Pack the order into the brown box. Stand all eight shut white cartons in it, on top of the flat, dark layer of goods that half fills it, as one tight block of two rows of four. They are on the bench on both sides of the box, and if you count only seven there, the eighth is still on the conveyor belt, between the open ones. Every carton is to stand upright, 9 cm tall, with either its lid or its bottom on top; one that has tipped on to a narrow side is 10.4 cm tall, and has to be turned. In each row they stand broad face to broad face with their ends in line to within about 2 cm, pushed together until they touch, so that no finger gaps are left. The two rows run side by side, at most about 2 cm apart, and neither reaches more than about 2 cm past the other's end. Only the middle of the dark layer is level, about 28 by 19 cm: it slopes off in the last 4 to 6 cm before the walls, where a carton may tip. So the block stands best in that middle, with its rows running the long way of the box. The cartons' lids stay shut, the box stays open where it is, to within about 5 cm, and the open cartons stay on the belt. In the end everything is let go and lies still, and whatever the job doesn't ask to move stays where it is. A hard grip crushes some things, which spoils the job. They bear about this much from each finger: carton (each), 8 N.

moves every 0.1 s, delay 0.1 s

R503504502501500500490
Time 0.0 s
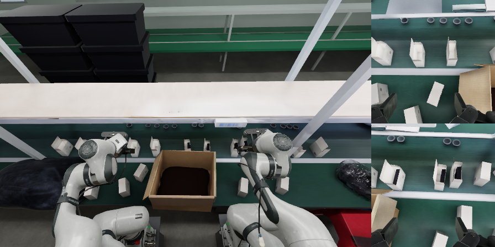C549 R588703371499589546600499504090e581652221 L405698366496587550600504501089e432653215

R506508503501501500490
R516518509504501500492
R525527513506502500500
R535536517507503500500
R540541519507503499500
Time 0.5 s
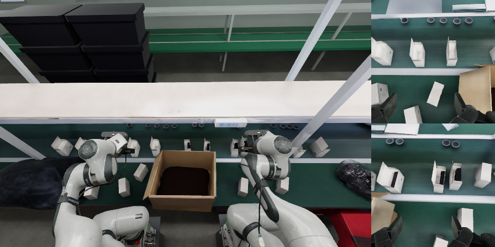C549 R592709375499587550600501502080e581650224 L405698366496587550600504501089e432653215

R543543520506503499500
R544543522506503498500
R545542523505504498500
R546542524504504498500
R547542525503504497500
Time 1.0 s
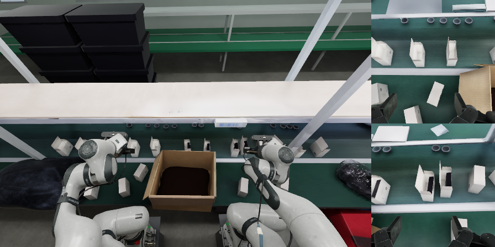C549 R606724382500582557600502497080e583641235 L405698366496587550600504501089e432653215

R548542527503504497500
R546541529502503497500
R545539532501503498500
R547536536501503498500
R549534538500504497500
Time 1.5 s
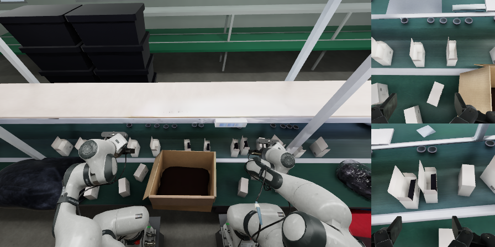C549 R620739390503579561600503491080e593630258 L405698366496587550600504501089e432653215

R551532539500504496500
R552530539499504496500
R553527540499505496500
R553524541498505496500
R553521542498505497500e523512560
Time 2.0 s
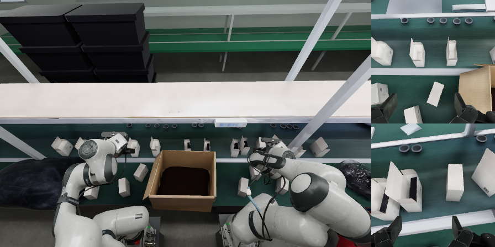C549 R634751400506580560599503486080e606629280 L405698366496587550600504501089e432653215

R552519542498505497500e521514556
R547515539498504498500e517514548
R541512535498504499500e514514541
R529508528
R519507521
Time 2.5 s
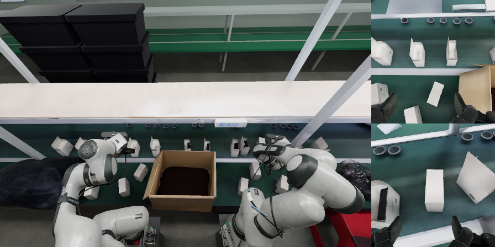C549 R651758411513582556598499479080e612633298 L405698366496587550600504501089e432653215

R511505514
R507505510
R504504509
R503503508
R503503508
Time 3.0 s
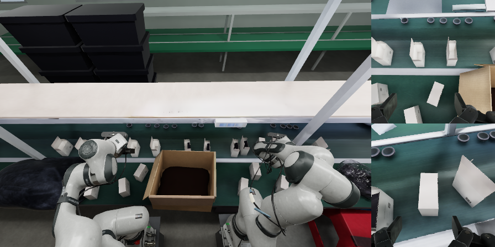C549 R653759413514582556598499478080e612634301 L405698366496587550600504501089e432653215

R503503508
R502502508
R501502506
R501501503
hold
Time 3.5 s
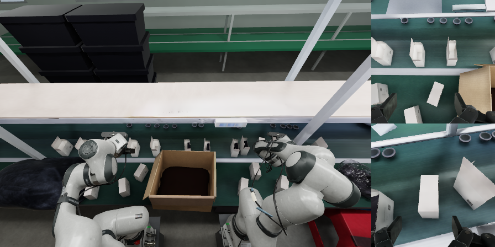C549 R653759415511582556598501479080e614635301 L405698366496587550600504501089e432653215

hold
hold
hold
hold
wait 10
R499501499
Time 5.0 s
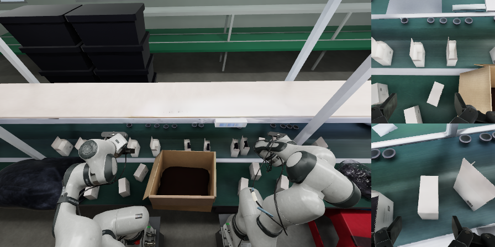C549 R654759415512582556598500479080e615635302 L405698366496587550600504501089e432653215

R498501499
R498501499
R499502501 L500505501499501500500
R499503504 L500510501
R501508512 L501525503495504500500
R502512519 L501538505492506500500
R503516528 L501550509489508500500
R504518534 L502558512487510500500
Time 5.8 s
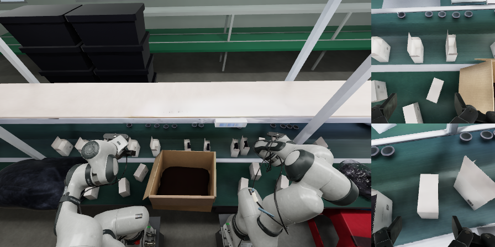C549 R654761416512583555598499479080e615636305 L406707365498590544600503498089e430650219

R506524536 L502561514485512500500
R507528535 L502563515483513501500
R509531533502502501500 L501563515482513502500
R509532531503502501500 L500563516482513502500
R509529530503502500500 L499562517482513503500
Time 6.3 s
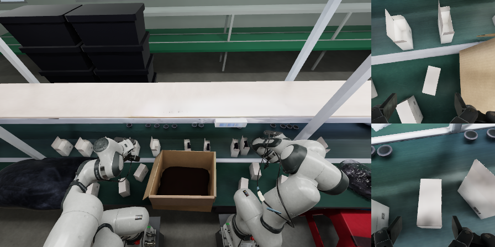C549 R654768424511584554598500480080e616640313 L407728366503596528599502485089e425638232

R509527528503501500500 L498561518482513503500
R509524526503501499500 L497559518483512503500
R509521524503501499500 L497558518484511504500
R508518521503501498500 L497551517487510503500
R508516519503501498500 L497544516490508503500
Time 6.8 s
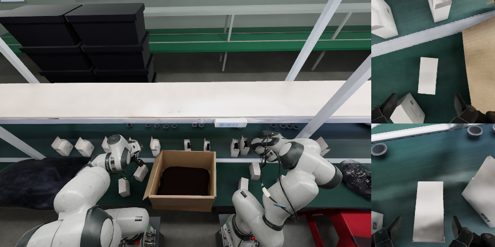C549 R655776429511583554598501479080e620647320 L408751368502600507596500471089e421626259

R507513517502501498500 L497532514493506503500
R507511515 L496523512495505502500
R506508514 L497512510497504502500
R506507512 L497505509499503501500
R506506511502500498489 L498501509
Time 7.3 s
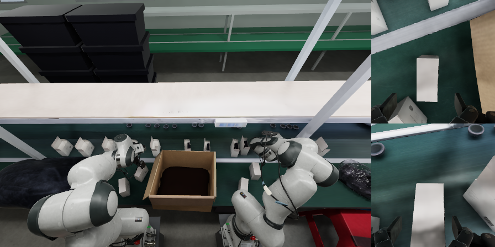C549 R656778431511583554598501479080e621649323 L408760369501600499595499467089e420624274

R506506510502500498489 L498500508
R506506510502500498472 L498500507
R504506509502500499481 L498500507
R503505507502500499482 L499501506
R502503505501500499491 L499501504
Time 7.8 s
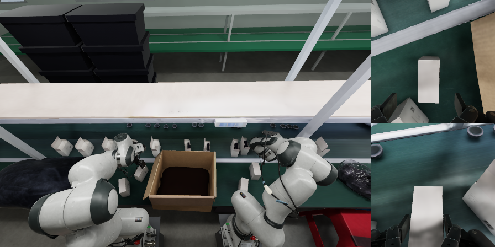C549 R657779433512583555598500478050e621650324 L407760371501600500594500466089e420624275

R500494497 L499502502
R498485491
R494465475
R489446460500499500500
R482432440
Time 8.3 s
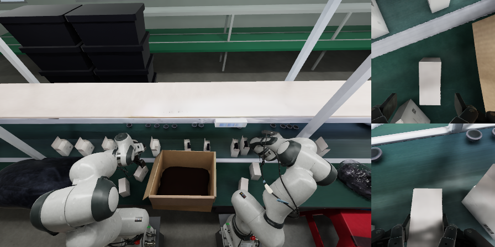C549 R657776434513581557598500478050e622650322 L407760371500600500594500465089e420624276

R482446440497498500500
R478456434494496499500
R476473438492496499500
R472480440493496499500
R472487437492496499500
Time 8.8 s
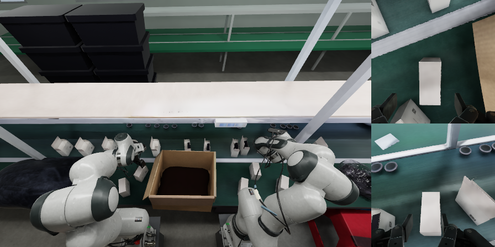C549 R653753421511578562598503479050e616636300 L407760371500600500594500466089e420624276

R471493438492496499500
R470496434491496499500e456476454
R455492428491496499500e443477443
R439488423490495499500e431480429
R419483425490495499500e420486419
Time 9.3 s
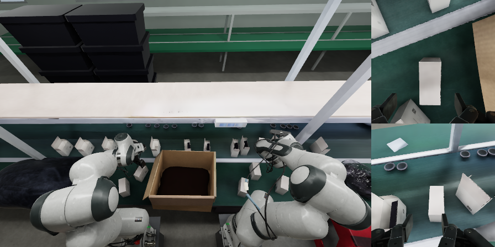C549 R646740409511577563598501481050e606630282 L407760371500600500594500465089e420624276

R403477426490495500500e412494406
R387471431490495501500e409504397
R377465434490494500500e409515389
R371464437490495499500e413526388
R371467438489496497500e422534392
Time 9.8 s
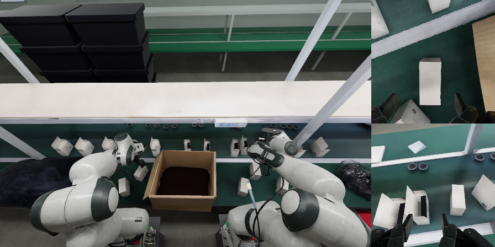C549 R624726404505576564599504487050e592628265 L407760371500600500594500465089e420624276

R377478437489497496500e435542400
R389491438488499496500e453545414
R407506438489501497500
R421518442489503498500
R425527443488503499500
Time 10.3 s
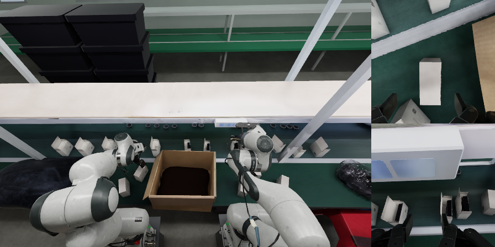C549 R573701392501576565600501497050e576641234 L407760371500600500594500465089e420624276

R424533444488504500500
R427539442488505499500
R430542441489506499500
R437544442489507498500
R443545446489508497500
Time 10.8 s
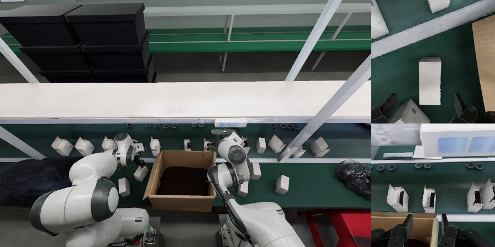C549 R540699377497576565600503501050e579651222 L407760371500600500594500465089e420624276

R457546454489508496500
R468548463489509496500
R487549475489509496500
R500550484489509495500
R512548491489509495500
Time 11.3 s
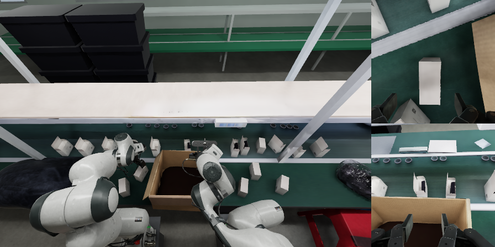C549 R516702362495576565600504502050e582656218 L407760371500600500594500465089e420624276

R518546495489509495500
R521544497489509495500
R522542498489509495500
R522542498489509495500
R522541498489508495500
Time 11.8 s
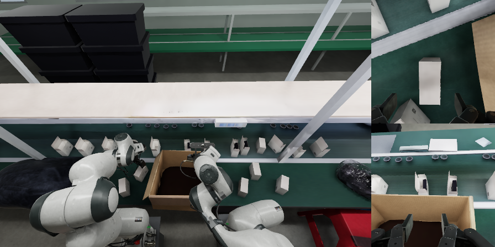C549 R515704361496577564600504501050e582656219 L407760371500600500594500465089e420624276

R520535500491507496500
R516525502494505497500
R511513502497503498500
R506504501
R502498500
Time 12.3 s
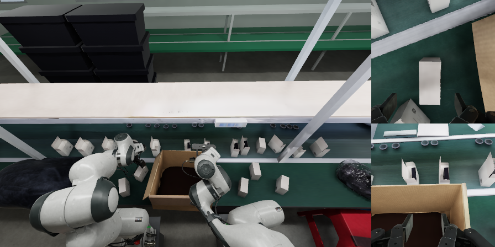C549 R520714361503583556600500494050e579652221 L407760371500600500594500465089e420624276

R500496499
R500496499
R500496499
R500496499
R500497499
R500499499
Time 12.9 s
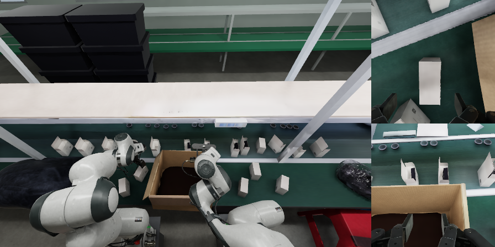C549 R520713361504582557600500494050e579652221 L407760371500600500594500465089e420624276

R500500499
hold
hold
hold
R507499502500500500530 L500505500
R514498505500501500530 L500511500
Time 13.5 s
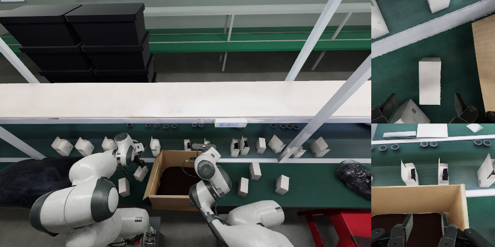C549 R520713361504582557600500494051e579653221 L407760371500600500594500465089e420624276

R535493514500501500528 L500527500
R555489523500502500519 L500542501
R575486531501503499510 L500552501
R586486535501503499500 L500557502
R591489534501503498500 L500551504
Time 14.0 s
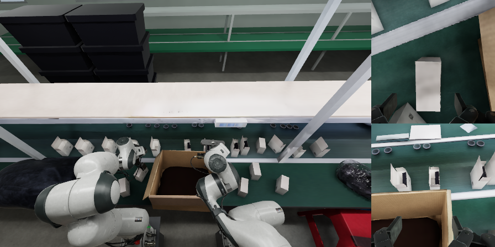C549 R534711367504583556600501491080e578654220 L407769370500600501594500466089e419624283

R592491534502503498500 L500545505
R592495532502503498500 L500533506
R593499531502502498500 L500524507
R593506527502502498500 L499514508
R593512525501502498500 L499508509
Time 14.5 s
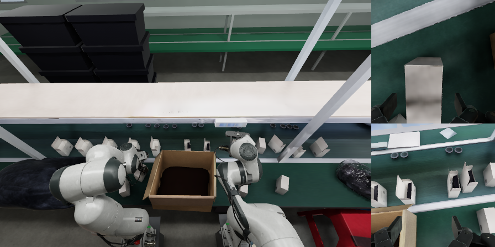C549 R568707377507583556599501486080e573653221 L407782369500600499594500466089e419626297

R592521522501503498500 L499505509501501500486
R592527519500503498500 L500504508501501500486
R591536519500503498500 L500504508501501500463
R589542520499503498500 L500504506500501499472
R586549526500503498500 L499504505500501499474
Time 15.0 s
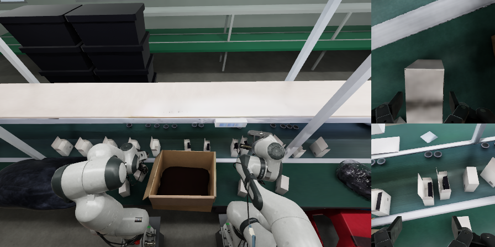C549 R600713382509581557598502481080e570644231 L407783370500600500594500466071e419627298

R583554531501503497500 L499502503500501500482
R580559539501502496500 L499499501500500500491
R577562545500501496500 L500495500
R571564553499500497500 L500487500
R570566558497500496500 L500479499
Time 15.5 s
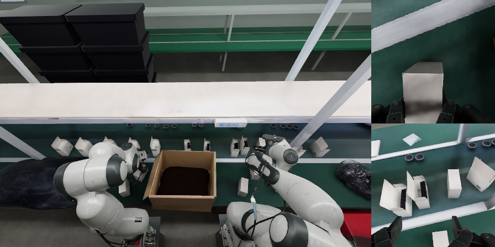C549 R628733392509579561598506479080e586630258 L407784371500600500594500465049e419627299

R568564560496500494500e566503621 L501472497
R563554556496500493500e553510605 L501466495
R561549551497500492500e544515593 L501471493
R561548549497500492500e539519588 L500473492
R562548550496500492500e535523586 L499476491
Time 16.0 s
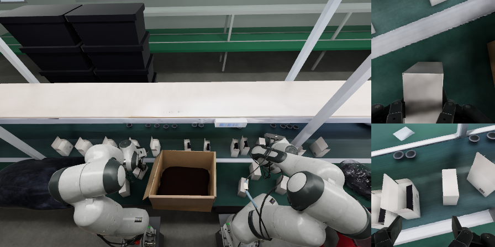C549 R638748404506581559597508479080e605629283 L407777373501600501594500465049e419626294

R557542545497500492500e528522577 L499480490
R552535541497500492500e521520568 L499482490
R544525534498500492500e513516554 L498486490
R535514527500500492500e509513539 L498489490
R526503521502500493500 L498491490
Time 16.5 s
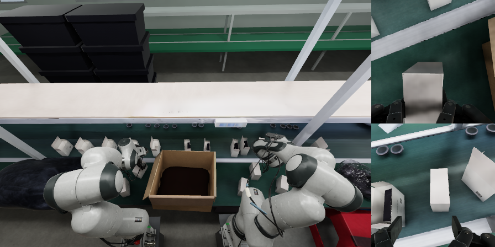C549 R648761413508584554597505478080e612633299 L408773373501600502594499465049e419625290

R521494514503500494500 L498492490
R520490511504500495500 L498493490
R520488510504500495500 L498493491
R518488510504500495500 L498495493
R515490509503500496500 L499497495
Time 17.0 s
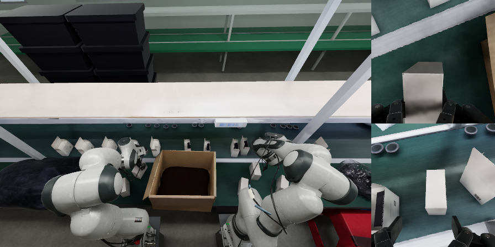C549 R651761414510583554598502478080e613635303 L407771372500600500594500465049e419625288

R509494507502500497500 L499500496
R503497505 L499501498
R500499502 L499502499
hold
L500501502
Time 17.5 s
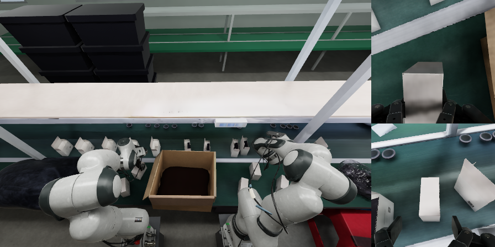C549 R653759416512582556598500478080e613635304 L407771370500600500594500465049e419624286

L501501502
L501501502
L501501502
L500501502
L500501502
L500501502
L500501502
L500501502
L499501502
L499501502
L499501502
L500501502
L500501502
L500501502
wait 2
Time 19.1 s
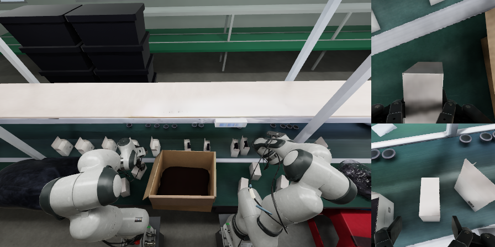C549 R653759416512582556598500478080e613635304 L407771371500600500594500465049e419624286

hold
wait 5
R500501503 L502493499
R501502506 L504487499
R502506513498500500500 L509469496500499500500
R503509521497499501500 L513452493500498500500
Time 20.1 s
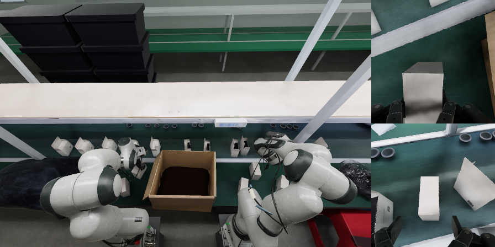C549 R654760416512582555598500478080e613635304 L407771371500600500594500465049e419624285

R504513530497499501500 L518435489500497500500
R504516535497499502500 L521424486500496500500
R505522535498500503500 L525420482500496500500
R505527534498500503500 L528421480500496500500
R505530531499500503500 L533424478500495499500
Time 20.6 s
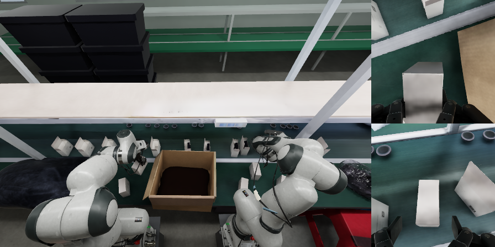C549 R655765422513584552598498479080e612638313 L413749371499600500595501469049e421625267

R505531529499500503500 L537428477500495499500
R505528528 L543433476499495498500
R506524527 L547436476499495498500
R506520525 L553443474499495498500
R506517524 L557448473499495498500
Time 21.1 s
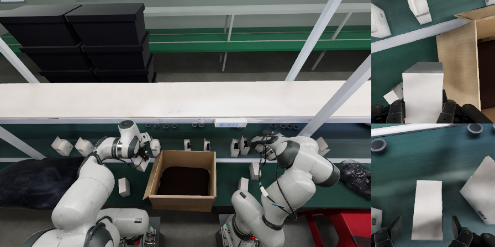C549 R656775428511586551598499480080e617645321 L428722365498600501597502475049e423630247

R505513522 L563460470499495498500
R505511521 L566469469498495498500
R504508519 L569484467498495498500
R504505517 L570494467498495498500
R503503515 L570504467498494498500
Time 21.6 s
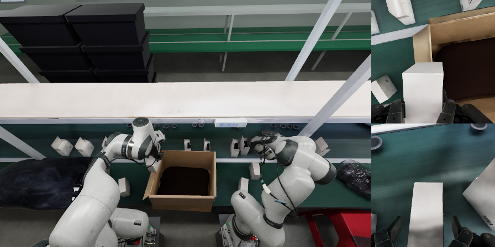C549 R656780431510586550598500480080e619648324 L452712356498600502598502481049e423633240

R503501514 L569510467497494498500
R503501513502501500489 L568512468498494498500
R503501513502501500489 L568512471498495498500
R503501513502501500472 L570511474499495498500
R502501511501501500481 L572509476499495498500
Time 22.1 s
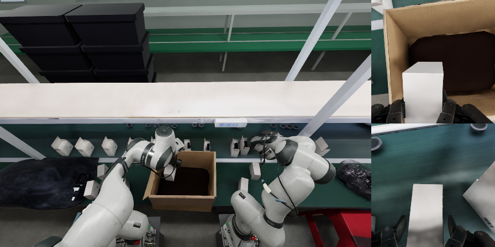C549 R657780432510585551598500480068e619649325 L478717345498600501599502487049e425633239

R501501508501501500481 L574507477499495498500
R501500504500501500491 L575505478498495497500
R500494498 L573502480498495497500
R499489492 L572500481498496497500
R497479485 L563497484497496498500
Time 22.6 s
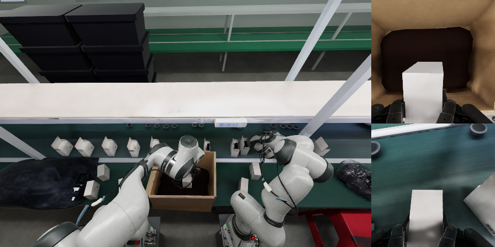C549 R657780435511585552598500479049e619650326 L501720337498600502600502492049e428631244

R496469479 L555496486497497498500
R495467476 L541495492497497498500
R493471474 L529496497498498498500
R491481475 L516496501
R489489478497499502500 L508497503
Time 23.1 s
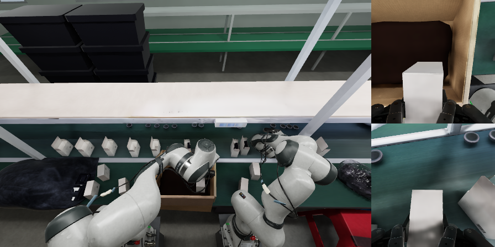C549 R659772433513583554598499478049e618647323 L518719332500600500600500495049e431629251

R489494481497499502500 L503497504
R490496482497499502500 L502497504
R491496483497499502500 L501497503
R492496484497499501500 L501497503
R494495486 L501497502
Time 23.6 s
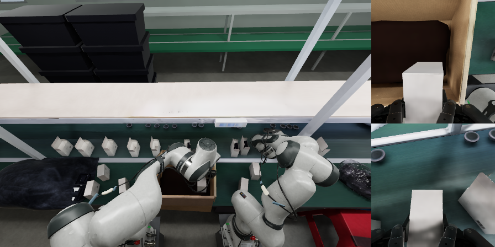C549 R657771431511584553598500479049e617645320 L519719332500600500600500495049e432628253

R496496490 L501498502
R497497494
R499499498
hold
R501502502
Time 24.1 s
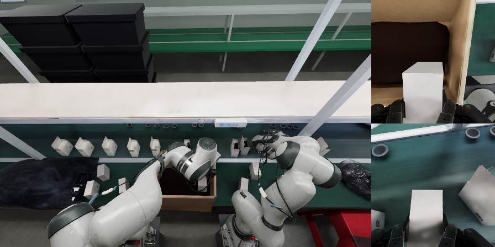C549 R656770428511585551598500479049e615642318 L519719333500600500600500496049e432628253

R501502502
R501502503
R501502503
R501502503
R500502503
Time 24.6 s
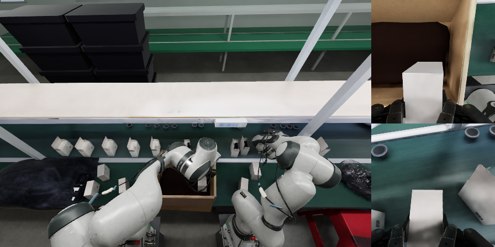C549 R656770428511585551598500479049e615642318 L519719333500600500600500496049e432628253

R500502503
R500502503
R500502503
R501501503
R501500503
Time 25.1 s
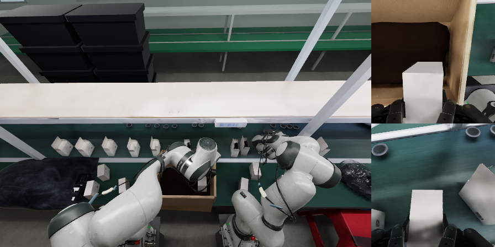C549 R655770427511585551598500480049e615642318 L519719333500600500600500496049e432628253

R502499503
R502499503
R501499503
R501500502
hold
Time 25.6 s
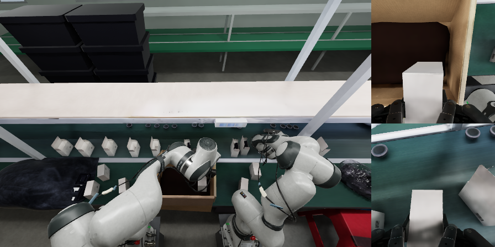C549 R656770428511585551598500479049e615643319 L519719333500600500600500496049e432628253

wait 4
R500496497 L499506500
R499492495502500500500 L499512501
R497480487503500500500 L498529503
R496471477505500499500 L498545504
R494464463505500498500 L497558505
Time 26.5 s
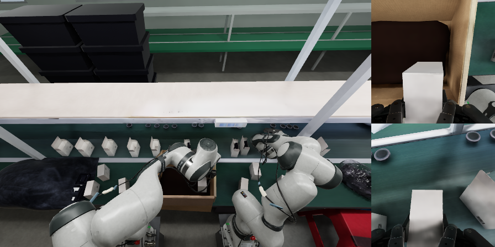C549 R655767429510583555598502480049e616641314 L519723333500600500600500495049e433628255

R492460452505500497500 L497564503
R488462443502500497500 L497561503
R485467438499500497500 L497556503
R483477437497500497500 L497548503
R484491446495499497500 L497532503
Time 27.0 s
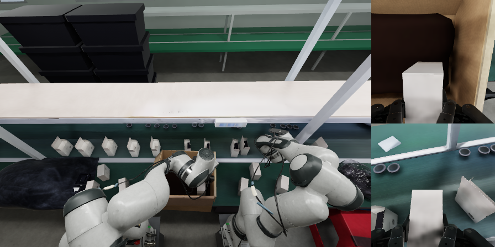C549 R654750419511577563598504478049e616635298 L519742333499600499600501495049e436626262

R481498444493499498500 L497529503
R474499444492498499500 L497525504
R467497442492498499500 L497525503
R459497442491498500500e450484453 L496522502
R452498443489498501500e446487451 L496518502
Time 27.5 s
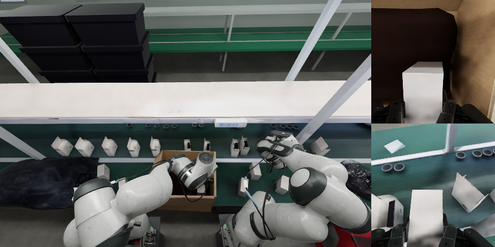C549 R649738406514576564598500479049e604629280 L520752333500600499600500495049e438626269

R444499447488498502500e444491450 L495513503
R439498450488498503500e446496446 L495509503
R437497453489498504500e450502443 L495507503501500500507
R438497455489498504500 L495507503502500500507
R440499458489498504500 L495506503502500500505
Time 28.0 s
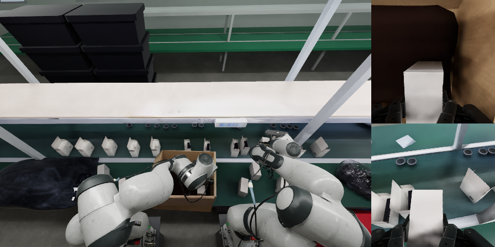C549 R631728398512579560598499482049e588627265 L520754333500600499600500495057e438626272

R442501460489498503500 L495506502
R443504462490499503500 L496496501
R445506463490499502500 L497486501
R446508463491500502500 L491465502
R448509464491500501500 L483446502
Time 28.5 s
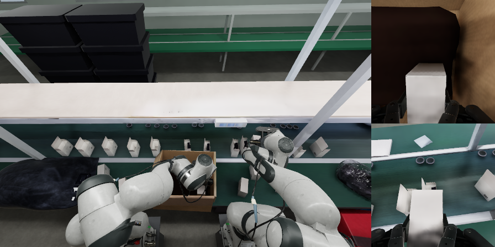C549 R611717395507580559599500488049e579632249 L519754334500600500600500496057e437626269

R450511464491501501500 L459440502499498500500
R450512465491501501500 L438442502499498499500
R450514465491501501500 L421448500499497499500
R448515466491501501500 L412455498498497498500
R448517466492501501500 L411460495498497497530
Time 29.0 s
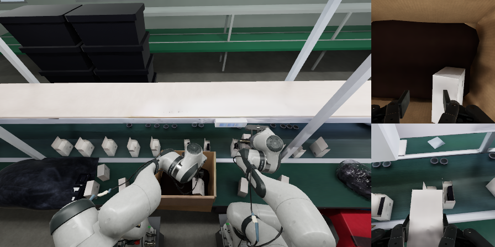C549 R593709391506581559600500491049e575638237 L500738340497600499600503501057e432628253

R449518467492501501500 L413462493497497496530
R450521466492502501500 L413470492497497496527
R452522466491502501500 L411477493498497497518
R454524466491502501500 L409488495498496497510
R456526467491502501500 L409496496497496497500
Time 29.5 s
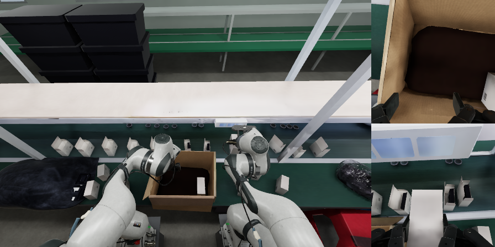C549 R570703385503580559600500495049e576646227 L462727343498600496599503512086e425635235

R457527467491503500500 L410502496497496497500
R458528467491503500500 L412506496496497496500
R459529467491503499500 L414509496496497496500
R461528468491503499500 L415511497496497496500
R462529469491504499500 L416514500496497496500
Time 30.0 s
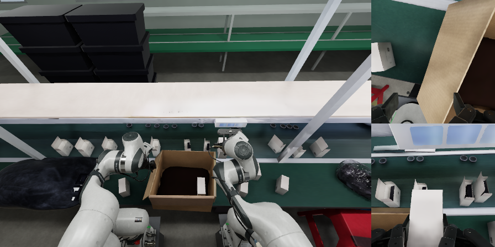C549 R548702377499580559600501499049e580651223 L425730344498600493598503522086e428638232

R463529470491505499500 L418518503497497495500
R463530471491505498500 L420527505497498495500
R464531472491506498500 L421534506496498495500
R466533473491506497500 L430545505496498495500
R468535475491507497500 L437553504496498495500
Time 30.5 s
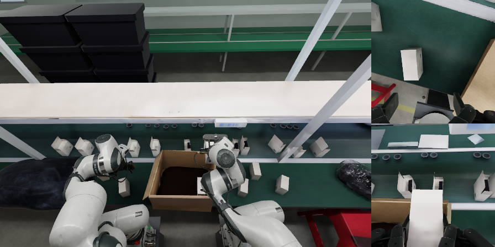C549 R530702369497580560600503501049e583652222 L396738345500600492596503529086e431633242

R476539480491507497500 L455554503496499496500
R483541484491507497500 L470554501496500496500
R494541489490507497500 L485542500497501497500
R501539493491507497500 L493531500498502497500
R508535496491507498500 L498517500499503498500
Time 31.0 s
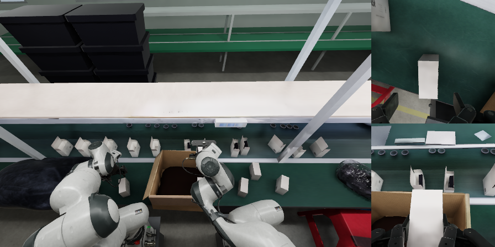C549 R517706363498581559600502501049e582651222 L381758345502599489594502533086e424625262

R511532497492506498500 L499508500500503498500
R513530498492506498500 L499502499500503498500
R513528498493506498500 L500499499501503498500
R513528498493506498500 L500499499501503498500
R513528498493506498500 L500499499501502498500
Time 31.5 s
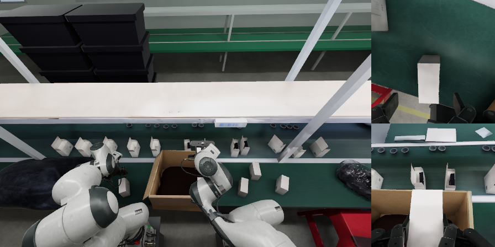C549 R516707363498581558600502500049e581650223 L381760345502599488595502533086e423625266

R513526499494505497500
R512520499495504497500
R510511500498503498500 L502498501
R507502501 L503498501
R505497501 L503498502
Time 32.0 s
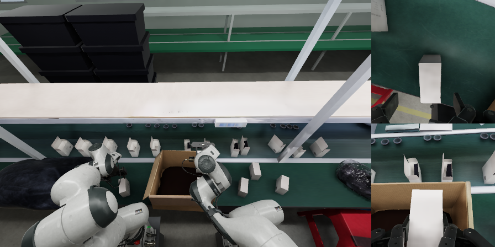C549 R518715362501585552600501496049e581647226 L380760345503599488595501531086e422625265

R504496501 L503499502
R503496501 L504499501
R503496501 L504499501
R503496500 L503500500
R502497500 L502500500
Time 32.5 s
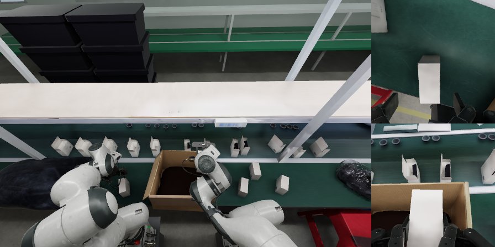C549 R519715362502585553600501495049e580648226 L380760345503599489595500531086e422625265

R501499500
hold
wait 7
R499506501 L500506498
R500512501 L501511497
R499529501 L501527495
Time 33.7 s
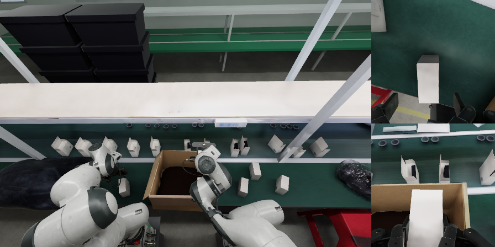C549 R520715362503585553600500495049e580648225 L381760345504599489595500531086e422625266

R498544502 L500541495
R497555502 L499551496
R496561501 L498555496
R494558501 L497550498
R493554501498499503500 L497543499
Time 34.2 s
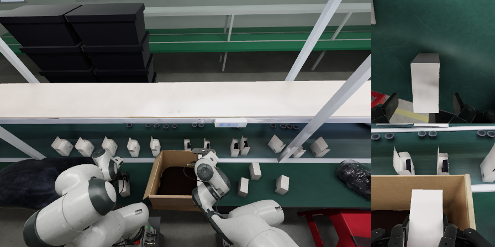C549 R522732362505584555600497495049e576645229 L382774341504599489595499532086e418624275

R493547501498500503500 L496532502
R492541501497500503500 L497524503
R492534501498500503500 L496515504
R492528501498500504500 L496509505
R492520501499500504500 L496506506501501500489
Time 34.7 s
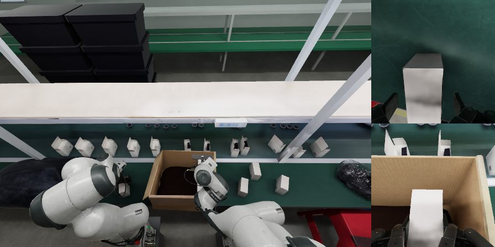C549 R522747362505584554600497495049e570639237 L382782340504599487595500532086e415624285

R493514500499500503500 L496504506501501500489
R494509500499500503500 L496504506501501501466
R494505501 L496504505501501501474
R494503501500499503508 L497503504500501501476
R494502501500499503508 L498502502500500500485
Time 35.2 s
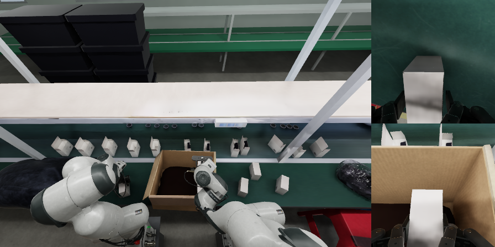C549 R521750362505585553600498495051e567637240 L382783341504599488595500532056e414625286

R495501501500499503505e495500501 L499492501500500500494
R496501501e495500501 L499483501
R496493502 L512462502
R498485502 L524442502500501500500
R503464502 L542424505500503500500
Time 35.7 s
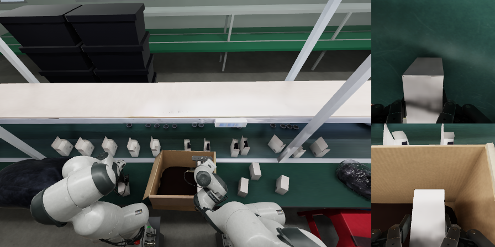C549 R520750362503585553600499495057e568638239 L383779343504599487595500530049e416625280

R508445502499500501500 L556413507501503501500
R529439501496500501500 L564409506501504501500
R548440501493500501500 L565410503501504501500
R568455501491499501500 L563413501501504502500
R579469501489499501500 L560415500501504502500
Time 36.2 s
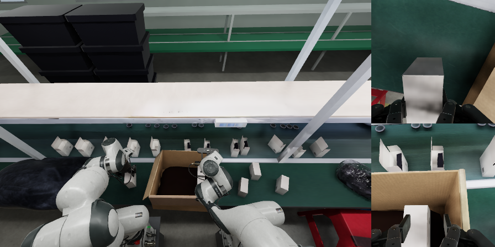C549 R533733366504588548600500492057e574643231 L405749349504599488598498521049e425627255

R585486501488499501530 L558417500500504502500
R589498503487500500530 L557418500499504502500
R590510503486500500528 L563428501499504502500
R588518504485500500519 L569438502498505502500
R586525504484499501511 L579457503498505502500
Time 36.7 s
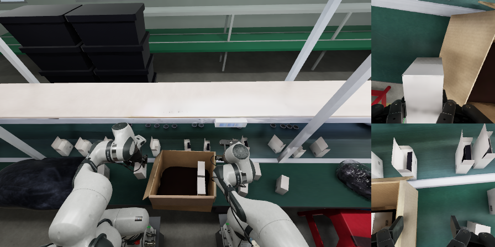C549 R562730368503593537600500491080e575645228 L427723353504599490599497512049e426632242

R583530505483499501500 L585472504497504503500
R581532508482499502500 L589485506497504503500
R581533512482500502500 L590492508496504503500
R582535515483500502500 L590496511496503503500
R584538517483500502500 L590498515497503503500
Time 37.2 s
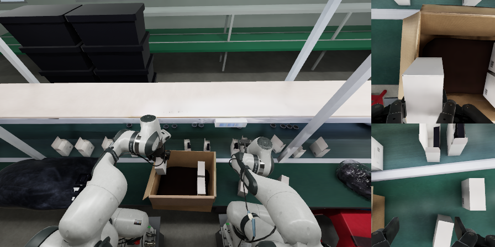C549 R596741368502598519599500489087e572633248 L465713355502599490600498499049e426629250

R582541518484499501500 L588501517497502502500
R581542518485499501500 L587503518498502502500
R569541516487499501500 L574506517
R559539514489499500500 L563507515
R541532511492498500500 L541508513499497502500
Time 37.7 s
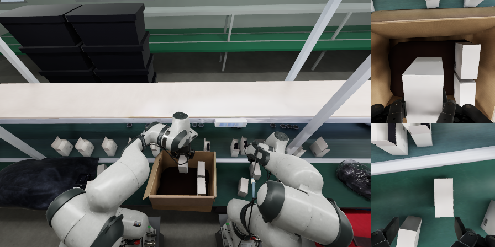C549 R621753372500600505599501487087e578624275 L495715358501599488600498493049e430625266

R528525509495498499500 L523509512500497503500
R516515506497498499500 L508505510501497504500
R509507504 L499501508502497504500
R506502502 L495497506503497504500
R505500502 L494495505503497505500
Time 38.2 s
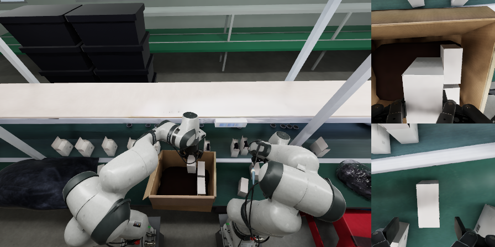C549 R628760374500600500599500487087e583624289 L505719360503599485600496492049e433624277

R505500501 L493495504503497505500
R505500501 L493495504503496505500
R503501500 L494496502502497504500
L494497500501498503500
L495498499
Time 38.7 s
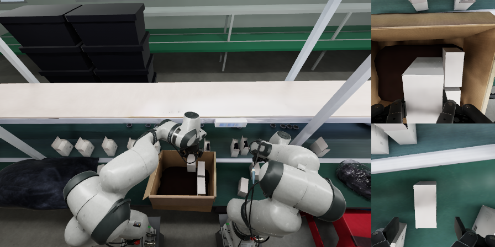C549 R630760374500600500599500488087e584624289 L504718362500599488600499494049e433624277

R498501501 L495499498
R498500501 L496499498
L497499499
L497499499
L498499500
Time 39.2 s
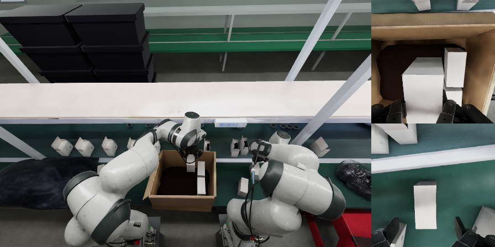C549 R630761374500600500599500489087e584624290 L503718361499599487600500495049e433625277

hold
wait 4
R498505499 L501506500
R496511499 L502512501
R494526499500499501500 L503530501
R492541499 L504547502
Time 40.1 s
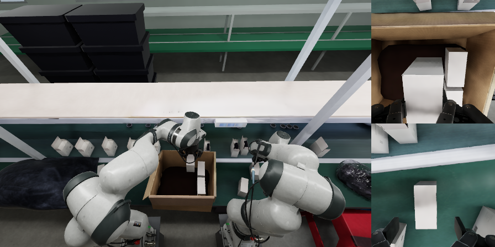C549 R629761374500600499599500489087e584625291 L503718361499599487600501495049e433625277

R493551500 L504560504
R494556500 L504567504
R496550500 L504564504
R498543501 L504559503
R498531501 L504551503
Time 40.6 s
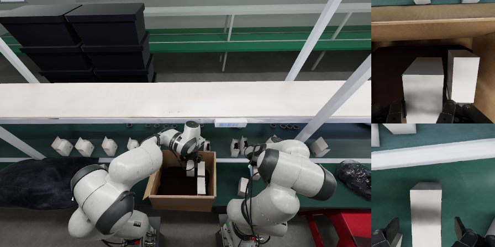C549 R628779373500600498600500490087e588627304 L503739361498599486600501494049e435625284

R498521502 L504545503
R498512503 L504537503
R498506504 L504532502
R498503504503499500489 L504524502
R498502504503499500489 L504519502
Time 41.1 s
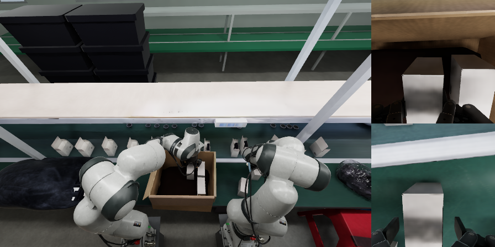C549 R628784373500600497600500490086e589629310 L503750361498599486600501494049e436626291

R497502504503500500464 L503514502
R497502502502500501473 L503511501
R498502499501500501474 L503510501502499499507
R500501498500500500483 L503509501502499499507
R501494497500500500493 L503509501502499499505
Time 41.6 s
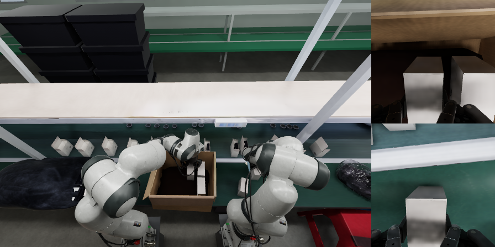C549 R627784375500600500600500491053e589629310 L504752362498599486600501494054e436626292

R501488497 L502509501
R496471496 L502500500
R490454494 L501489499
R475441488 L494466498
R462434482 L485446497
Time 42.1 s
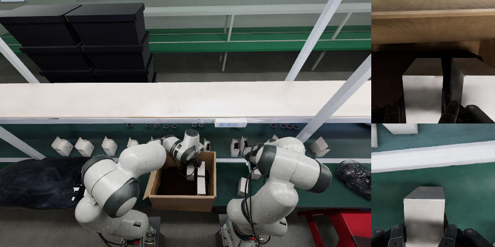C549 R626778376499600500600501492050e587628303 L504752362499599488600500495057e435626289

R451434476 L459437492500498499500
R446436472 L436435489
R445439470 L416445484501498498500
R446442470 L406456479
R447444470 L403469474502498498530
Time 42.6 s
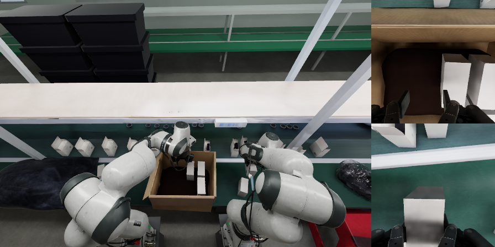C549 R607757371498600500600502492050e578625278 L482734363498599489600502499057e431625271

R447445470500501498500 L404478472502498497530
R446446470e490524416 L406487471502498497527
R445446471e495527421 L406493472502499497518
R444448471500501499500 L406500473502499498510
R444449471 L406504474
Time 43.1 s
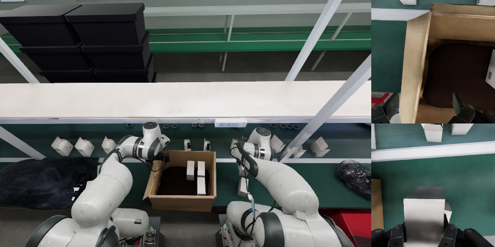C549 R590741365499600500600501494050e573629256 L449729358498600491600502504086e427628251

R444450472 L408508474501499498500
R444450473 L409511475502499497500
R444451475 L411514478502499497500
R443452475 L412516481503500497500
R440461475 L413518483503500497500
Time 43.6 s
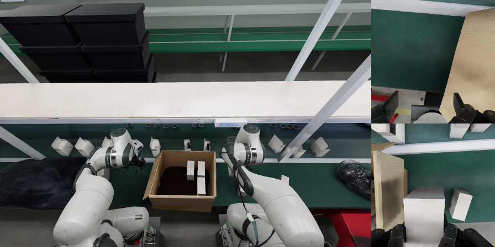C549 R566724357499600501600501495050e574637239 L408734350498600493599502510086e429632242

R438469475499502499500 L414520484503500497500
R435479474 L414521486503500498500
R435486473 L413523487502499498500
R435489472 L412526488
R435491471498502499500 L410527489500499497500
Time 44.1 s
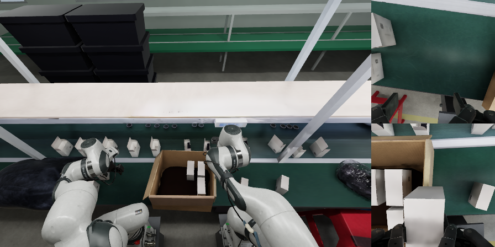C549 R541718349499600502600501496050e576640234 L374741344498600498599502514086e428630248

R435491471 L407527490500499498500
R434491471498502499500 L404528491
R435492473497502499500 L405530490499500498500
R436493474497502499500 L407532491498500499500
R445496479497503499500 L421532493
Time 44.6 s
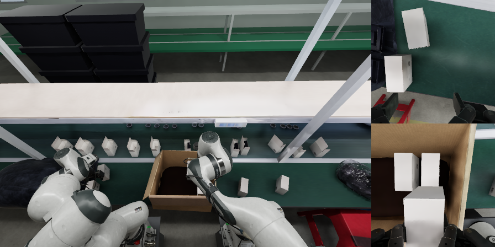C549 R518718341499600502600501497050e577640234 L345750339499600501598501518086e419625263

R452498483498503499500 L433532496498500498500
R465500489498503499500 L453527499
R475500493498503499500 L468523501
R485498496499503500500 L481514503
R490496498 L489507504
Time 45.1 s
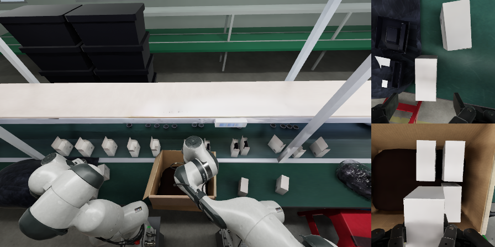C549 R505720335500600501600500497050e575638238 L325760337499600499598501519086e407625282

R494494498 L493501504
R495493497 L496498504
R495493497 L497497503
R495493497 L498498503
R496494498 L498499502
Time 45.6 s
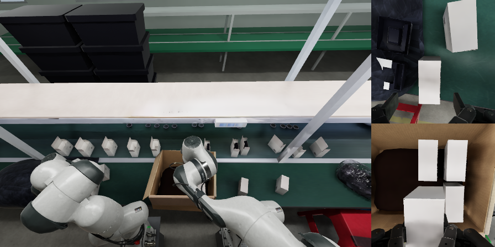C549 R503720335499600501600501496050e574637239 L323761337499600499598501518086e406626285

R498495498
R501497499
R503499499 L502500501
R504500499 L502500500
R504500499 L502500499
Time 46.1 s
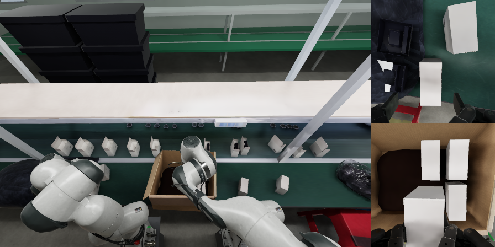C549 R502719335499600501600501495050e575637239 L323761338500600500598500518086e405626286

R503499500 L502499499
R503499500
R502499501
R502499501
hold
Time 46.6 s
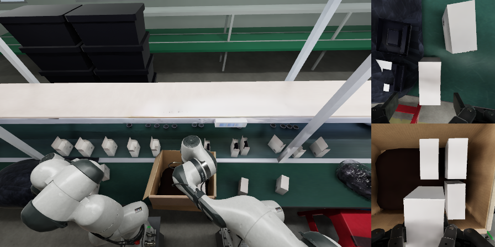C549 R502718335499600500600501494050e575637239 L323761338501600499598499518086e405626286

hold
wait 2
R500507500 L500505499
R499513500 L501511499
R499530501 L501526498
R499547501 L500542498
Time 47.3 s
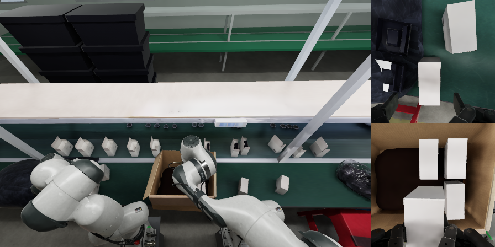C549 R503719335500600500600500495050e575636240 L323761337501600499598499518086e405626287

R499560502 L499552498
R498567501 L498558498
R498563500 L497552498500501503500
R498558500 L496545499500501503500
R498550500 L496533498500501503500
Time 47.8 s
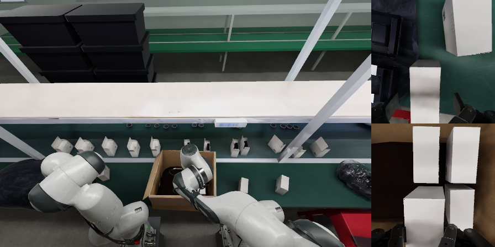C549 R503740335502600499600498496050e572633246 L325778338502600500598498519086e400630299

R498544501 L495523497
R498536502501501503500 L494514497
R499531503501502502500 L493508497
R499523503501502502500 L493505498501501502489
R500518504501503502500 L494504498501501502489
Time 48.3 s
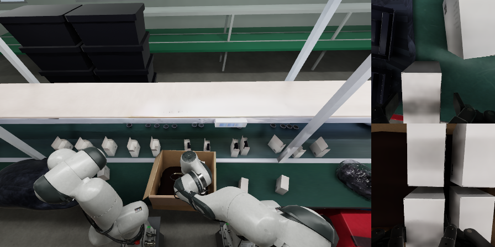C549 R502751334502600498600498498050e569630252 L325783337502600499598498519085e397633304

R501513505502503502500 L494503499501501502466
R502510505502503502500 L494503499501501502474
R502508505503503502507 L495503499501500502476
R503507505503503502507 L497503498500500501485
R503506505503503502506 L499494499500500501494
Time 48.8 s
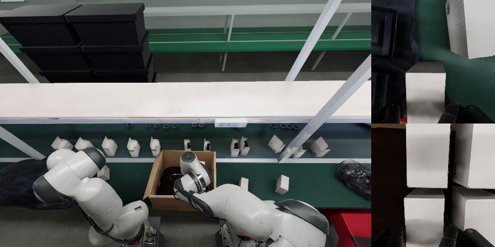C549 R501754334502600498600498497057e568629255 L323784337501600500598499518050e397632304

R503506505503502502500 L500485500
R504499504502502502500 L517468503
R504490503 L533452505
R503470503 L561441508500500499500
R503453502 L583436510502501498500
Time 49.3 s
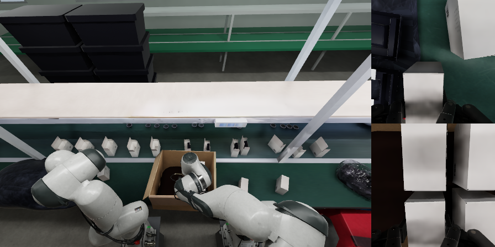C549 R502754335500600499600500494057e568630254 L325778338498600498599502516049e400631299

R519445503499500500500 L597435509503501498500
R534442505498500500500 L602437507503501498500
R552449506498500500500 L602439505502502498500
R563456507497501499500 L600441504
R569462507497501499500 L597443502501502500500
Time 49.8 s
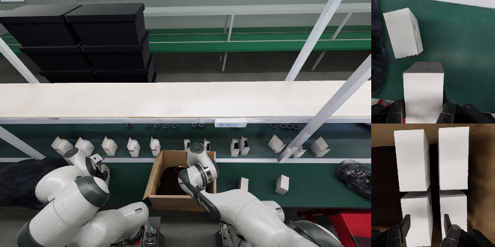C549 R512737338498600497599501490057e573635243 L358755346501600500599499512049e418625266

R572466507496502499500 L594444501500502501500
R573470506496502499530 L593446501500502501500
R574472505495503499530 L593447502501502500500
R574485504495503499527 L592449502501502500500
R575497504495503499519 L590451502500502500500
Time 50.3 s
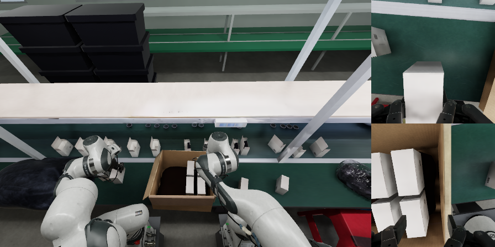C549 R534727342498600493599501485072e575639236 L387736350500600500600500507049e428631244

R574511503494503500510 L589452502500502500500
R573520502494503500500 L587451504499502499500
R571527502493502500500 L588459507498501499500
R568531504494502500500 L590468509498501499500
R566534507494502500500 L592481510497501500500
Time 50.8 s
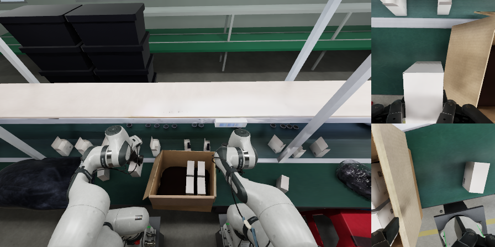C549 R563733345496599487597501477087e572638238 L425718355500600503600500501049e428636235

R565537508494502501500 L594491509496501500500
R564538509493502501500 L595497509496501500500
R564540509493502501500 L596499511496501500500
R561541508493502501500 L593499514497500500500
R559542507494501501500 L591500515497500500500
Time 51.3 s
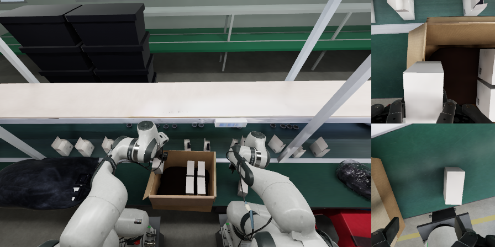C549 R585746348494598482596500470087e570631251 L460717358500600502600500495049e428632242

R550538505494500501500 L579501515
R542534504495500501500 L568503513497499499500
R530526503496499501500 L548504511498498499500
R521519503497498500500 L533504508498497499500
R515511503497497499500 L518502505499496500500
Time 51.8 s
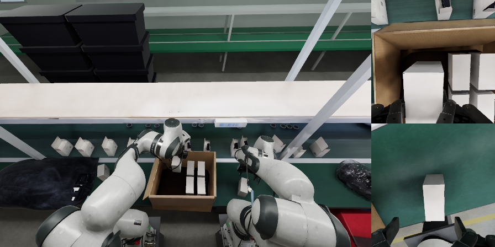C549 R597758348491597479594501467087e573626267 L484719362500600500600500492049e430627255

R511505502498497499500 L509499503500496500500
R510501502498497499500 L504496502500497500500
R509499502499497499500 L502495501501497501500
R509499501499497499500 L502495500501497501500
R509499501499497499500 L501495500501497501500
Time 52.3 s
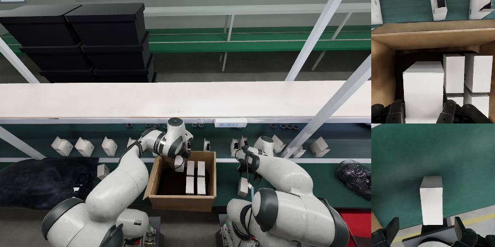C549 R598760349492597478595501468087e574625270 L486720362501600500600499493049e431626259

R507500500 L500496500
R505500500 L498497500
L497498501
L496499501
L497500500
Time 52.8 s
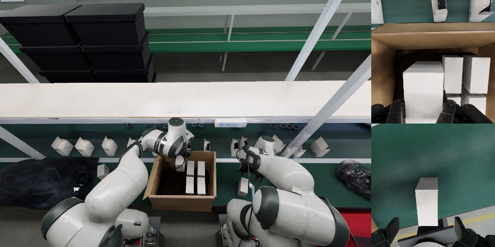C549 R601760349493597477595500469087e574625271 L487719363500600501600500495049e430626259

R498499500
R498499499
R498499499
R498499499
R498499499
R498499499
R498499499
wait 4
R498504499 L500506501
R497510497 L500512501
R494525493 L500529502
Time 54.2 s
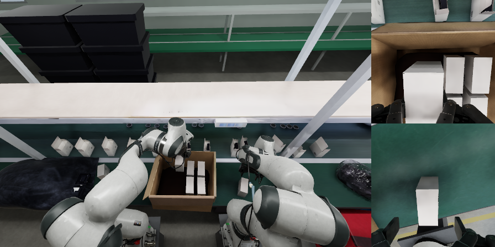C549 R600760349493597477595500470087e575625272 L486719362500600500600500495049e430626260

R491540489500499500500 L501545503
R491552488 L501558504
R492557487 L501564503
R495552489 L501561502
R497545491 L501555503
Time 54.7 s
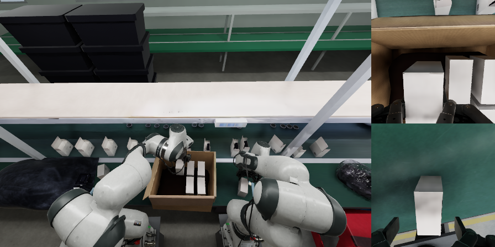C549 R598771345493597476596500471087e577624279 L486735362500600498600500495049e431625266

R498533494 L500547503
R499525496 L500541504
R499516498 L499533504
R499511499 L498528505
R499508500502501500489 L498520505
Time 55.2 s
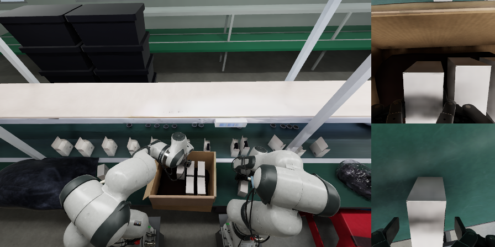C549 R597781343493596475596500472087e580624289 L487751362500600498600500494049e433625275

R499506500502501500489 L497515505
R499506500502501500465 L497510505
R499506500502501500474 L497506505503499500500
R498505499502501500474 L496505505503499500507
R498504498501501500484 L496504505503499499507
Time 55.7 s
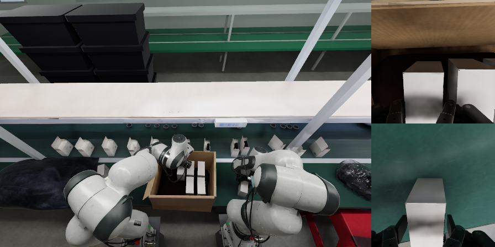C549 R598782343493597476596500471061e580624289 L487754362499600497600500494050e433625278

R498495499501501500493 L497504505503499499505
R499487500 L497504504503499499500
R492469499 L497495503
R486451498 L498486501
R474434497500499500500 L491464500
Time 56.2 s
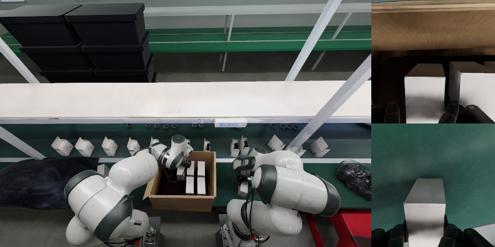C549 R597779343493597476596500471049e578625283 L487755363500600499600500495057e433625276

R464423497 L484444500500499500500
R458418497502497499500 L459437499500497500500
R456418495502497499500 L437436498500497499500
R457419493502497499500 L419448496500496498500
R457421492502497499500 L410459493499496497500
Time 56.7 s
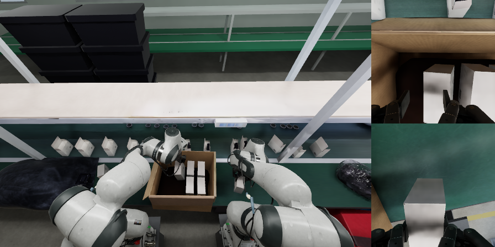C549 R582754343493597475597501475049e573628258 L471737367498600501600502500057e431625264

R457422492501497499500 L407473490499495497530
R456423493501497499500 L407482489499495498530
R454425493500496499500 L407492489499496499527
R452427493499496499500 L407498490499496499518
R446435494499496499500 L408505491498496498510
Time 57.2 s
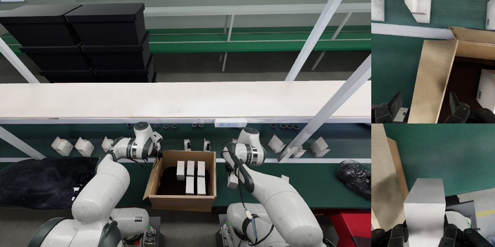C549 R566729341494597477598502480049e573636241 L434731367498600501599501510085e429628253

R441442495499496499500 L409509492498496498500
R433456494498496498500 L410513494499496498500
R428468493497496498500 L412517498500496498500
R424479492497496498500 L412521501500495498500
R422485491496496498500 L412524503499495498500
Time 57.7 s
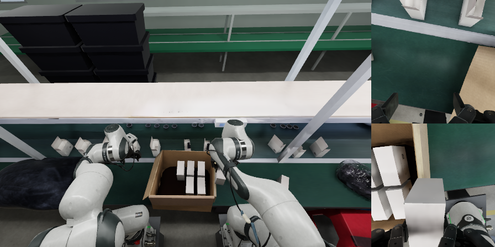C549 R544715341495598479599502486049e575636240 L402734365499600501598501519086e428627255

R422489491496497498500 L411525504499496498500
R421491493496497498500 L410525507499496498500
R419493495497497499500 L408525508498496499500
R418495496497497499500 L407527509498496499500
R419497496497497499500 L409528509498497499500
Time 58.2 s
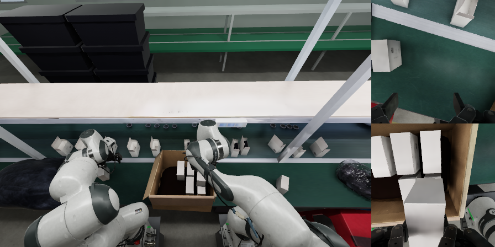C549 R512713336497598478600501491049e573632249 L365744365499600502595500530086e420625272

R421499496497497499500 L411530509498498499500
R431502497497497500500 L424529509
R441505498497498500500 L436528510499499498500
R458506499497499500500 L457524511
R470506500 L471519511
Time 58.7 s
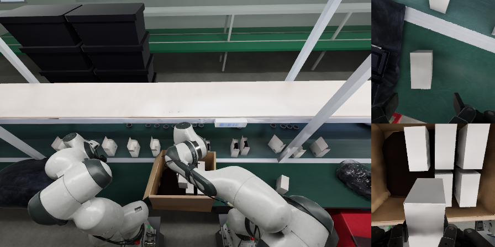C549 R490716335498597477600500495049e569628260 L338754365498600500594502534086e410626289

R482502500 L484511509
R489499501 L492504508
R493496501 L496499506
R494494500 L497497505
R495494500 L498496504
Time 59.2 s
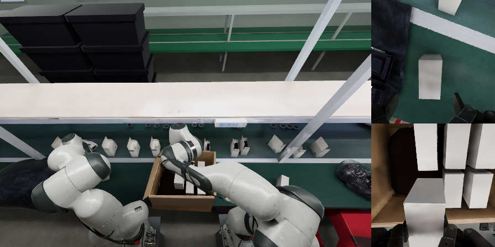C549 R487718335498597476600501495050e567626265 L334758367499600499594502534086e406628296

R495494500 L498497504
R496495500 L499497503
R499497500 L500499502
R501499501 L501500501
R503500501
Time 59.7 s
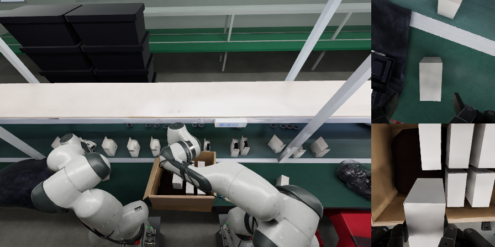C549 R484717335498597476600501495050e567626266 L333757368500600501594500533086e406628296

R504500500 L502500500
R504499500 L502500499
R503499500 L502499499
L502499500
hold
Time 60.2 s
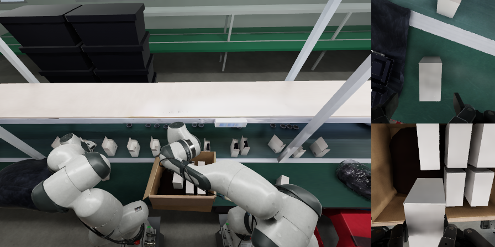C549 R485717335498597475600500494050e567626266 L334757368500600500594500533086e405628296

hold
hold
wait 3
R499506498 L500505499
R498512497 L500511499
R497530496 L500527499
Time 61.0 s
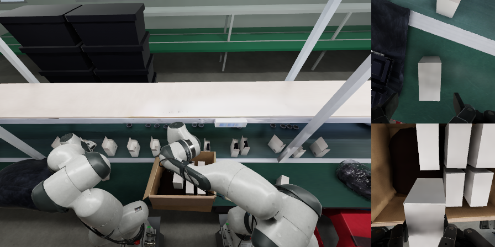C549 R485717335499597475600500495050e566626267 L334758368501600500594499533086e405628298

R497546497 L500542499
R498560499 L499551500
R499566500 L498556500
R499564501 L498549501
R499559502 L499542502
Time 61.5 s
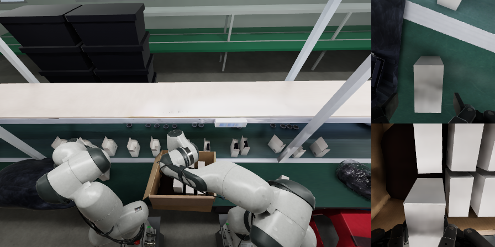C549 R485732333500597475600499496050e565626270 L334771367502600499594499534086e402631304

R499551502 L499529502
R500545503 L499520502
R500537502 L498511502
R500532502 L498506502502501502500
R500525502 L498503502502501502489
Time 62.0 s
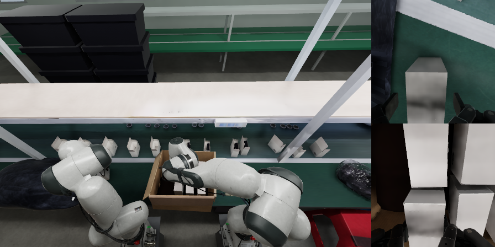C549 R484747333499597474600499496050e563625279 L334780367502600498594499534086e399635310

R500520502 L498502503502501502489
R501514501 L498502502502501502467
R501511501 L498502502502501502475
R502509501502501500507 L499503501501501501477
R502509501503501500507 L500502499501501501486
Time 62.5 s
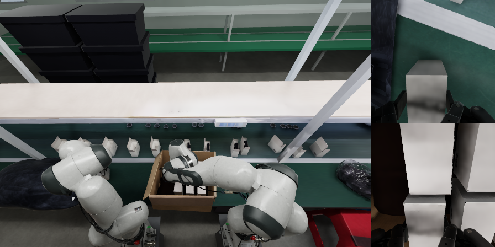C549 R484751333499596474600500497051e562625283 L334780368501600499594500533056e399635310

R502509501503501500506 L500501498500501501495
R502509501 L500498497
R503499500 L500494498
R502489500 L500489498
R508467501 L500485499
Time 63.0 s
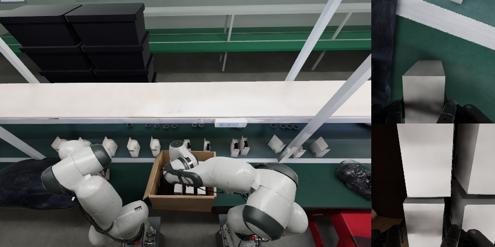C549 R484753334499597475600500496057e562625280 L334781368500600500594500533051e399635310

R514447501501502500500 L500480498
R538437502501503500500 L500478498
R557436501502503501500 L501477496
R574444499503503503500 L503478494
R584454496503504503500 L503480493
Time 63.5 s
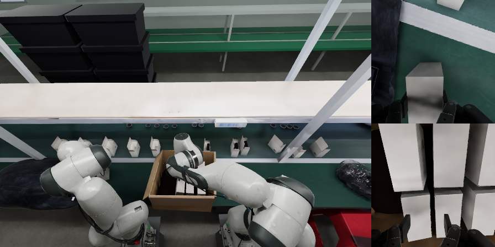C549 R496738338502597477600496492057e566626269 L333777369499600501595501532051e399634308

R589467493503504504530 L503483493
R590476492503504504530 L503486493498498498500
R592486494504504503527 L504489493498498498500
R594492496504504502519 L503491493498498499500
R594498497504503502510 L504492493498498499500
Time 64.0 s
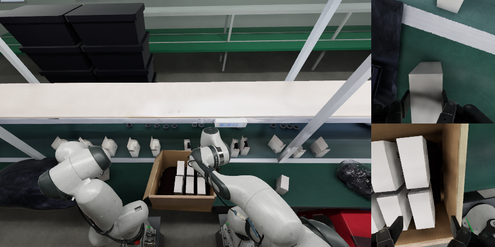C549 R532728340500598481599497483085e573634245 L333774369499600502595500532051e400632306

R592502497504503502500 L504493493498498499500
R590506497504504503500 L504493493497498499500
R589509497504504503500 L504493494
R588511498504504503500 L503494497
R586514501505503503500 L502497499
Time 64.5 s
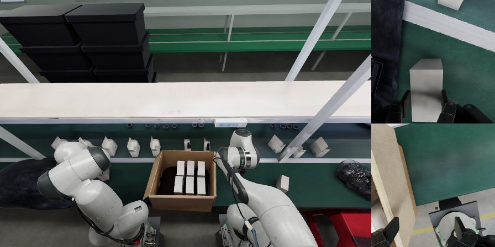C549 R569731341499599485597497474087e571640235 L333772367500600500594500533051e401632305

R585516504506503502500 L502500500
R584518505505503502500 L502502501
R584519506505503502500 L501502501
R584521507504504502500 L500502501
R585523508503504502500 L499501501
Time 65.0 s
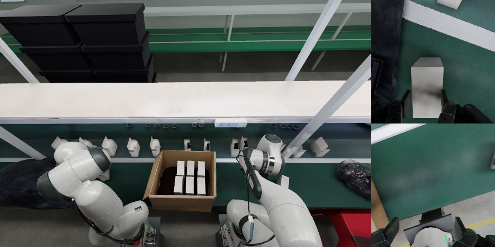C549 R603736343500600493594498467087e566638239 L334772367500600499594500533051e401631304

R586524509502504502500 L498501500
R588524510501503502500 L498501500
R591524511501503502500 L498501501
R593525512501503502500 L499501501
R595527512500503501500 L499501501
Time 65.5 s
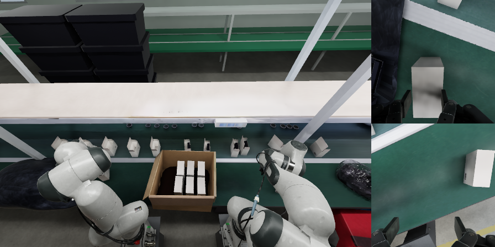C549 R634745345500600499591500459087e571629257 L334772367500600499594500533051e402631304

R594530511499503501500 L499501501
R592532510499503500500 L499501501
R578532510 L499501501
R566532510499502501500 L499501501
R546527509 L499501501
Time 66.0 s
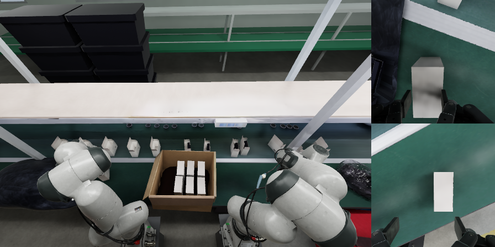C549 R663755347501600500589499455087e585625279 L334772367500600499594500533051e401631304

R532522508 L499501501
R519513507 L499501501
R511506506 L499501502
R507501506 L499501502
R504498505 L499501502
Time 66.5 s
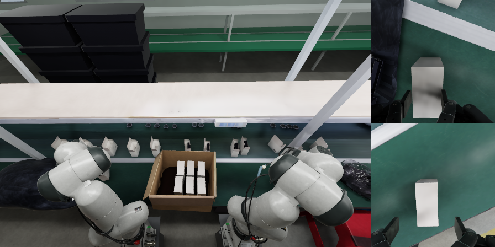C549 R670761348501600498589498454087e592625291 L334772367500600499594500533051e401631305

R503498505503499501500 L499501502
R502499504 L499501502
R501500503 L499501501
R500501502 L499501501
hold
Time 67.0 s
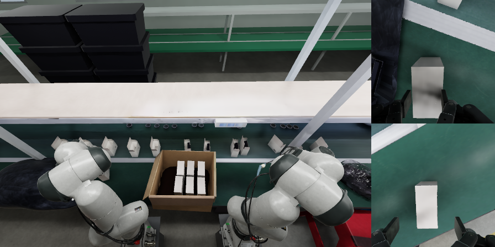C549 R671760349500600500589500455087e592626291 L334772367500600499594500533051e401631305

hold
hold
hold
hold
hold
R499505500 L499504501501500500525
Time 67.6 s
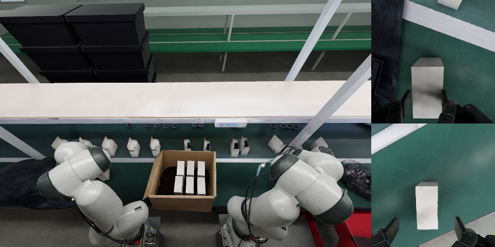C549 R671760349500600500589500455087e592626292 L334772367500600499594500533051e401631305

R498511500 L499507502501499500525
R495526500500499500500 L499514502501499500522
R492541500499498500500 L500520502501499499513
R492550499 L500523502
R493555498 L500526502
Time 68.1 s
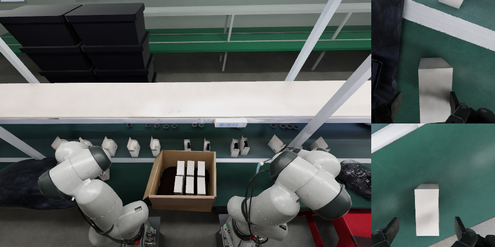C549 R671768350500600501590500456087e595627298 L334774367500600499594500533076e401632306

R495549498 L500527502
R497541498 L500528502
R497529498 L500528502
R498519499 L499528502
R498510500 L499528502
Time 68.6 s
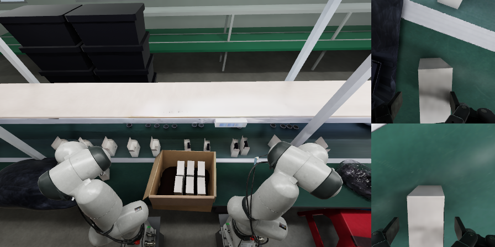C549 R670782349500600499590499456087e600631309 L334774367501600500594499533077e401632306

R499504500 L499528502
R499501501501499501489 L499528502500499501474
R499500501501500501489 L499528502500499501474
R499500500501500501465 L500526501500499501476e491510516
R499500500501500501474 L500529499499499500486
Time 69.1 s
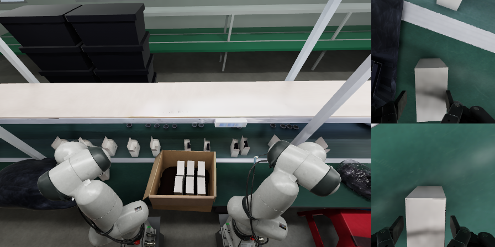C549 R670784349501600499590499457076e600632311 L334772368500600501595499533060e401632305

R499500500501500501474 L502528497e491509516
R500500500500500500500 L500500500500500500500
R500500500500500500509
R500500500500500500517 L500499500
R500500500500500500515
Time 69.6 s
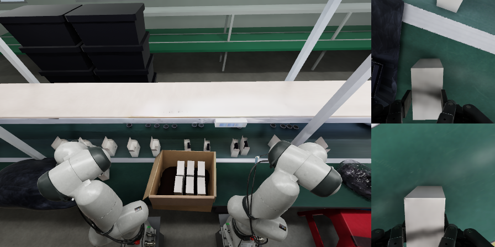C549 R670784349500600500590500457059e601632311 L334772368500600501595499532050e401632305

R500500499500500500506
hold
hold
hold
R500500500500500500511 L501500499500500500528
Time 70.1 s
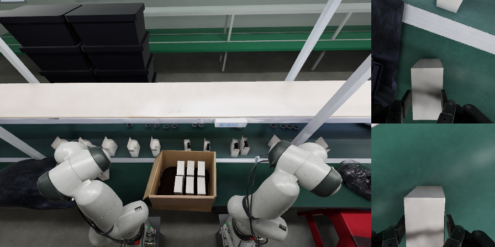C549 R670784349500600500590500456065e601632311 L334772369500600501595499532050e401632305

R500500500500500500511 L501500498500500500528
R500500500500500500509 L500500499500500500526
L499498499500500500517
L499497499500499500508
L499496500
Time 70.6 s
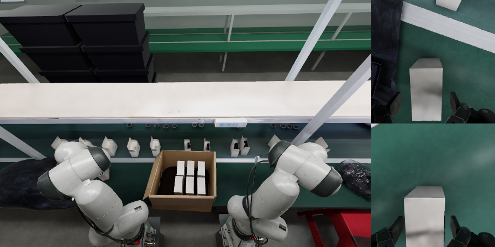C549 R670784349500600500590500456076e601632311 L334773368500600501595499532079e401632305

L500497500
L501497500
L502498499
L502498499
L502498499
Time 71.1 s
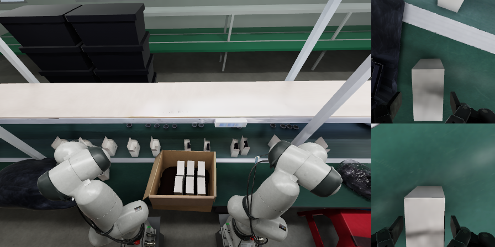C549 R670784349500600500590500456076e601632311 L333772368500600501594500533078e401632305

L502498499
R499500499 L502496499
R498500498 L502495499
R498500498500500500473 L503499498
R498500498500500500473 L503503497
R498500498500500500476 L504513497
R498500498500500500485 L504521496498499499500
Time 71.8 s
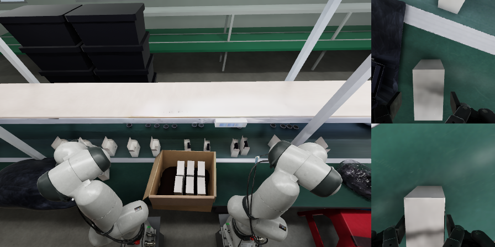C549 R670784349500600500590500456055e601632311 L333772369500600501594500533078e401632305

R498500498500500500494 L504526497
R498499498 L503529498
R498491498 L501525501
R498483498 L500521502
R485465497 L499514502
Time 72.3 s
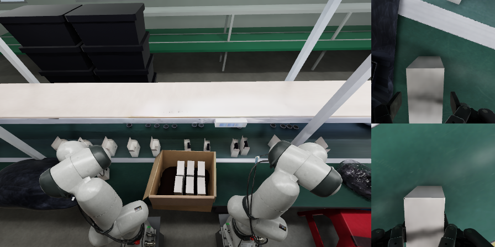C549 R670784349500600500590500457050e600632309 L334778367501600498594500533078e399633308

R471449497 L499510503
R445439496500499501500 L499507503
R425436496501498501500 L499506503
R411437493502498502500 L499506503502499500472
R405440491502497501500 L499506503502499500472
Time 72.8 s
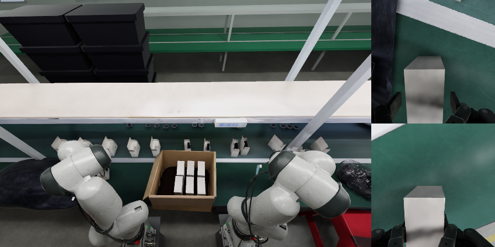C549 R659769349501600498591499459050e591626292 L334779367500600498594500533077e399634309

R405442490502497500500 L499506502502499500475
R407444488502497499500 L500505501501500500485
R409446487501497499500 L500503500501501500494
R412447486501496498500 L500500500
R412448487502496498500 L500498499
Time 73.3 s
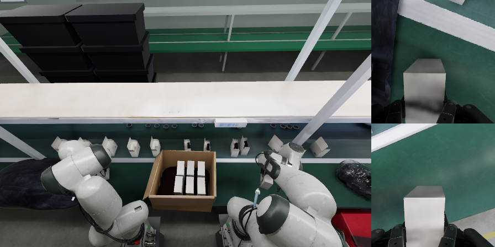C549 R623748347499600498594500466050e572630255 L334781368500600500594500535051e398635310

R411449488502497499500 L500495499
R410451488502497500500 L501492499
R411453488502497500500 L501490499
R411455488502497500500 L501488499
R412457488501496500500 L501486499
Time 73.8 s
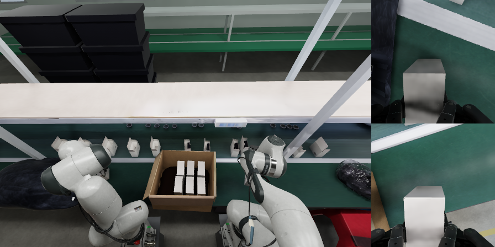C549 R590731345500600499596500473050e567644231 L334781368500600500594500534051e398635310

R412458489501496500500e528522475 L501485499
R411457490500496500500 L501485498
R409463491499496500500 L502487497
R406469492498496500500 L503488496
R405479491497497500500 L503490496
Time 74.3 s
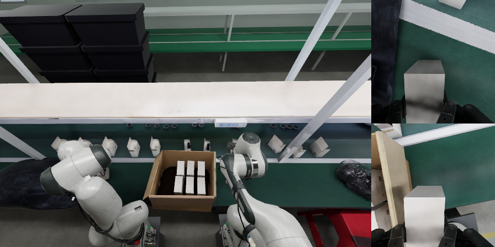C549 R561720343500600503598501480050e574651222 L333779369500600501594500534051e399634309

R403486491496497500500 L503490495
R402491491495497499500 L503491495
R400493493496496499500 L503491495
R398495495496496500500 L503491495
R396495495496496501500 L502493495
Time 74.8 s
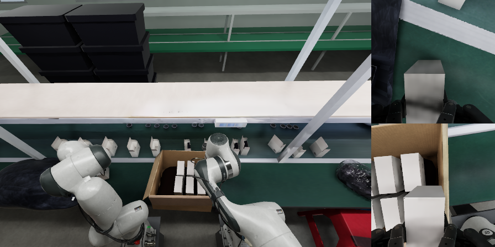C549 R527717339501600503599500487050e576646228 L334778369500600501594499534051e399634309

R395496494496497501500 L501496496
R393496493496497501500 L501499498
R395496492495497501500 L502502499
R398497492495497501500 L501502501
R411498495495499502500 L501502501
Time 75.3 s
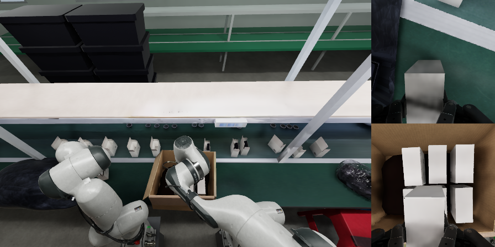C549 R489718336501600504600499494050e569635244 L334776367501600500594499533051e400633307

R424499498495499501500 L500501502
R445499502496500500500 L500501502
R459499503 L499501502
R474497504 L499501501
R483495503 L498501501
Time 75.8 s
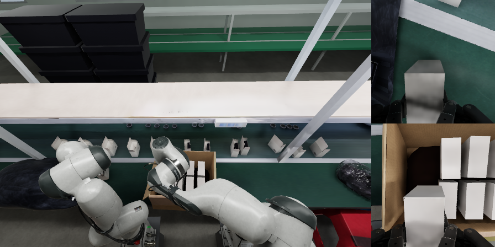C549 R471720334500600500600500497050e562629258 L335776368501600500594499534051e400633307

R489493503 L498501501
R492493503 L498501501
R493493503 L499501501
R494493503 L499501501
R494494502 L499501501
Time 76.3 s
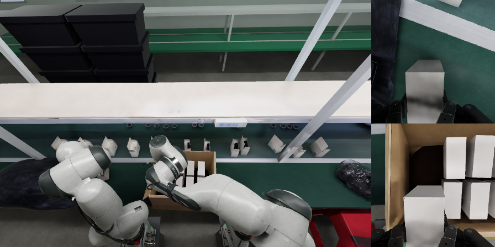C549 R469720335500600500600500496050e561628262 L334776367501600500594499534051e400633307

R496496501 L499501501
R499498500 L499501501
L499501501
R502500498 L498501501
R503500498 L498501501
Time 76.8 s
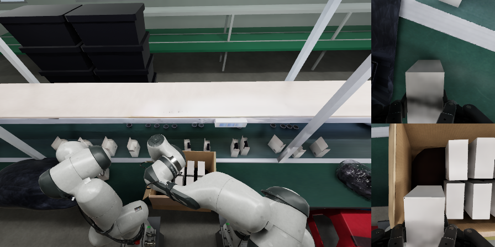C549 R467719336500600500600500495050e561628264 L335776367501600500594499534051e400633307

R503500498 L498501501
R502500499 L498501501
L498500501
L498500501
hold
hold
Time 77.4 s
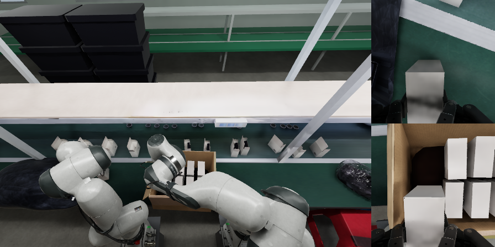C549 R467719335500600499600500495050e561628264 L334776368500600500594500534051e400633307

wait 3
R500505500 L501498500499501500500
R500511501 L501497500
R500529502 L501493498496504499500
R500546503 L503490497494506498500
R499560504 L506487492490509496500
R499566503 L509485489488511495500
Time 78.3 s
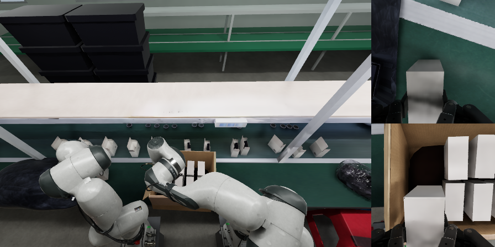C549 R468725335502600500600498496050e560628265 L334775367500600497596501530051e400633308

R498563502 L511487484486514495500
R497559501 L512489481485516495500
R496551500499500503500 L513491479484517496500
R495545499499500503500 L513493478483518496500
R495537499499500503500 L513495478483518496500
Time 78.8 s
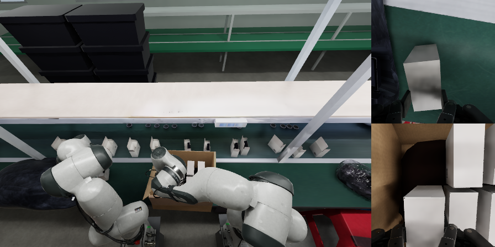C549 R469744336503600501600497496050e558627276 L336772362501598479599502513051e401633308

R494532498499501503500 L512496479482519497500
R494525497499501503500 L511497479482519497500
R495520496498501503500 L510498480482519498500
R495515495498500503500 L510498481483517498500
R496512495499500503500 L509497482484517499500
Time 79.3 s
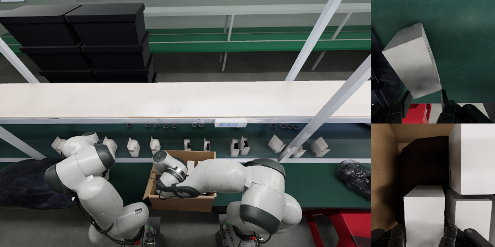C549 R468753337503600500600497495050e558626287 L340772355493591458599503489051e403634311

R496509495500500503507 L508496484486514499500
R497508496500500503507 L508496486487513499500
R498508496501500502507 L507496488490509498500
R499508496 L507496489492507498500
R499507496 L505497491495505497500
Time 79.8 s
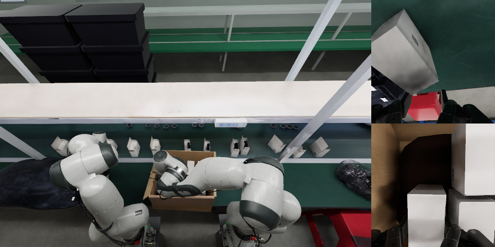C549 R467754337501600500600499495057e558626289 L341772352485585449597503476051e404635313

R500505498 L505496492496503497500
R500503499 L505496493497502497500
L505496493497502497500
L505496493497502497500
L505497495498502497500
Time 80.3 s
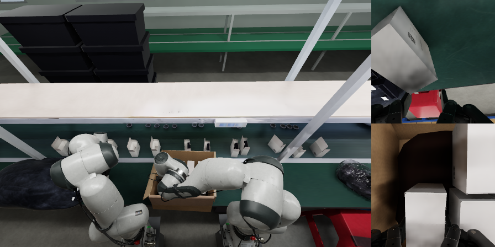C549 R467755336500600501600500495057e558626289 L341772351485584447597502474051e404635314

L504497497
L503497499
L502498499
L501498500
L501498500
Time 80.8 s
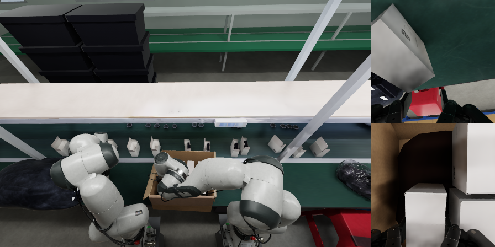C549 R467755336500600501600500495057e558626289 L342771350485583446596500473051e404635314

hold
hold
hold
L501501499
L502502499
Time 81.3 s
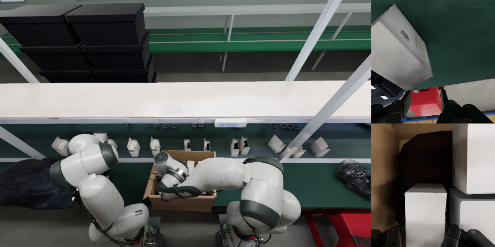C549 R467755336500600501600500495057e558626289 L342770350485583447596500473051e404634313

L502502499
L502501500
hold
hold
hold
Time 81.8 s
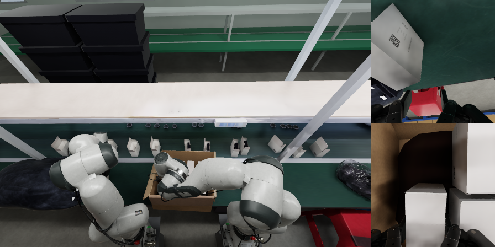C549 R467755336500600501600500495057e558626289 L342771350485583446596499473051e404634313

hold
hold
R499491500 L500497500501499500500
R499482500 L500494500503499500500
R507463502 L500488500506496499500
R517446505 L499482501510494498500
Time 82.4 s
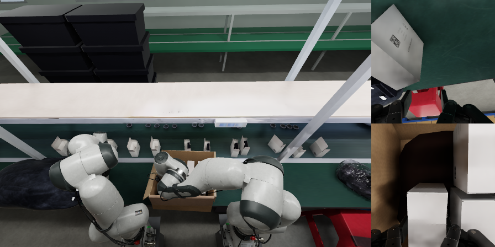C549 R467754336499600499600501494057e558626287 L343770350486584447597500474051e404634312

R543441513506498499500 L497480504513491497500
R565443518510497499500 L495479506516489498500
R584450521513497499500 L493483509517488498500
R595457521514497499500 L492487511516488499500
R600464520514497500500 L491492513516487500500
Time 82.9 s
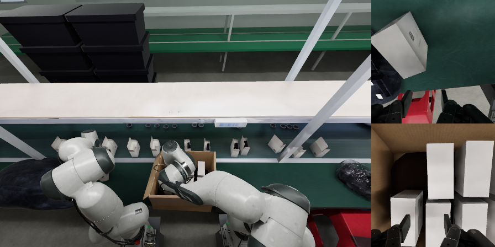C549 R486735345501600505600499496057e564629260 L342762353497592462599499489051e405630303

R600468518513497500500 L490495515515487500500
R599471517513497501500 L490498517515486501536
R598473517513497501500 L489499517515486501536
R599475517514496500533 L488500518514485502533
R600476517514496499533 L487500518514485503524
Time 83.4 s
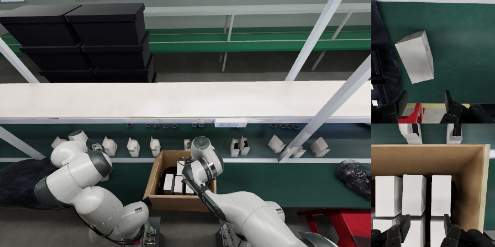C549 R521723355500598519600501498059e574639236 L339759359503598480600498505071e405628299

R599477517514496498531 L487501518513484504516
R599477519514497498522 L487502518513484504507
R599476521513497498513 L489502516511485504500
R598476523513497498505 L490503514509487504500
R594476523513497498500 L492503510506490503500
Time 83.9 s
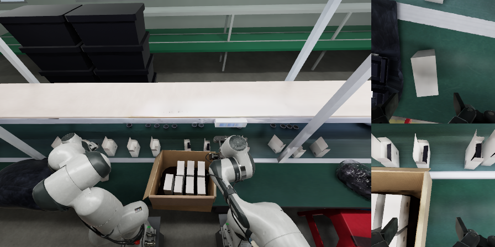C549 R556713363499594533600500500090e577650223 L335759365502600496598499521087e405628297

R589476523512497498500 L494502507504492503500
R576478519510497498500 L495502504503494502500
R564480517508497498500 L496502502502495502500
R546484512506497498500 L496503501501496502500
R532486510504497498500 L497503501501496502500
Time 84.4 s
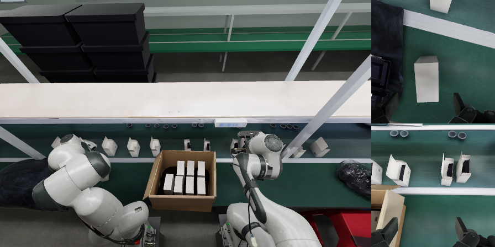C549 R582706369498590543600501502090e574653221 L334759367501600499597499525087e405628297

R520490507502498497500 L497503501501497501500
R512493506501498497500 L497502500
R509495505501499497500 L498502500
R508496504501499497500 L499501501
R508497504501499497500 L500501502
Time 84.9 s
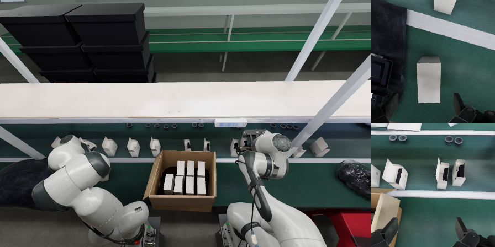C549 R586704370498589545600501503090e574652221 L333759367500600500596500527087e405628297

R508497504501499497500 L501501502
R507497503 L501501502
R504498502 L500501502
R501499501
hold
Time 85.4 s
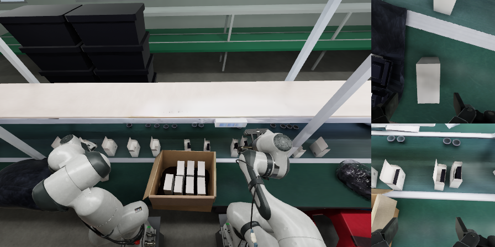C549 R588703371499589546600499504090e572652222 L333759367500600500596500527087e405628297

hold
hold
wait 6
L499504500
L499510500499499500500
L499524498
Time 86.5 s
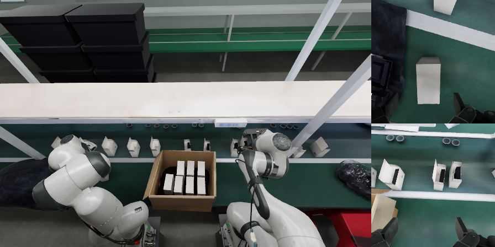C549 R588703371500589545600498504090e572651222 L333760367500600500596500527087e405629298

L499536498
L500544497
L501547497
L502542497
L503535499
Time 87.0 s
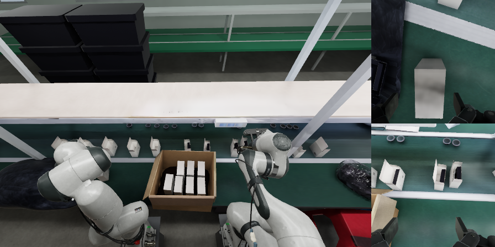C549 R588703371500589546600498504090e572651222 L332774367500600499595500530087e401632306

L503524499
L503516499
L502507499
L502502500
L502500500502501500489
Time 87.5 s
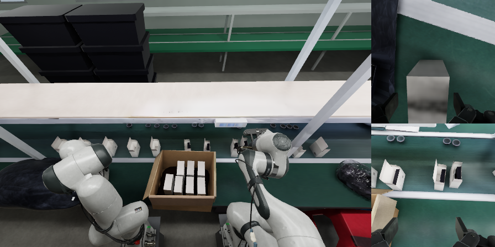C549 R588703371500589546600498504090e572651222 L332781366500600498595501530087e399635311

L502500500502501500489
L503500499501502500466
L504500498501502499475
L504500498501502499476
L502500497501501499485
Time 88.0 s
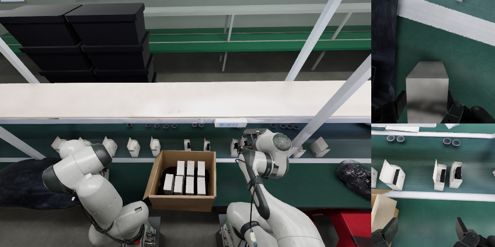C549 R588703371500589546600498504090e572651222 L333781367500600499596501529061e399635311

L501499497500500500494
L501498498
L501498498
L502498499
L501498499
L501498499
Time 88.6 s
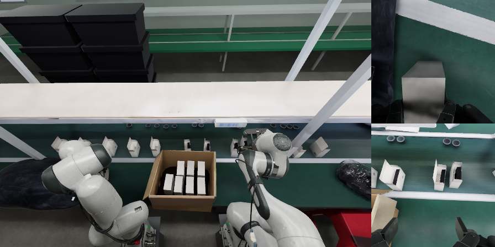C549 R588703371500589546600498504090e572652222 L333781366500600500596500529050e398635311

L500498500
L500498500
hold
hold
hold
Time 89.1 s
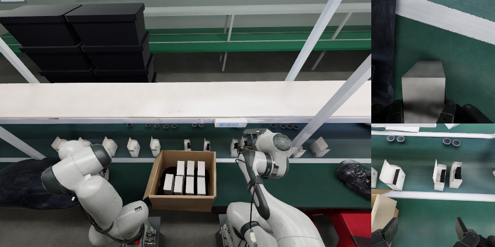C549 R588703371500589546600498504090e572652222 L333781366500600500596500528050e398635310

hold
hold
hold
L500496500
L500493500
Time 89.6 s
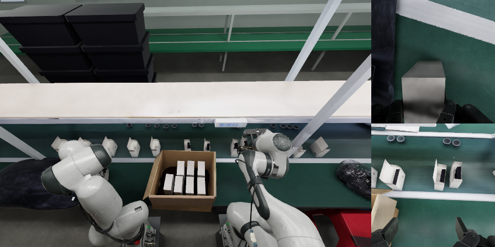C549 R588703371500589546600498504090e572652222 L333781366500600499596501529050e399635310

L500486500
L501481500
L502482498
L502484497
L503490497
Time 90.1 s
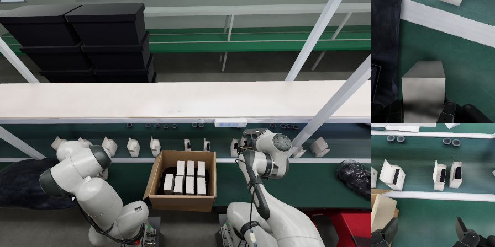C549 R588703371500589546600498504090e572652222 L332776367499600500596501529050e400633308

L503495497
L503498497
L503500497
L502500497
L502499498
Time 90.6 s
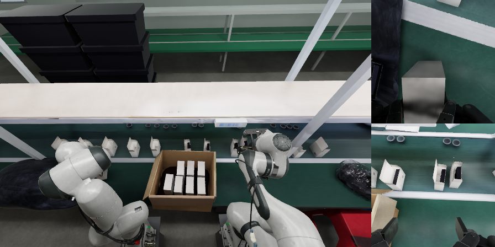C549 R588703371500589546600498504090e572652222 L333775366499600500596501529050e400632306

hold
hold
hold
hold
hold
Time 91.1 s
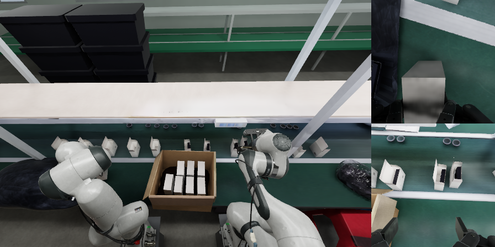C549 R588703371500589546600498504090e572652222 L333774366500600499596500529050e401632306

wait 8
L499496500498503499500
L500492499495505498500
L504487490489512497500
L507483482483518497500
L511487475478524497500
L513491471475527497500
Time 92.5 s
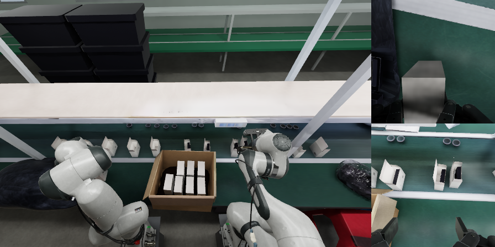C549 R588703371500589546600498504090e572652222 L335771362502599486599501517050e402632306

L515497470473530499500
L514500470472531500500
L514503471471532502500
L513505471471532503500
L515507471471531505500
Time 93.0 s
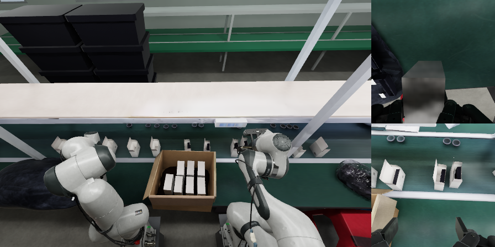C549 R588703371500589546600498504090e572652222 L339767349485585450597503477050e405632309

L517508470472531507500
L518512470473530509500
L518515470474530511500
L516522476477527511500
L513529481480524511500
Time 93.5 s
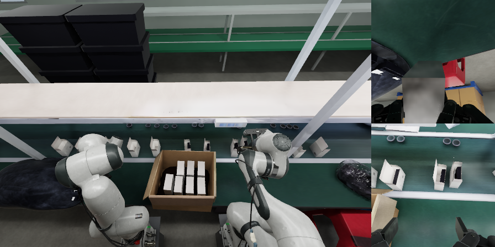C549 R588703371500589546600498504090e572652222 L343768339455562436583503444050e410634314

L510532487484520509500
L507532491486517508500
L505527494489512505500
L505522495492508503500
L504516496494505501500
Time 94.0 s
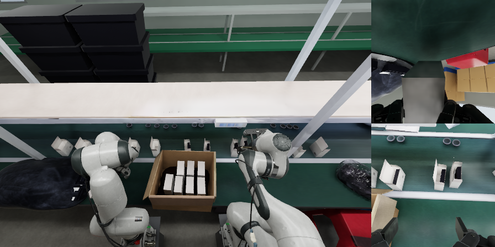C549 R588703371500589546600498504090e572652222 L345776336432542440567503426050e414640325

L504511498496503499500
L504508499497501498500
L505507499498501498500
L505507498498501497540
L505508498498501497540
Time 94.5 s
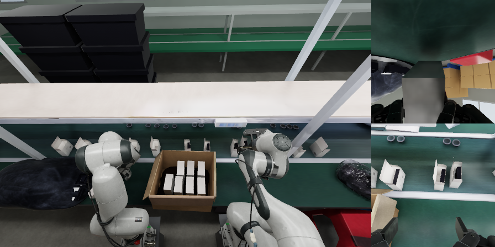C549 R588703371500589546600498504090e572652222 L344777336430540441566503425052e415642328

L505508497498501497537
L504507497498500497529
L503506497498500498520
L502504498499500498511
L502503498
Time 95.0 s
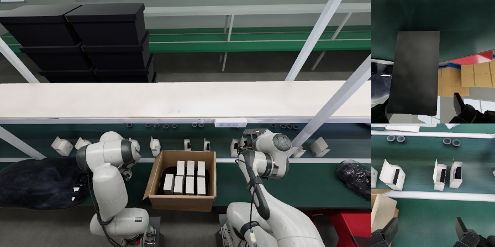C549 R588703371500589546600498504090e572652222 L345778335430539441565501424089e415643329

L501502499
hold
hold
hold
hold
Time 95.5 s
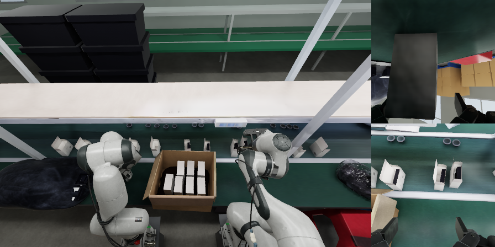C549 R588703371500589546600498504090e572652222 L345779335430540441565500424089e415643329

hold
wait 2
L501498501
L504492503
L507487506
L512474511503500497500
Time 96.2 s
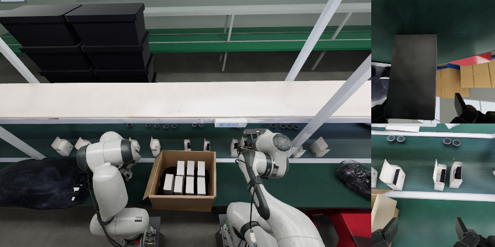C549 R588703371500589546600498504090e572652222 L346779335431541440565500424089e414642328

L516462514505500494500
L512458509513500485500
L506458501520500477500
L502464493526500470500
L499468486530500467500
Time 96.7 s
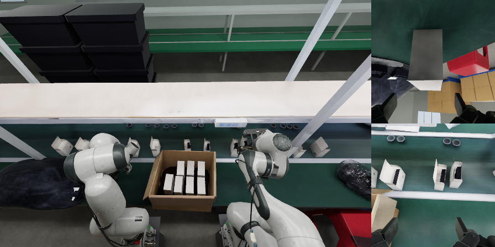C549 R588703371500589546600498504090e572652222 L349770342439558447565499424089e414633312

L500472484532500466500
L504475486532500466500
L508479489530501467500
L508482492529502469500
L509495495525502474500
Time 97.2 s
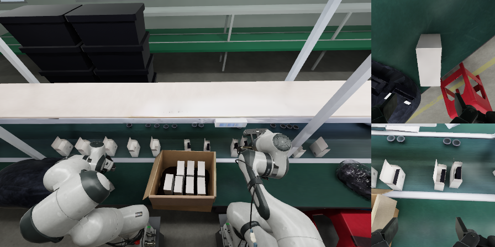C549 R588703371500589546600498504090e572652222 L345759339474593475567499425089e413624276

L510507498521502478500
L511514499514501484500
L511516501509501489500
L510514503504501493500
L509511504501501496500
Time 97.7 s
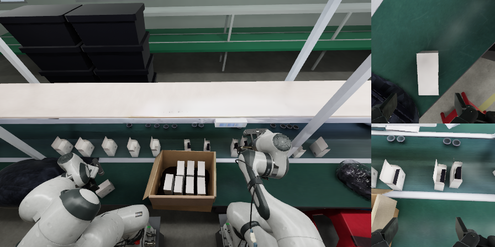C549 R588703371500589546600498504090e572652222 L346758337498600501566502425089e412626262

L508509504
L507508503
L506508502
L505508501
L504508500
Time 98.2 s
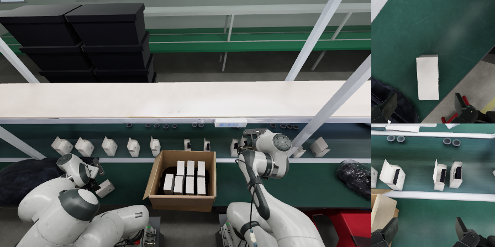C549 R588703371500589546600498504090e572652222 L347759338500600502565501424089e411626262

L502506499
L501504499
hold
hold
hold
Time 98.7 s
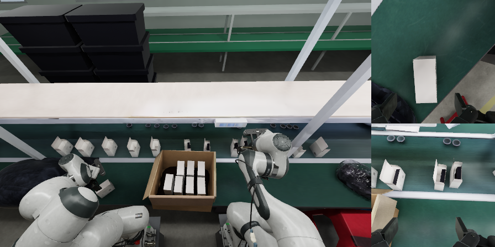C549 R588703371500589546600498504090e572652222 L348761338500600500565500424089e411626263

hold
hold
L499502501
L499505502
L498514504500498500500
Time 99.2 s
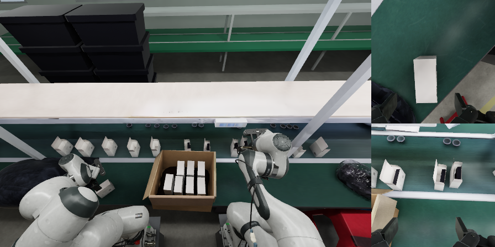C549 R588703371500589546600498504090e572652222 L348761338500600500566500424089e410626265

L498522506
L497530505499498500500
L497536504
L496537501
L496536498
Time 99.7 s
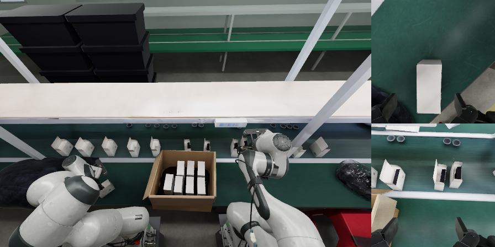C549 R588703371500589546600498504090e572652222 L348768341501600502569501428089e408625273

L496533497498502501500
L496529496498502501500
L497525496498502501500
L498522496498503501500
L498518497498503501500
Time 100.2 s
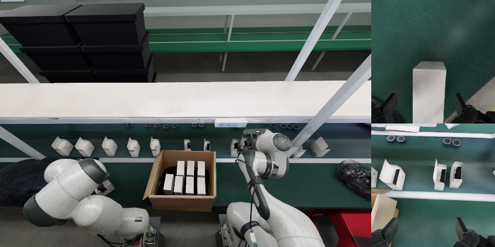C549 R588703371500589546600499504090e572652222 L347780341500600501570501429089e406626290

L499515498499503500500
L499511499499503500500
L499508500499504500500
L499505500499504500500
L499503501500503500500
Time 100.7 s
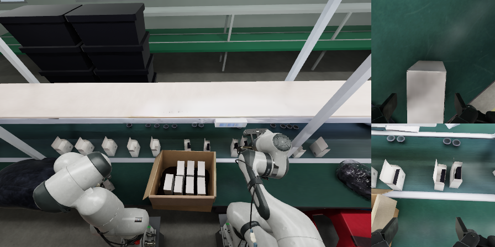C549 R588703371500589546600499504090e572652222 L347783340500600500570500428089e407628297

L498501502500503500486
L498501502500503500486
L499501501500503500462
L499501501500503500472
L499500501500502500474
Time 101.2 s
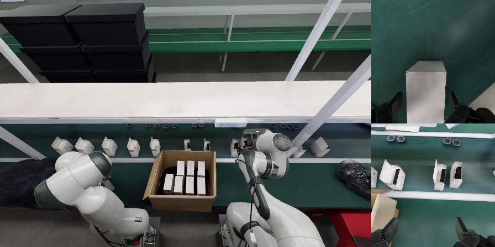C549 R588703371500589546600499504090e572652222 L347784340500600500569500428071e407628298

L498500500500501500482
L498500499500500500491
L498500499
hold
hold
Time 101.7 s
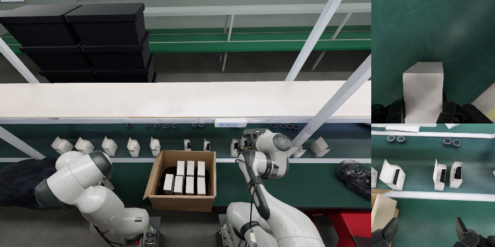C549 R588703371500589546600499504090e572652222 L347784340499600500568500427049e407628298

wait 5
L501499500
L501491500
L501483500
L512464502
L526447505
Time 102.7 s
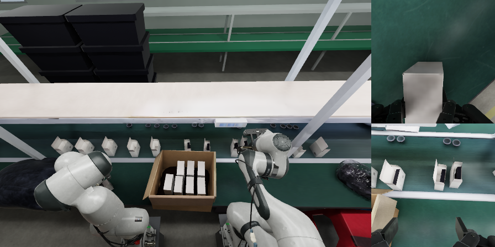C549 R588703371500589546600499504090e572652222 L345782340497600498567500426049e407627292

L550435511502494497500
L567429513504490497500
L579429512505487498500
L584433509504486499500
L584438506503484500500
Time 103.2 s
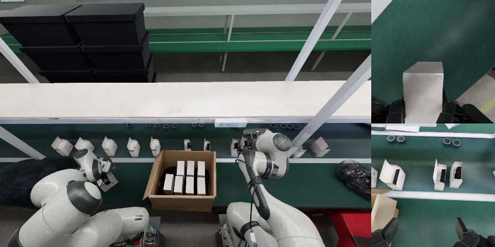C549 R588703371500589546600499504090e572652222 L365759347501600498574498433049e412626263

L582441504502483501500
L581444503502482501500
L581445504502482500500
L581445505501481500500e501523454
L579444506501481500500e496518466
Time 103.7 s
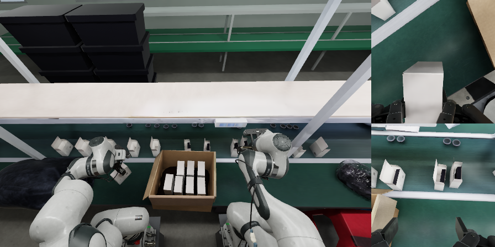C549 R588703371500589546600499504090e572652222 L392740351500600500585500447049e419632242

L576441509500481500500
L573439511500481500500
L577452512499481500500
L582465513498481500500
L587480513497481500500
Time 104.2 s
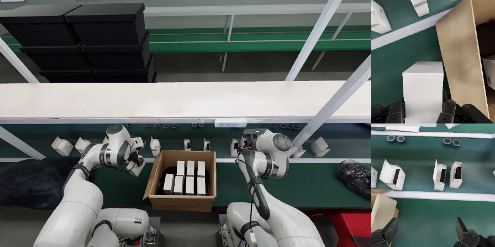C549 R588703371500589546600499504090e572652222 L425718357500600503595501469049e421635237

L589491514497482500500
L586497514496483500500
L584500516497484500500
L572502517498486500500
L562503517499488499500
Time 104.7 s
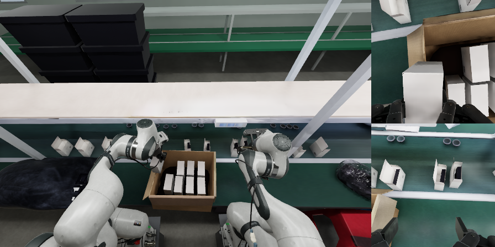C549 R588703371500589546600499504090e572652222 L457717360499600501599501486049e423630245

L544504515499490499500
L530505512499492499500
L516502509500494500500
L508500507500496500500
L504497505501496500500
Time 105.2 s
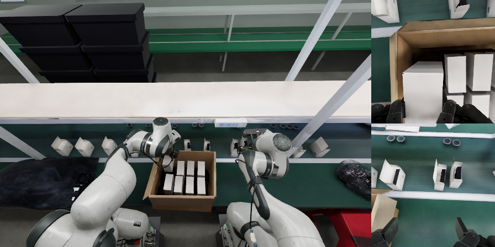C549 R588703371500589546600499504090e572652222 L469720363499600499600500492049e426627254

L502496504502497500500
L502496504502497500500
L501496503502497500500
L501496503
L500497502
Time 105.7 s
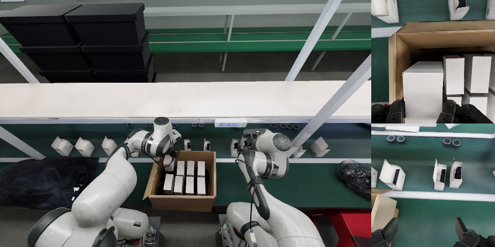C549 R588703371500589546600498504090e572652222 L470719363500600499600500495049e426627254

L498498501
L497499501
L496500501
L497500501
hold
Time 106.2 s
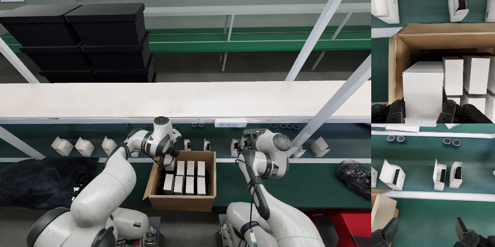C549 R588703371500589546600498504090e572652222 L470719364500600500600500496049e425627255

hold
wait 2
L500506504
L500512508
L500534508
L500555507
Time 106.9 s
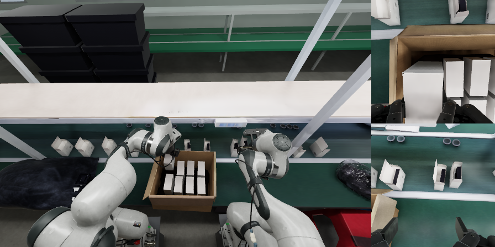C549 R588703371500589546600498504090e572652222 L470720366500600501600500495049e426626257

L500571503
L500578499
L500570497
L499560497
L499543498
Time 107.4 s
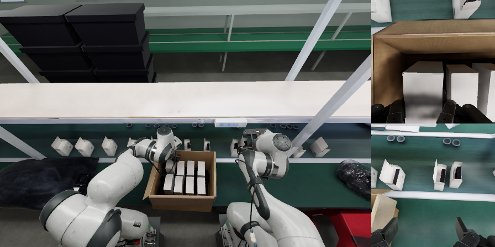C549 R588703371500589546600498504090e572652222 L470743367500600500600500495049e427625266

L499530499
L499518499
L498511499
L498510496
L497510494
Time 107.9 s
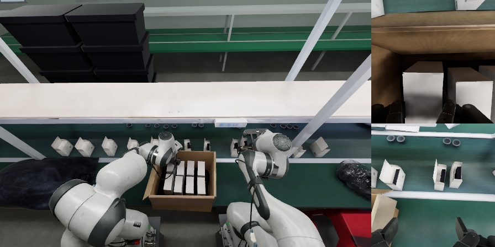C549 R588703371500589546600498504090e572652222 L470752367500600500600500495049e429624273

L497510491
L497509489
L497507490
L498506492
L498504494
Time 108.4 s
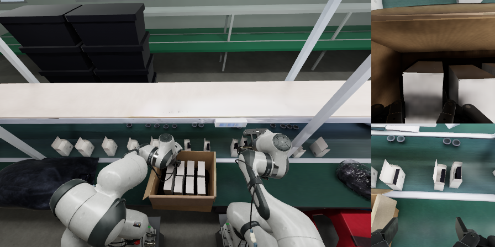C549 R588703371500589546600498504090e572652222 L470754365500600500600500495049e429624273

L498503495
L498503495500499500507
L498503495500499500507
L498502496500499500505
L498501497
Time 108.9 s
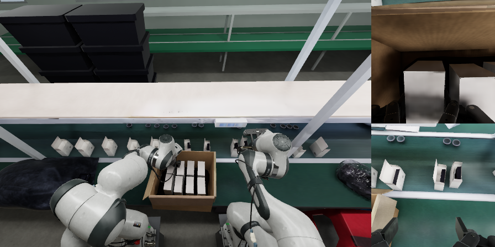C549 R588703371500589546600498504090e572652222 L470755364499600500600501495057e429624272

L498491498
L499483499
L498461499500502499500
L497441498499504500500
L495440495500520499500
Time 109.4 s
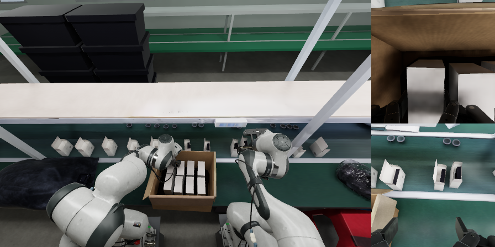C549 R588703371500589546600498504090e572652222 L469749363499600501600501495057e427625267

L493446493502535499500
L491459488502546498500
L490469485501551498500
L487478483501553498500
L485483482501555498500
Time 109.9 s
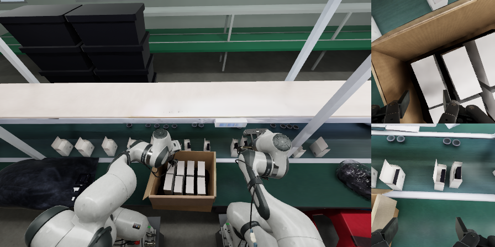C549 R588703371500589546600498504090e572652222 L468734362502600506588501453057e422627254

L482489480501555498500
L481492478501556498500
L480495476501554497533
L480497476500553497533
L481498477500546497531
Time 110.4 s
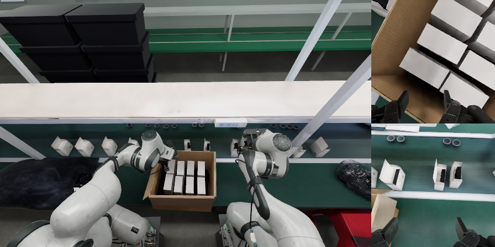C549 R588703371500589546600498504090e572652222 L462731356511599505535501406068e411631246

L483498479499540498522
L487499483499530499513
L490499486498523500505
L492499490498515501500
L494499493498510501500
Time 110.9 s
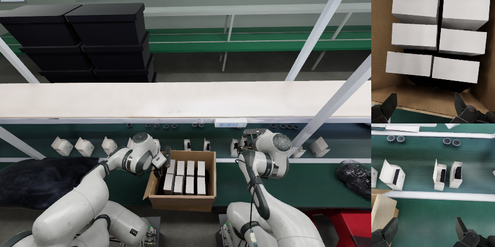C549 R588703371500589546600498504090e572652222 L458731352515599502502502400089e403634243

L495499495498507501500
L495499495497505501500
L495499496497504501500
L495499496497504501500
L497499497498503501500
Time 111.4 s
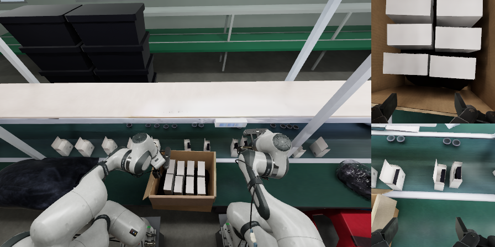C549 R588703371500589546600498504090e572652222 L457731350515599501497501400089e402634242

L498498499
L500497500
L500497501
L500498502
hold
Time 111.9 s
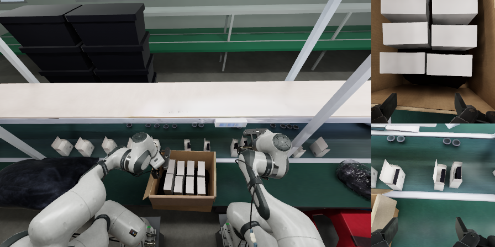C549 R588703371500589546600498504090e572652222 L457730350514599500495500400089e401634243

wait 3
L501508501500500502500
L501515500500500503500
L503535500500500505500
L504553500500500507500
L505567501501499507500
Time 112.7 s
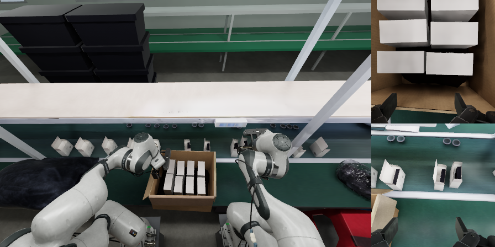C549 R588703371500589546600498504090e572652222 L457736350511599498494499400089e403632247

L505574501501498506500
L504568501501498504500
L503559501501498503500
L502543501502498502500
L502530502502498501500
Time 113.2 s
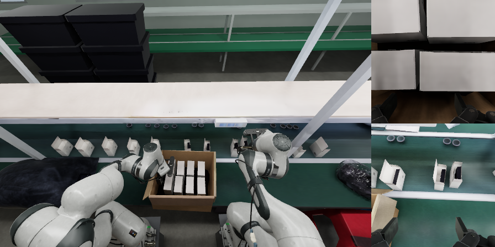C549 R588703371500589546600498504090e572652222 L457758349505600497493498400089e410627259

L504518501502498499500
L506511501503498498500
L511508500503497494500
L516507499502497490500
L522508498501497489500
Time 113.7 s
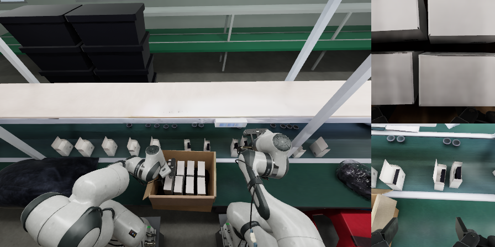C549 R588703371500589546600498504090e572652222 L459762350508600498493498400089e413625266

L525508497501498489500
L527507498501498491500
L528507498502498493500
L528506499502498495500
L528505499502498496500
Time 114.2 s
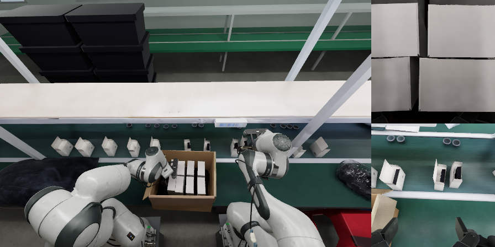C549 R588703371500589546600498504090e572652222 L468763349517599497493498400089e412625269

L526504501501498497500
L525503502501498498500
L522502503501497499500
L520502503502496499500
L516502503502496499500
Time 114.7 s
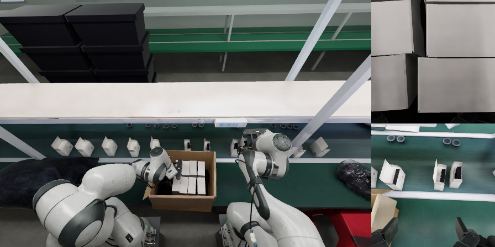C549 R588703371500589546600498504090e572652222 L475764348518598497491498400089e414624273

L513502502502496499500
L510502502501496498500
L508501502501495498500
L507501502501495498500
L507501502502496498500
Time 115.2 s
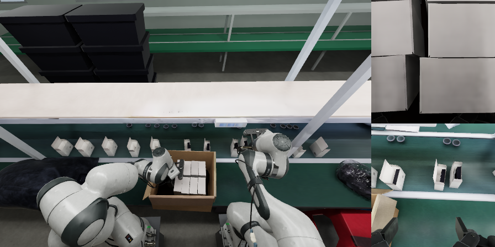C549 R588703371500589546600498504090e572652222 L477764348517598497492498400089e416624274

L507501502502496498500
L505501501501497499500
L503502500
hold
hold
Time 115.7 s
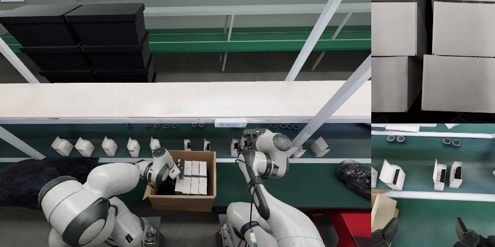C549 R588703371500589546600498504090e572652222 L479764349519598498495499400089e416624274

hold
hold
L493494499500500501500
L486489499501500502500
L479466500501500503500
L473444499501500504500
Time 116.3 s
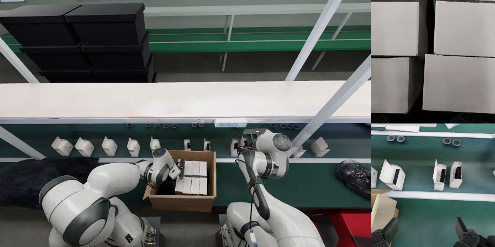C549 R588703371500589546600498504090e572652222 L478764349518598499495500400089e416624273

L473422499500500503500
L475408499
L477414498
L478425498
L480447497501500503500
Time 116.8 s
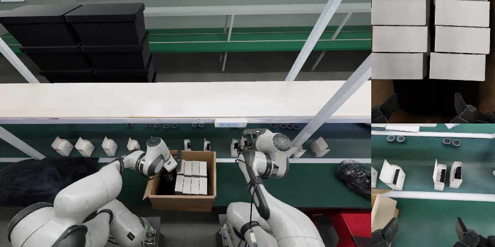C549 R588703371500589546600498504090e572652222 L474735350519598499495500400089e404629255

L481465498501500504500
L483481498500500504500
L484491499499500505500
L484495500499500505500
L484497500499500505500
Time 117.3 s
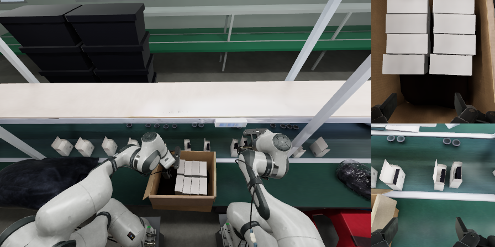C549 R588703371500589546600498504090e572652222 L474727349519598500495501400089e400632249

L484496501499500505500
L484496501499500504500
L488496501500500503500
L492497501
L496498500
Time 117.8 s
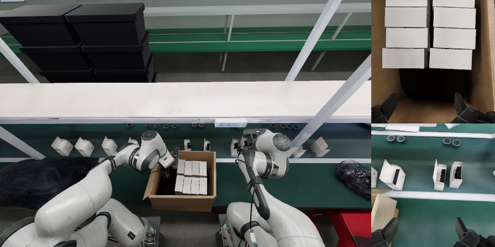C549 R588703371500589546600498504090e572652222 L470727349516599499495500400089e401632248

hold
hold
hold
hold
hold
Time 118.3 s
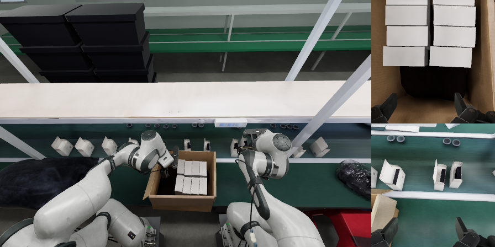C549 R588703371500589546600498504090e572652222 L470726349516599499495500400089e401632248

hold
hold
hold
hold
hold
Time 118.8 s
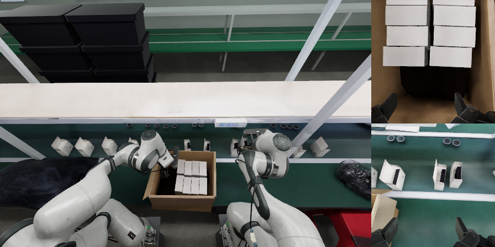C549 R588703371500589546600498504090e572652222 L470726349516599499495500400089e401632248

hold
hold
hold
hold
hold
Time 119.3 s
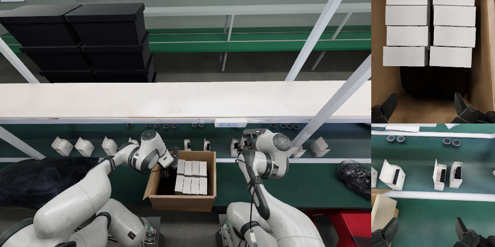C549 R588703371500589546600498504090e572652222 L470726349516599499495500400089e401632248

done
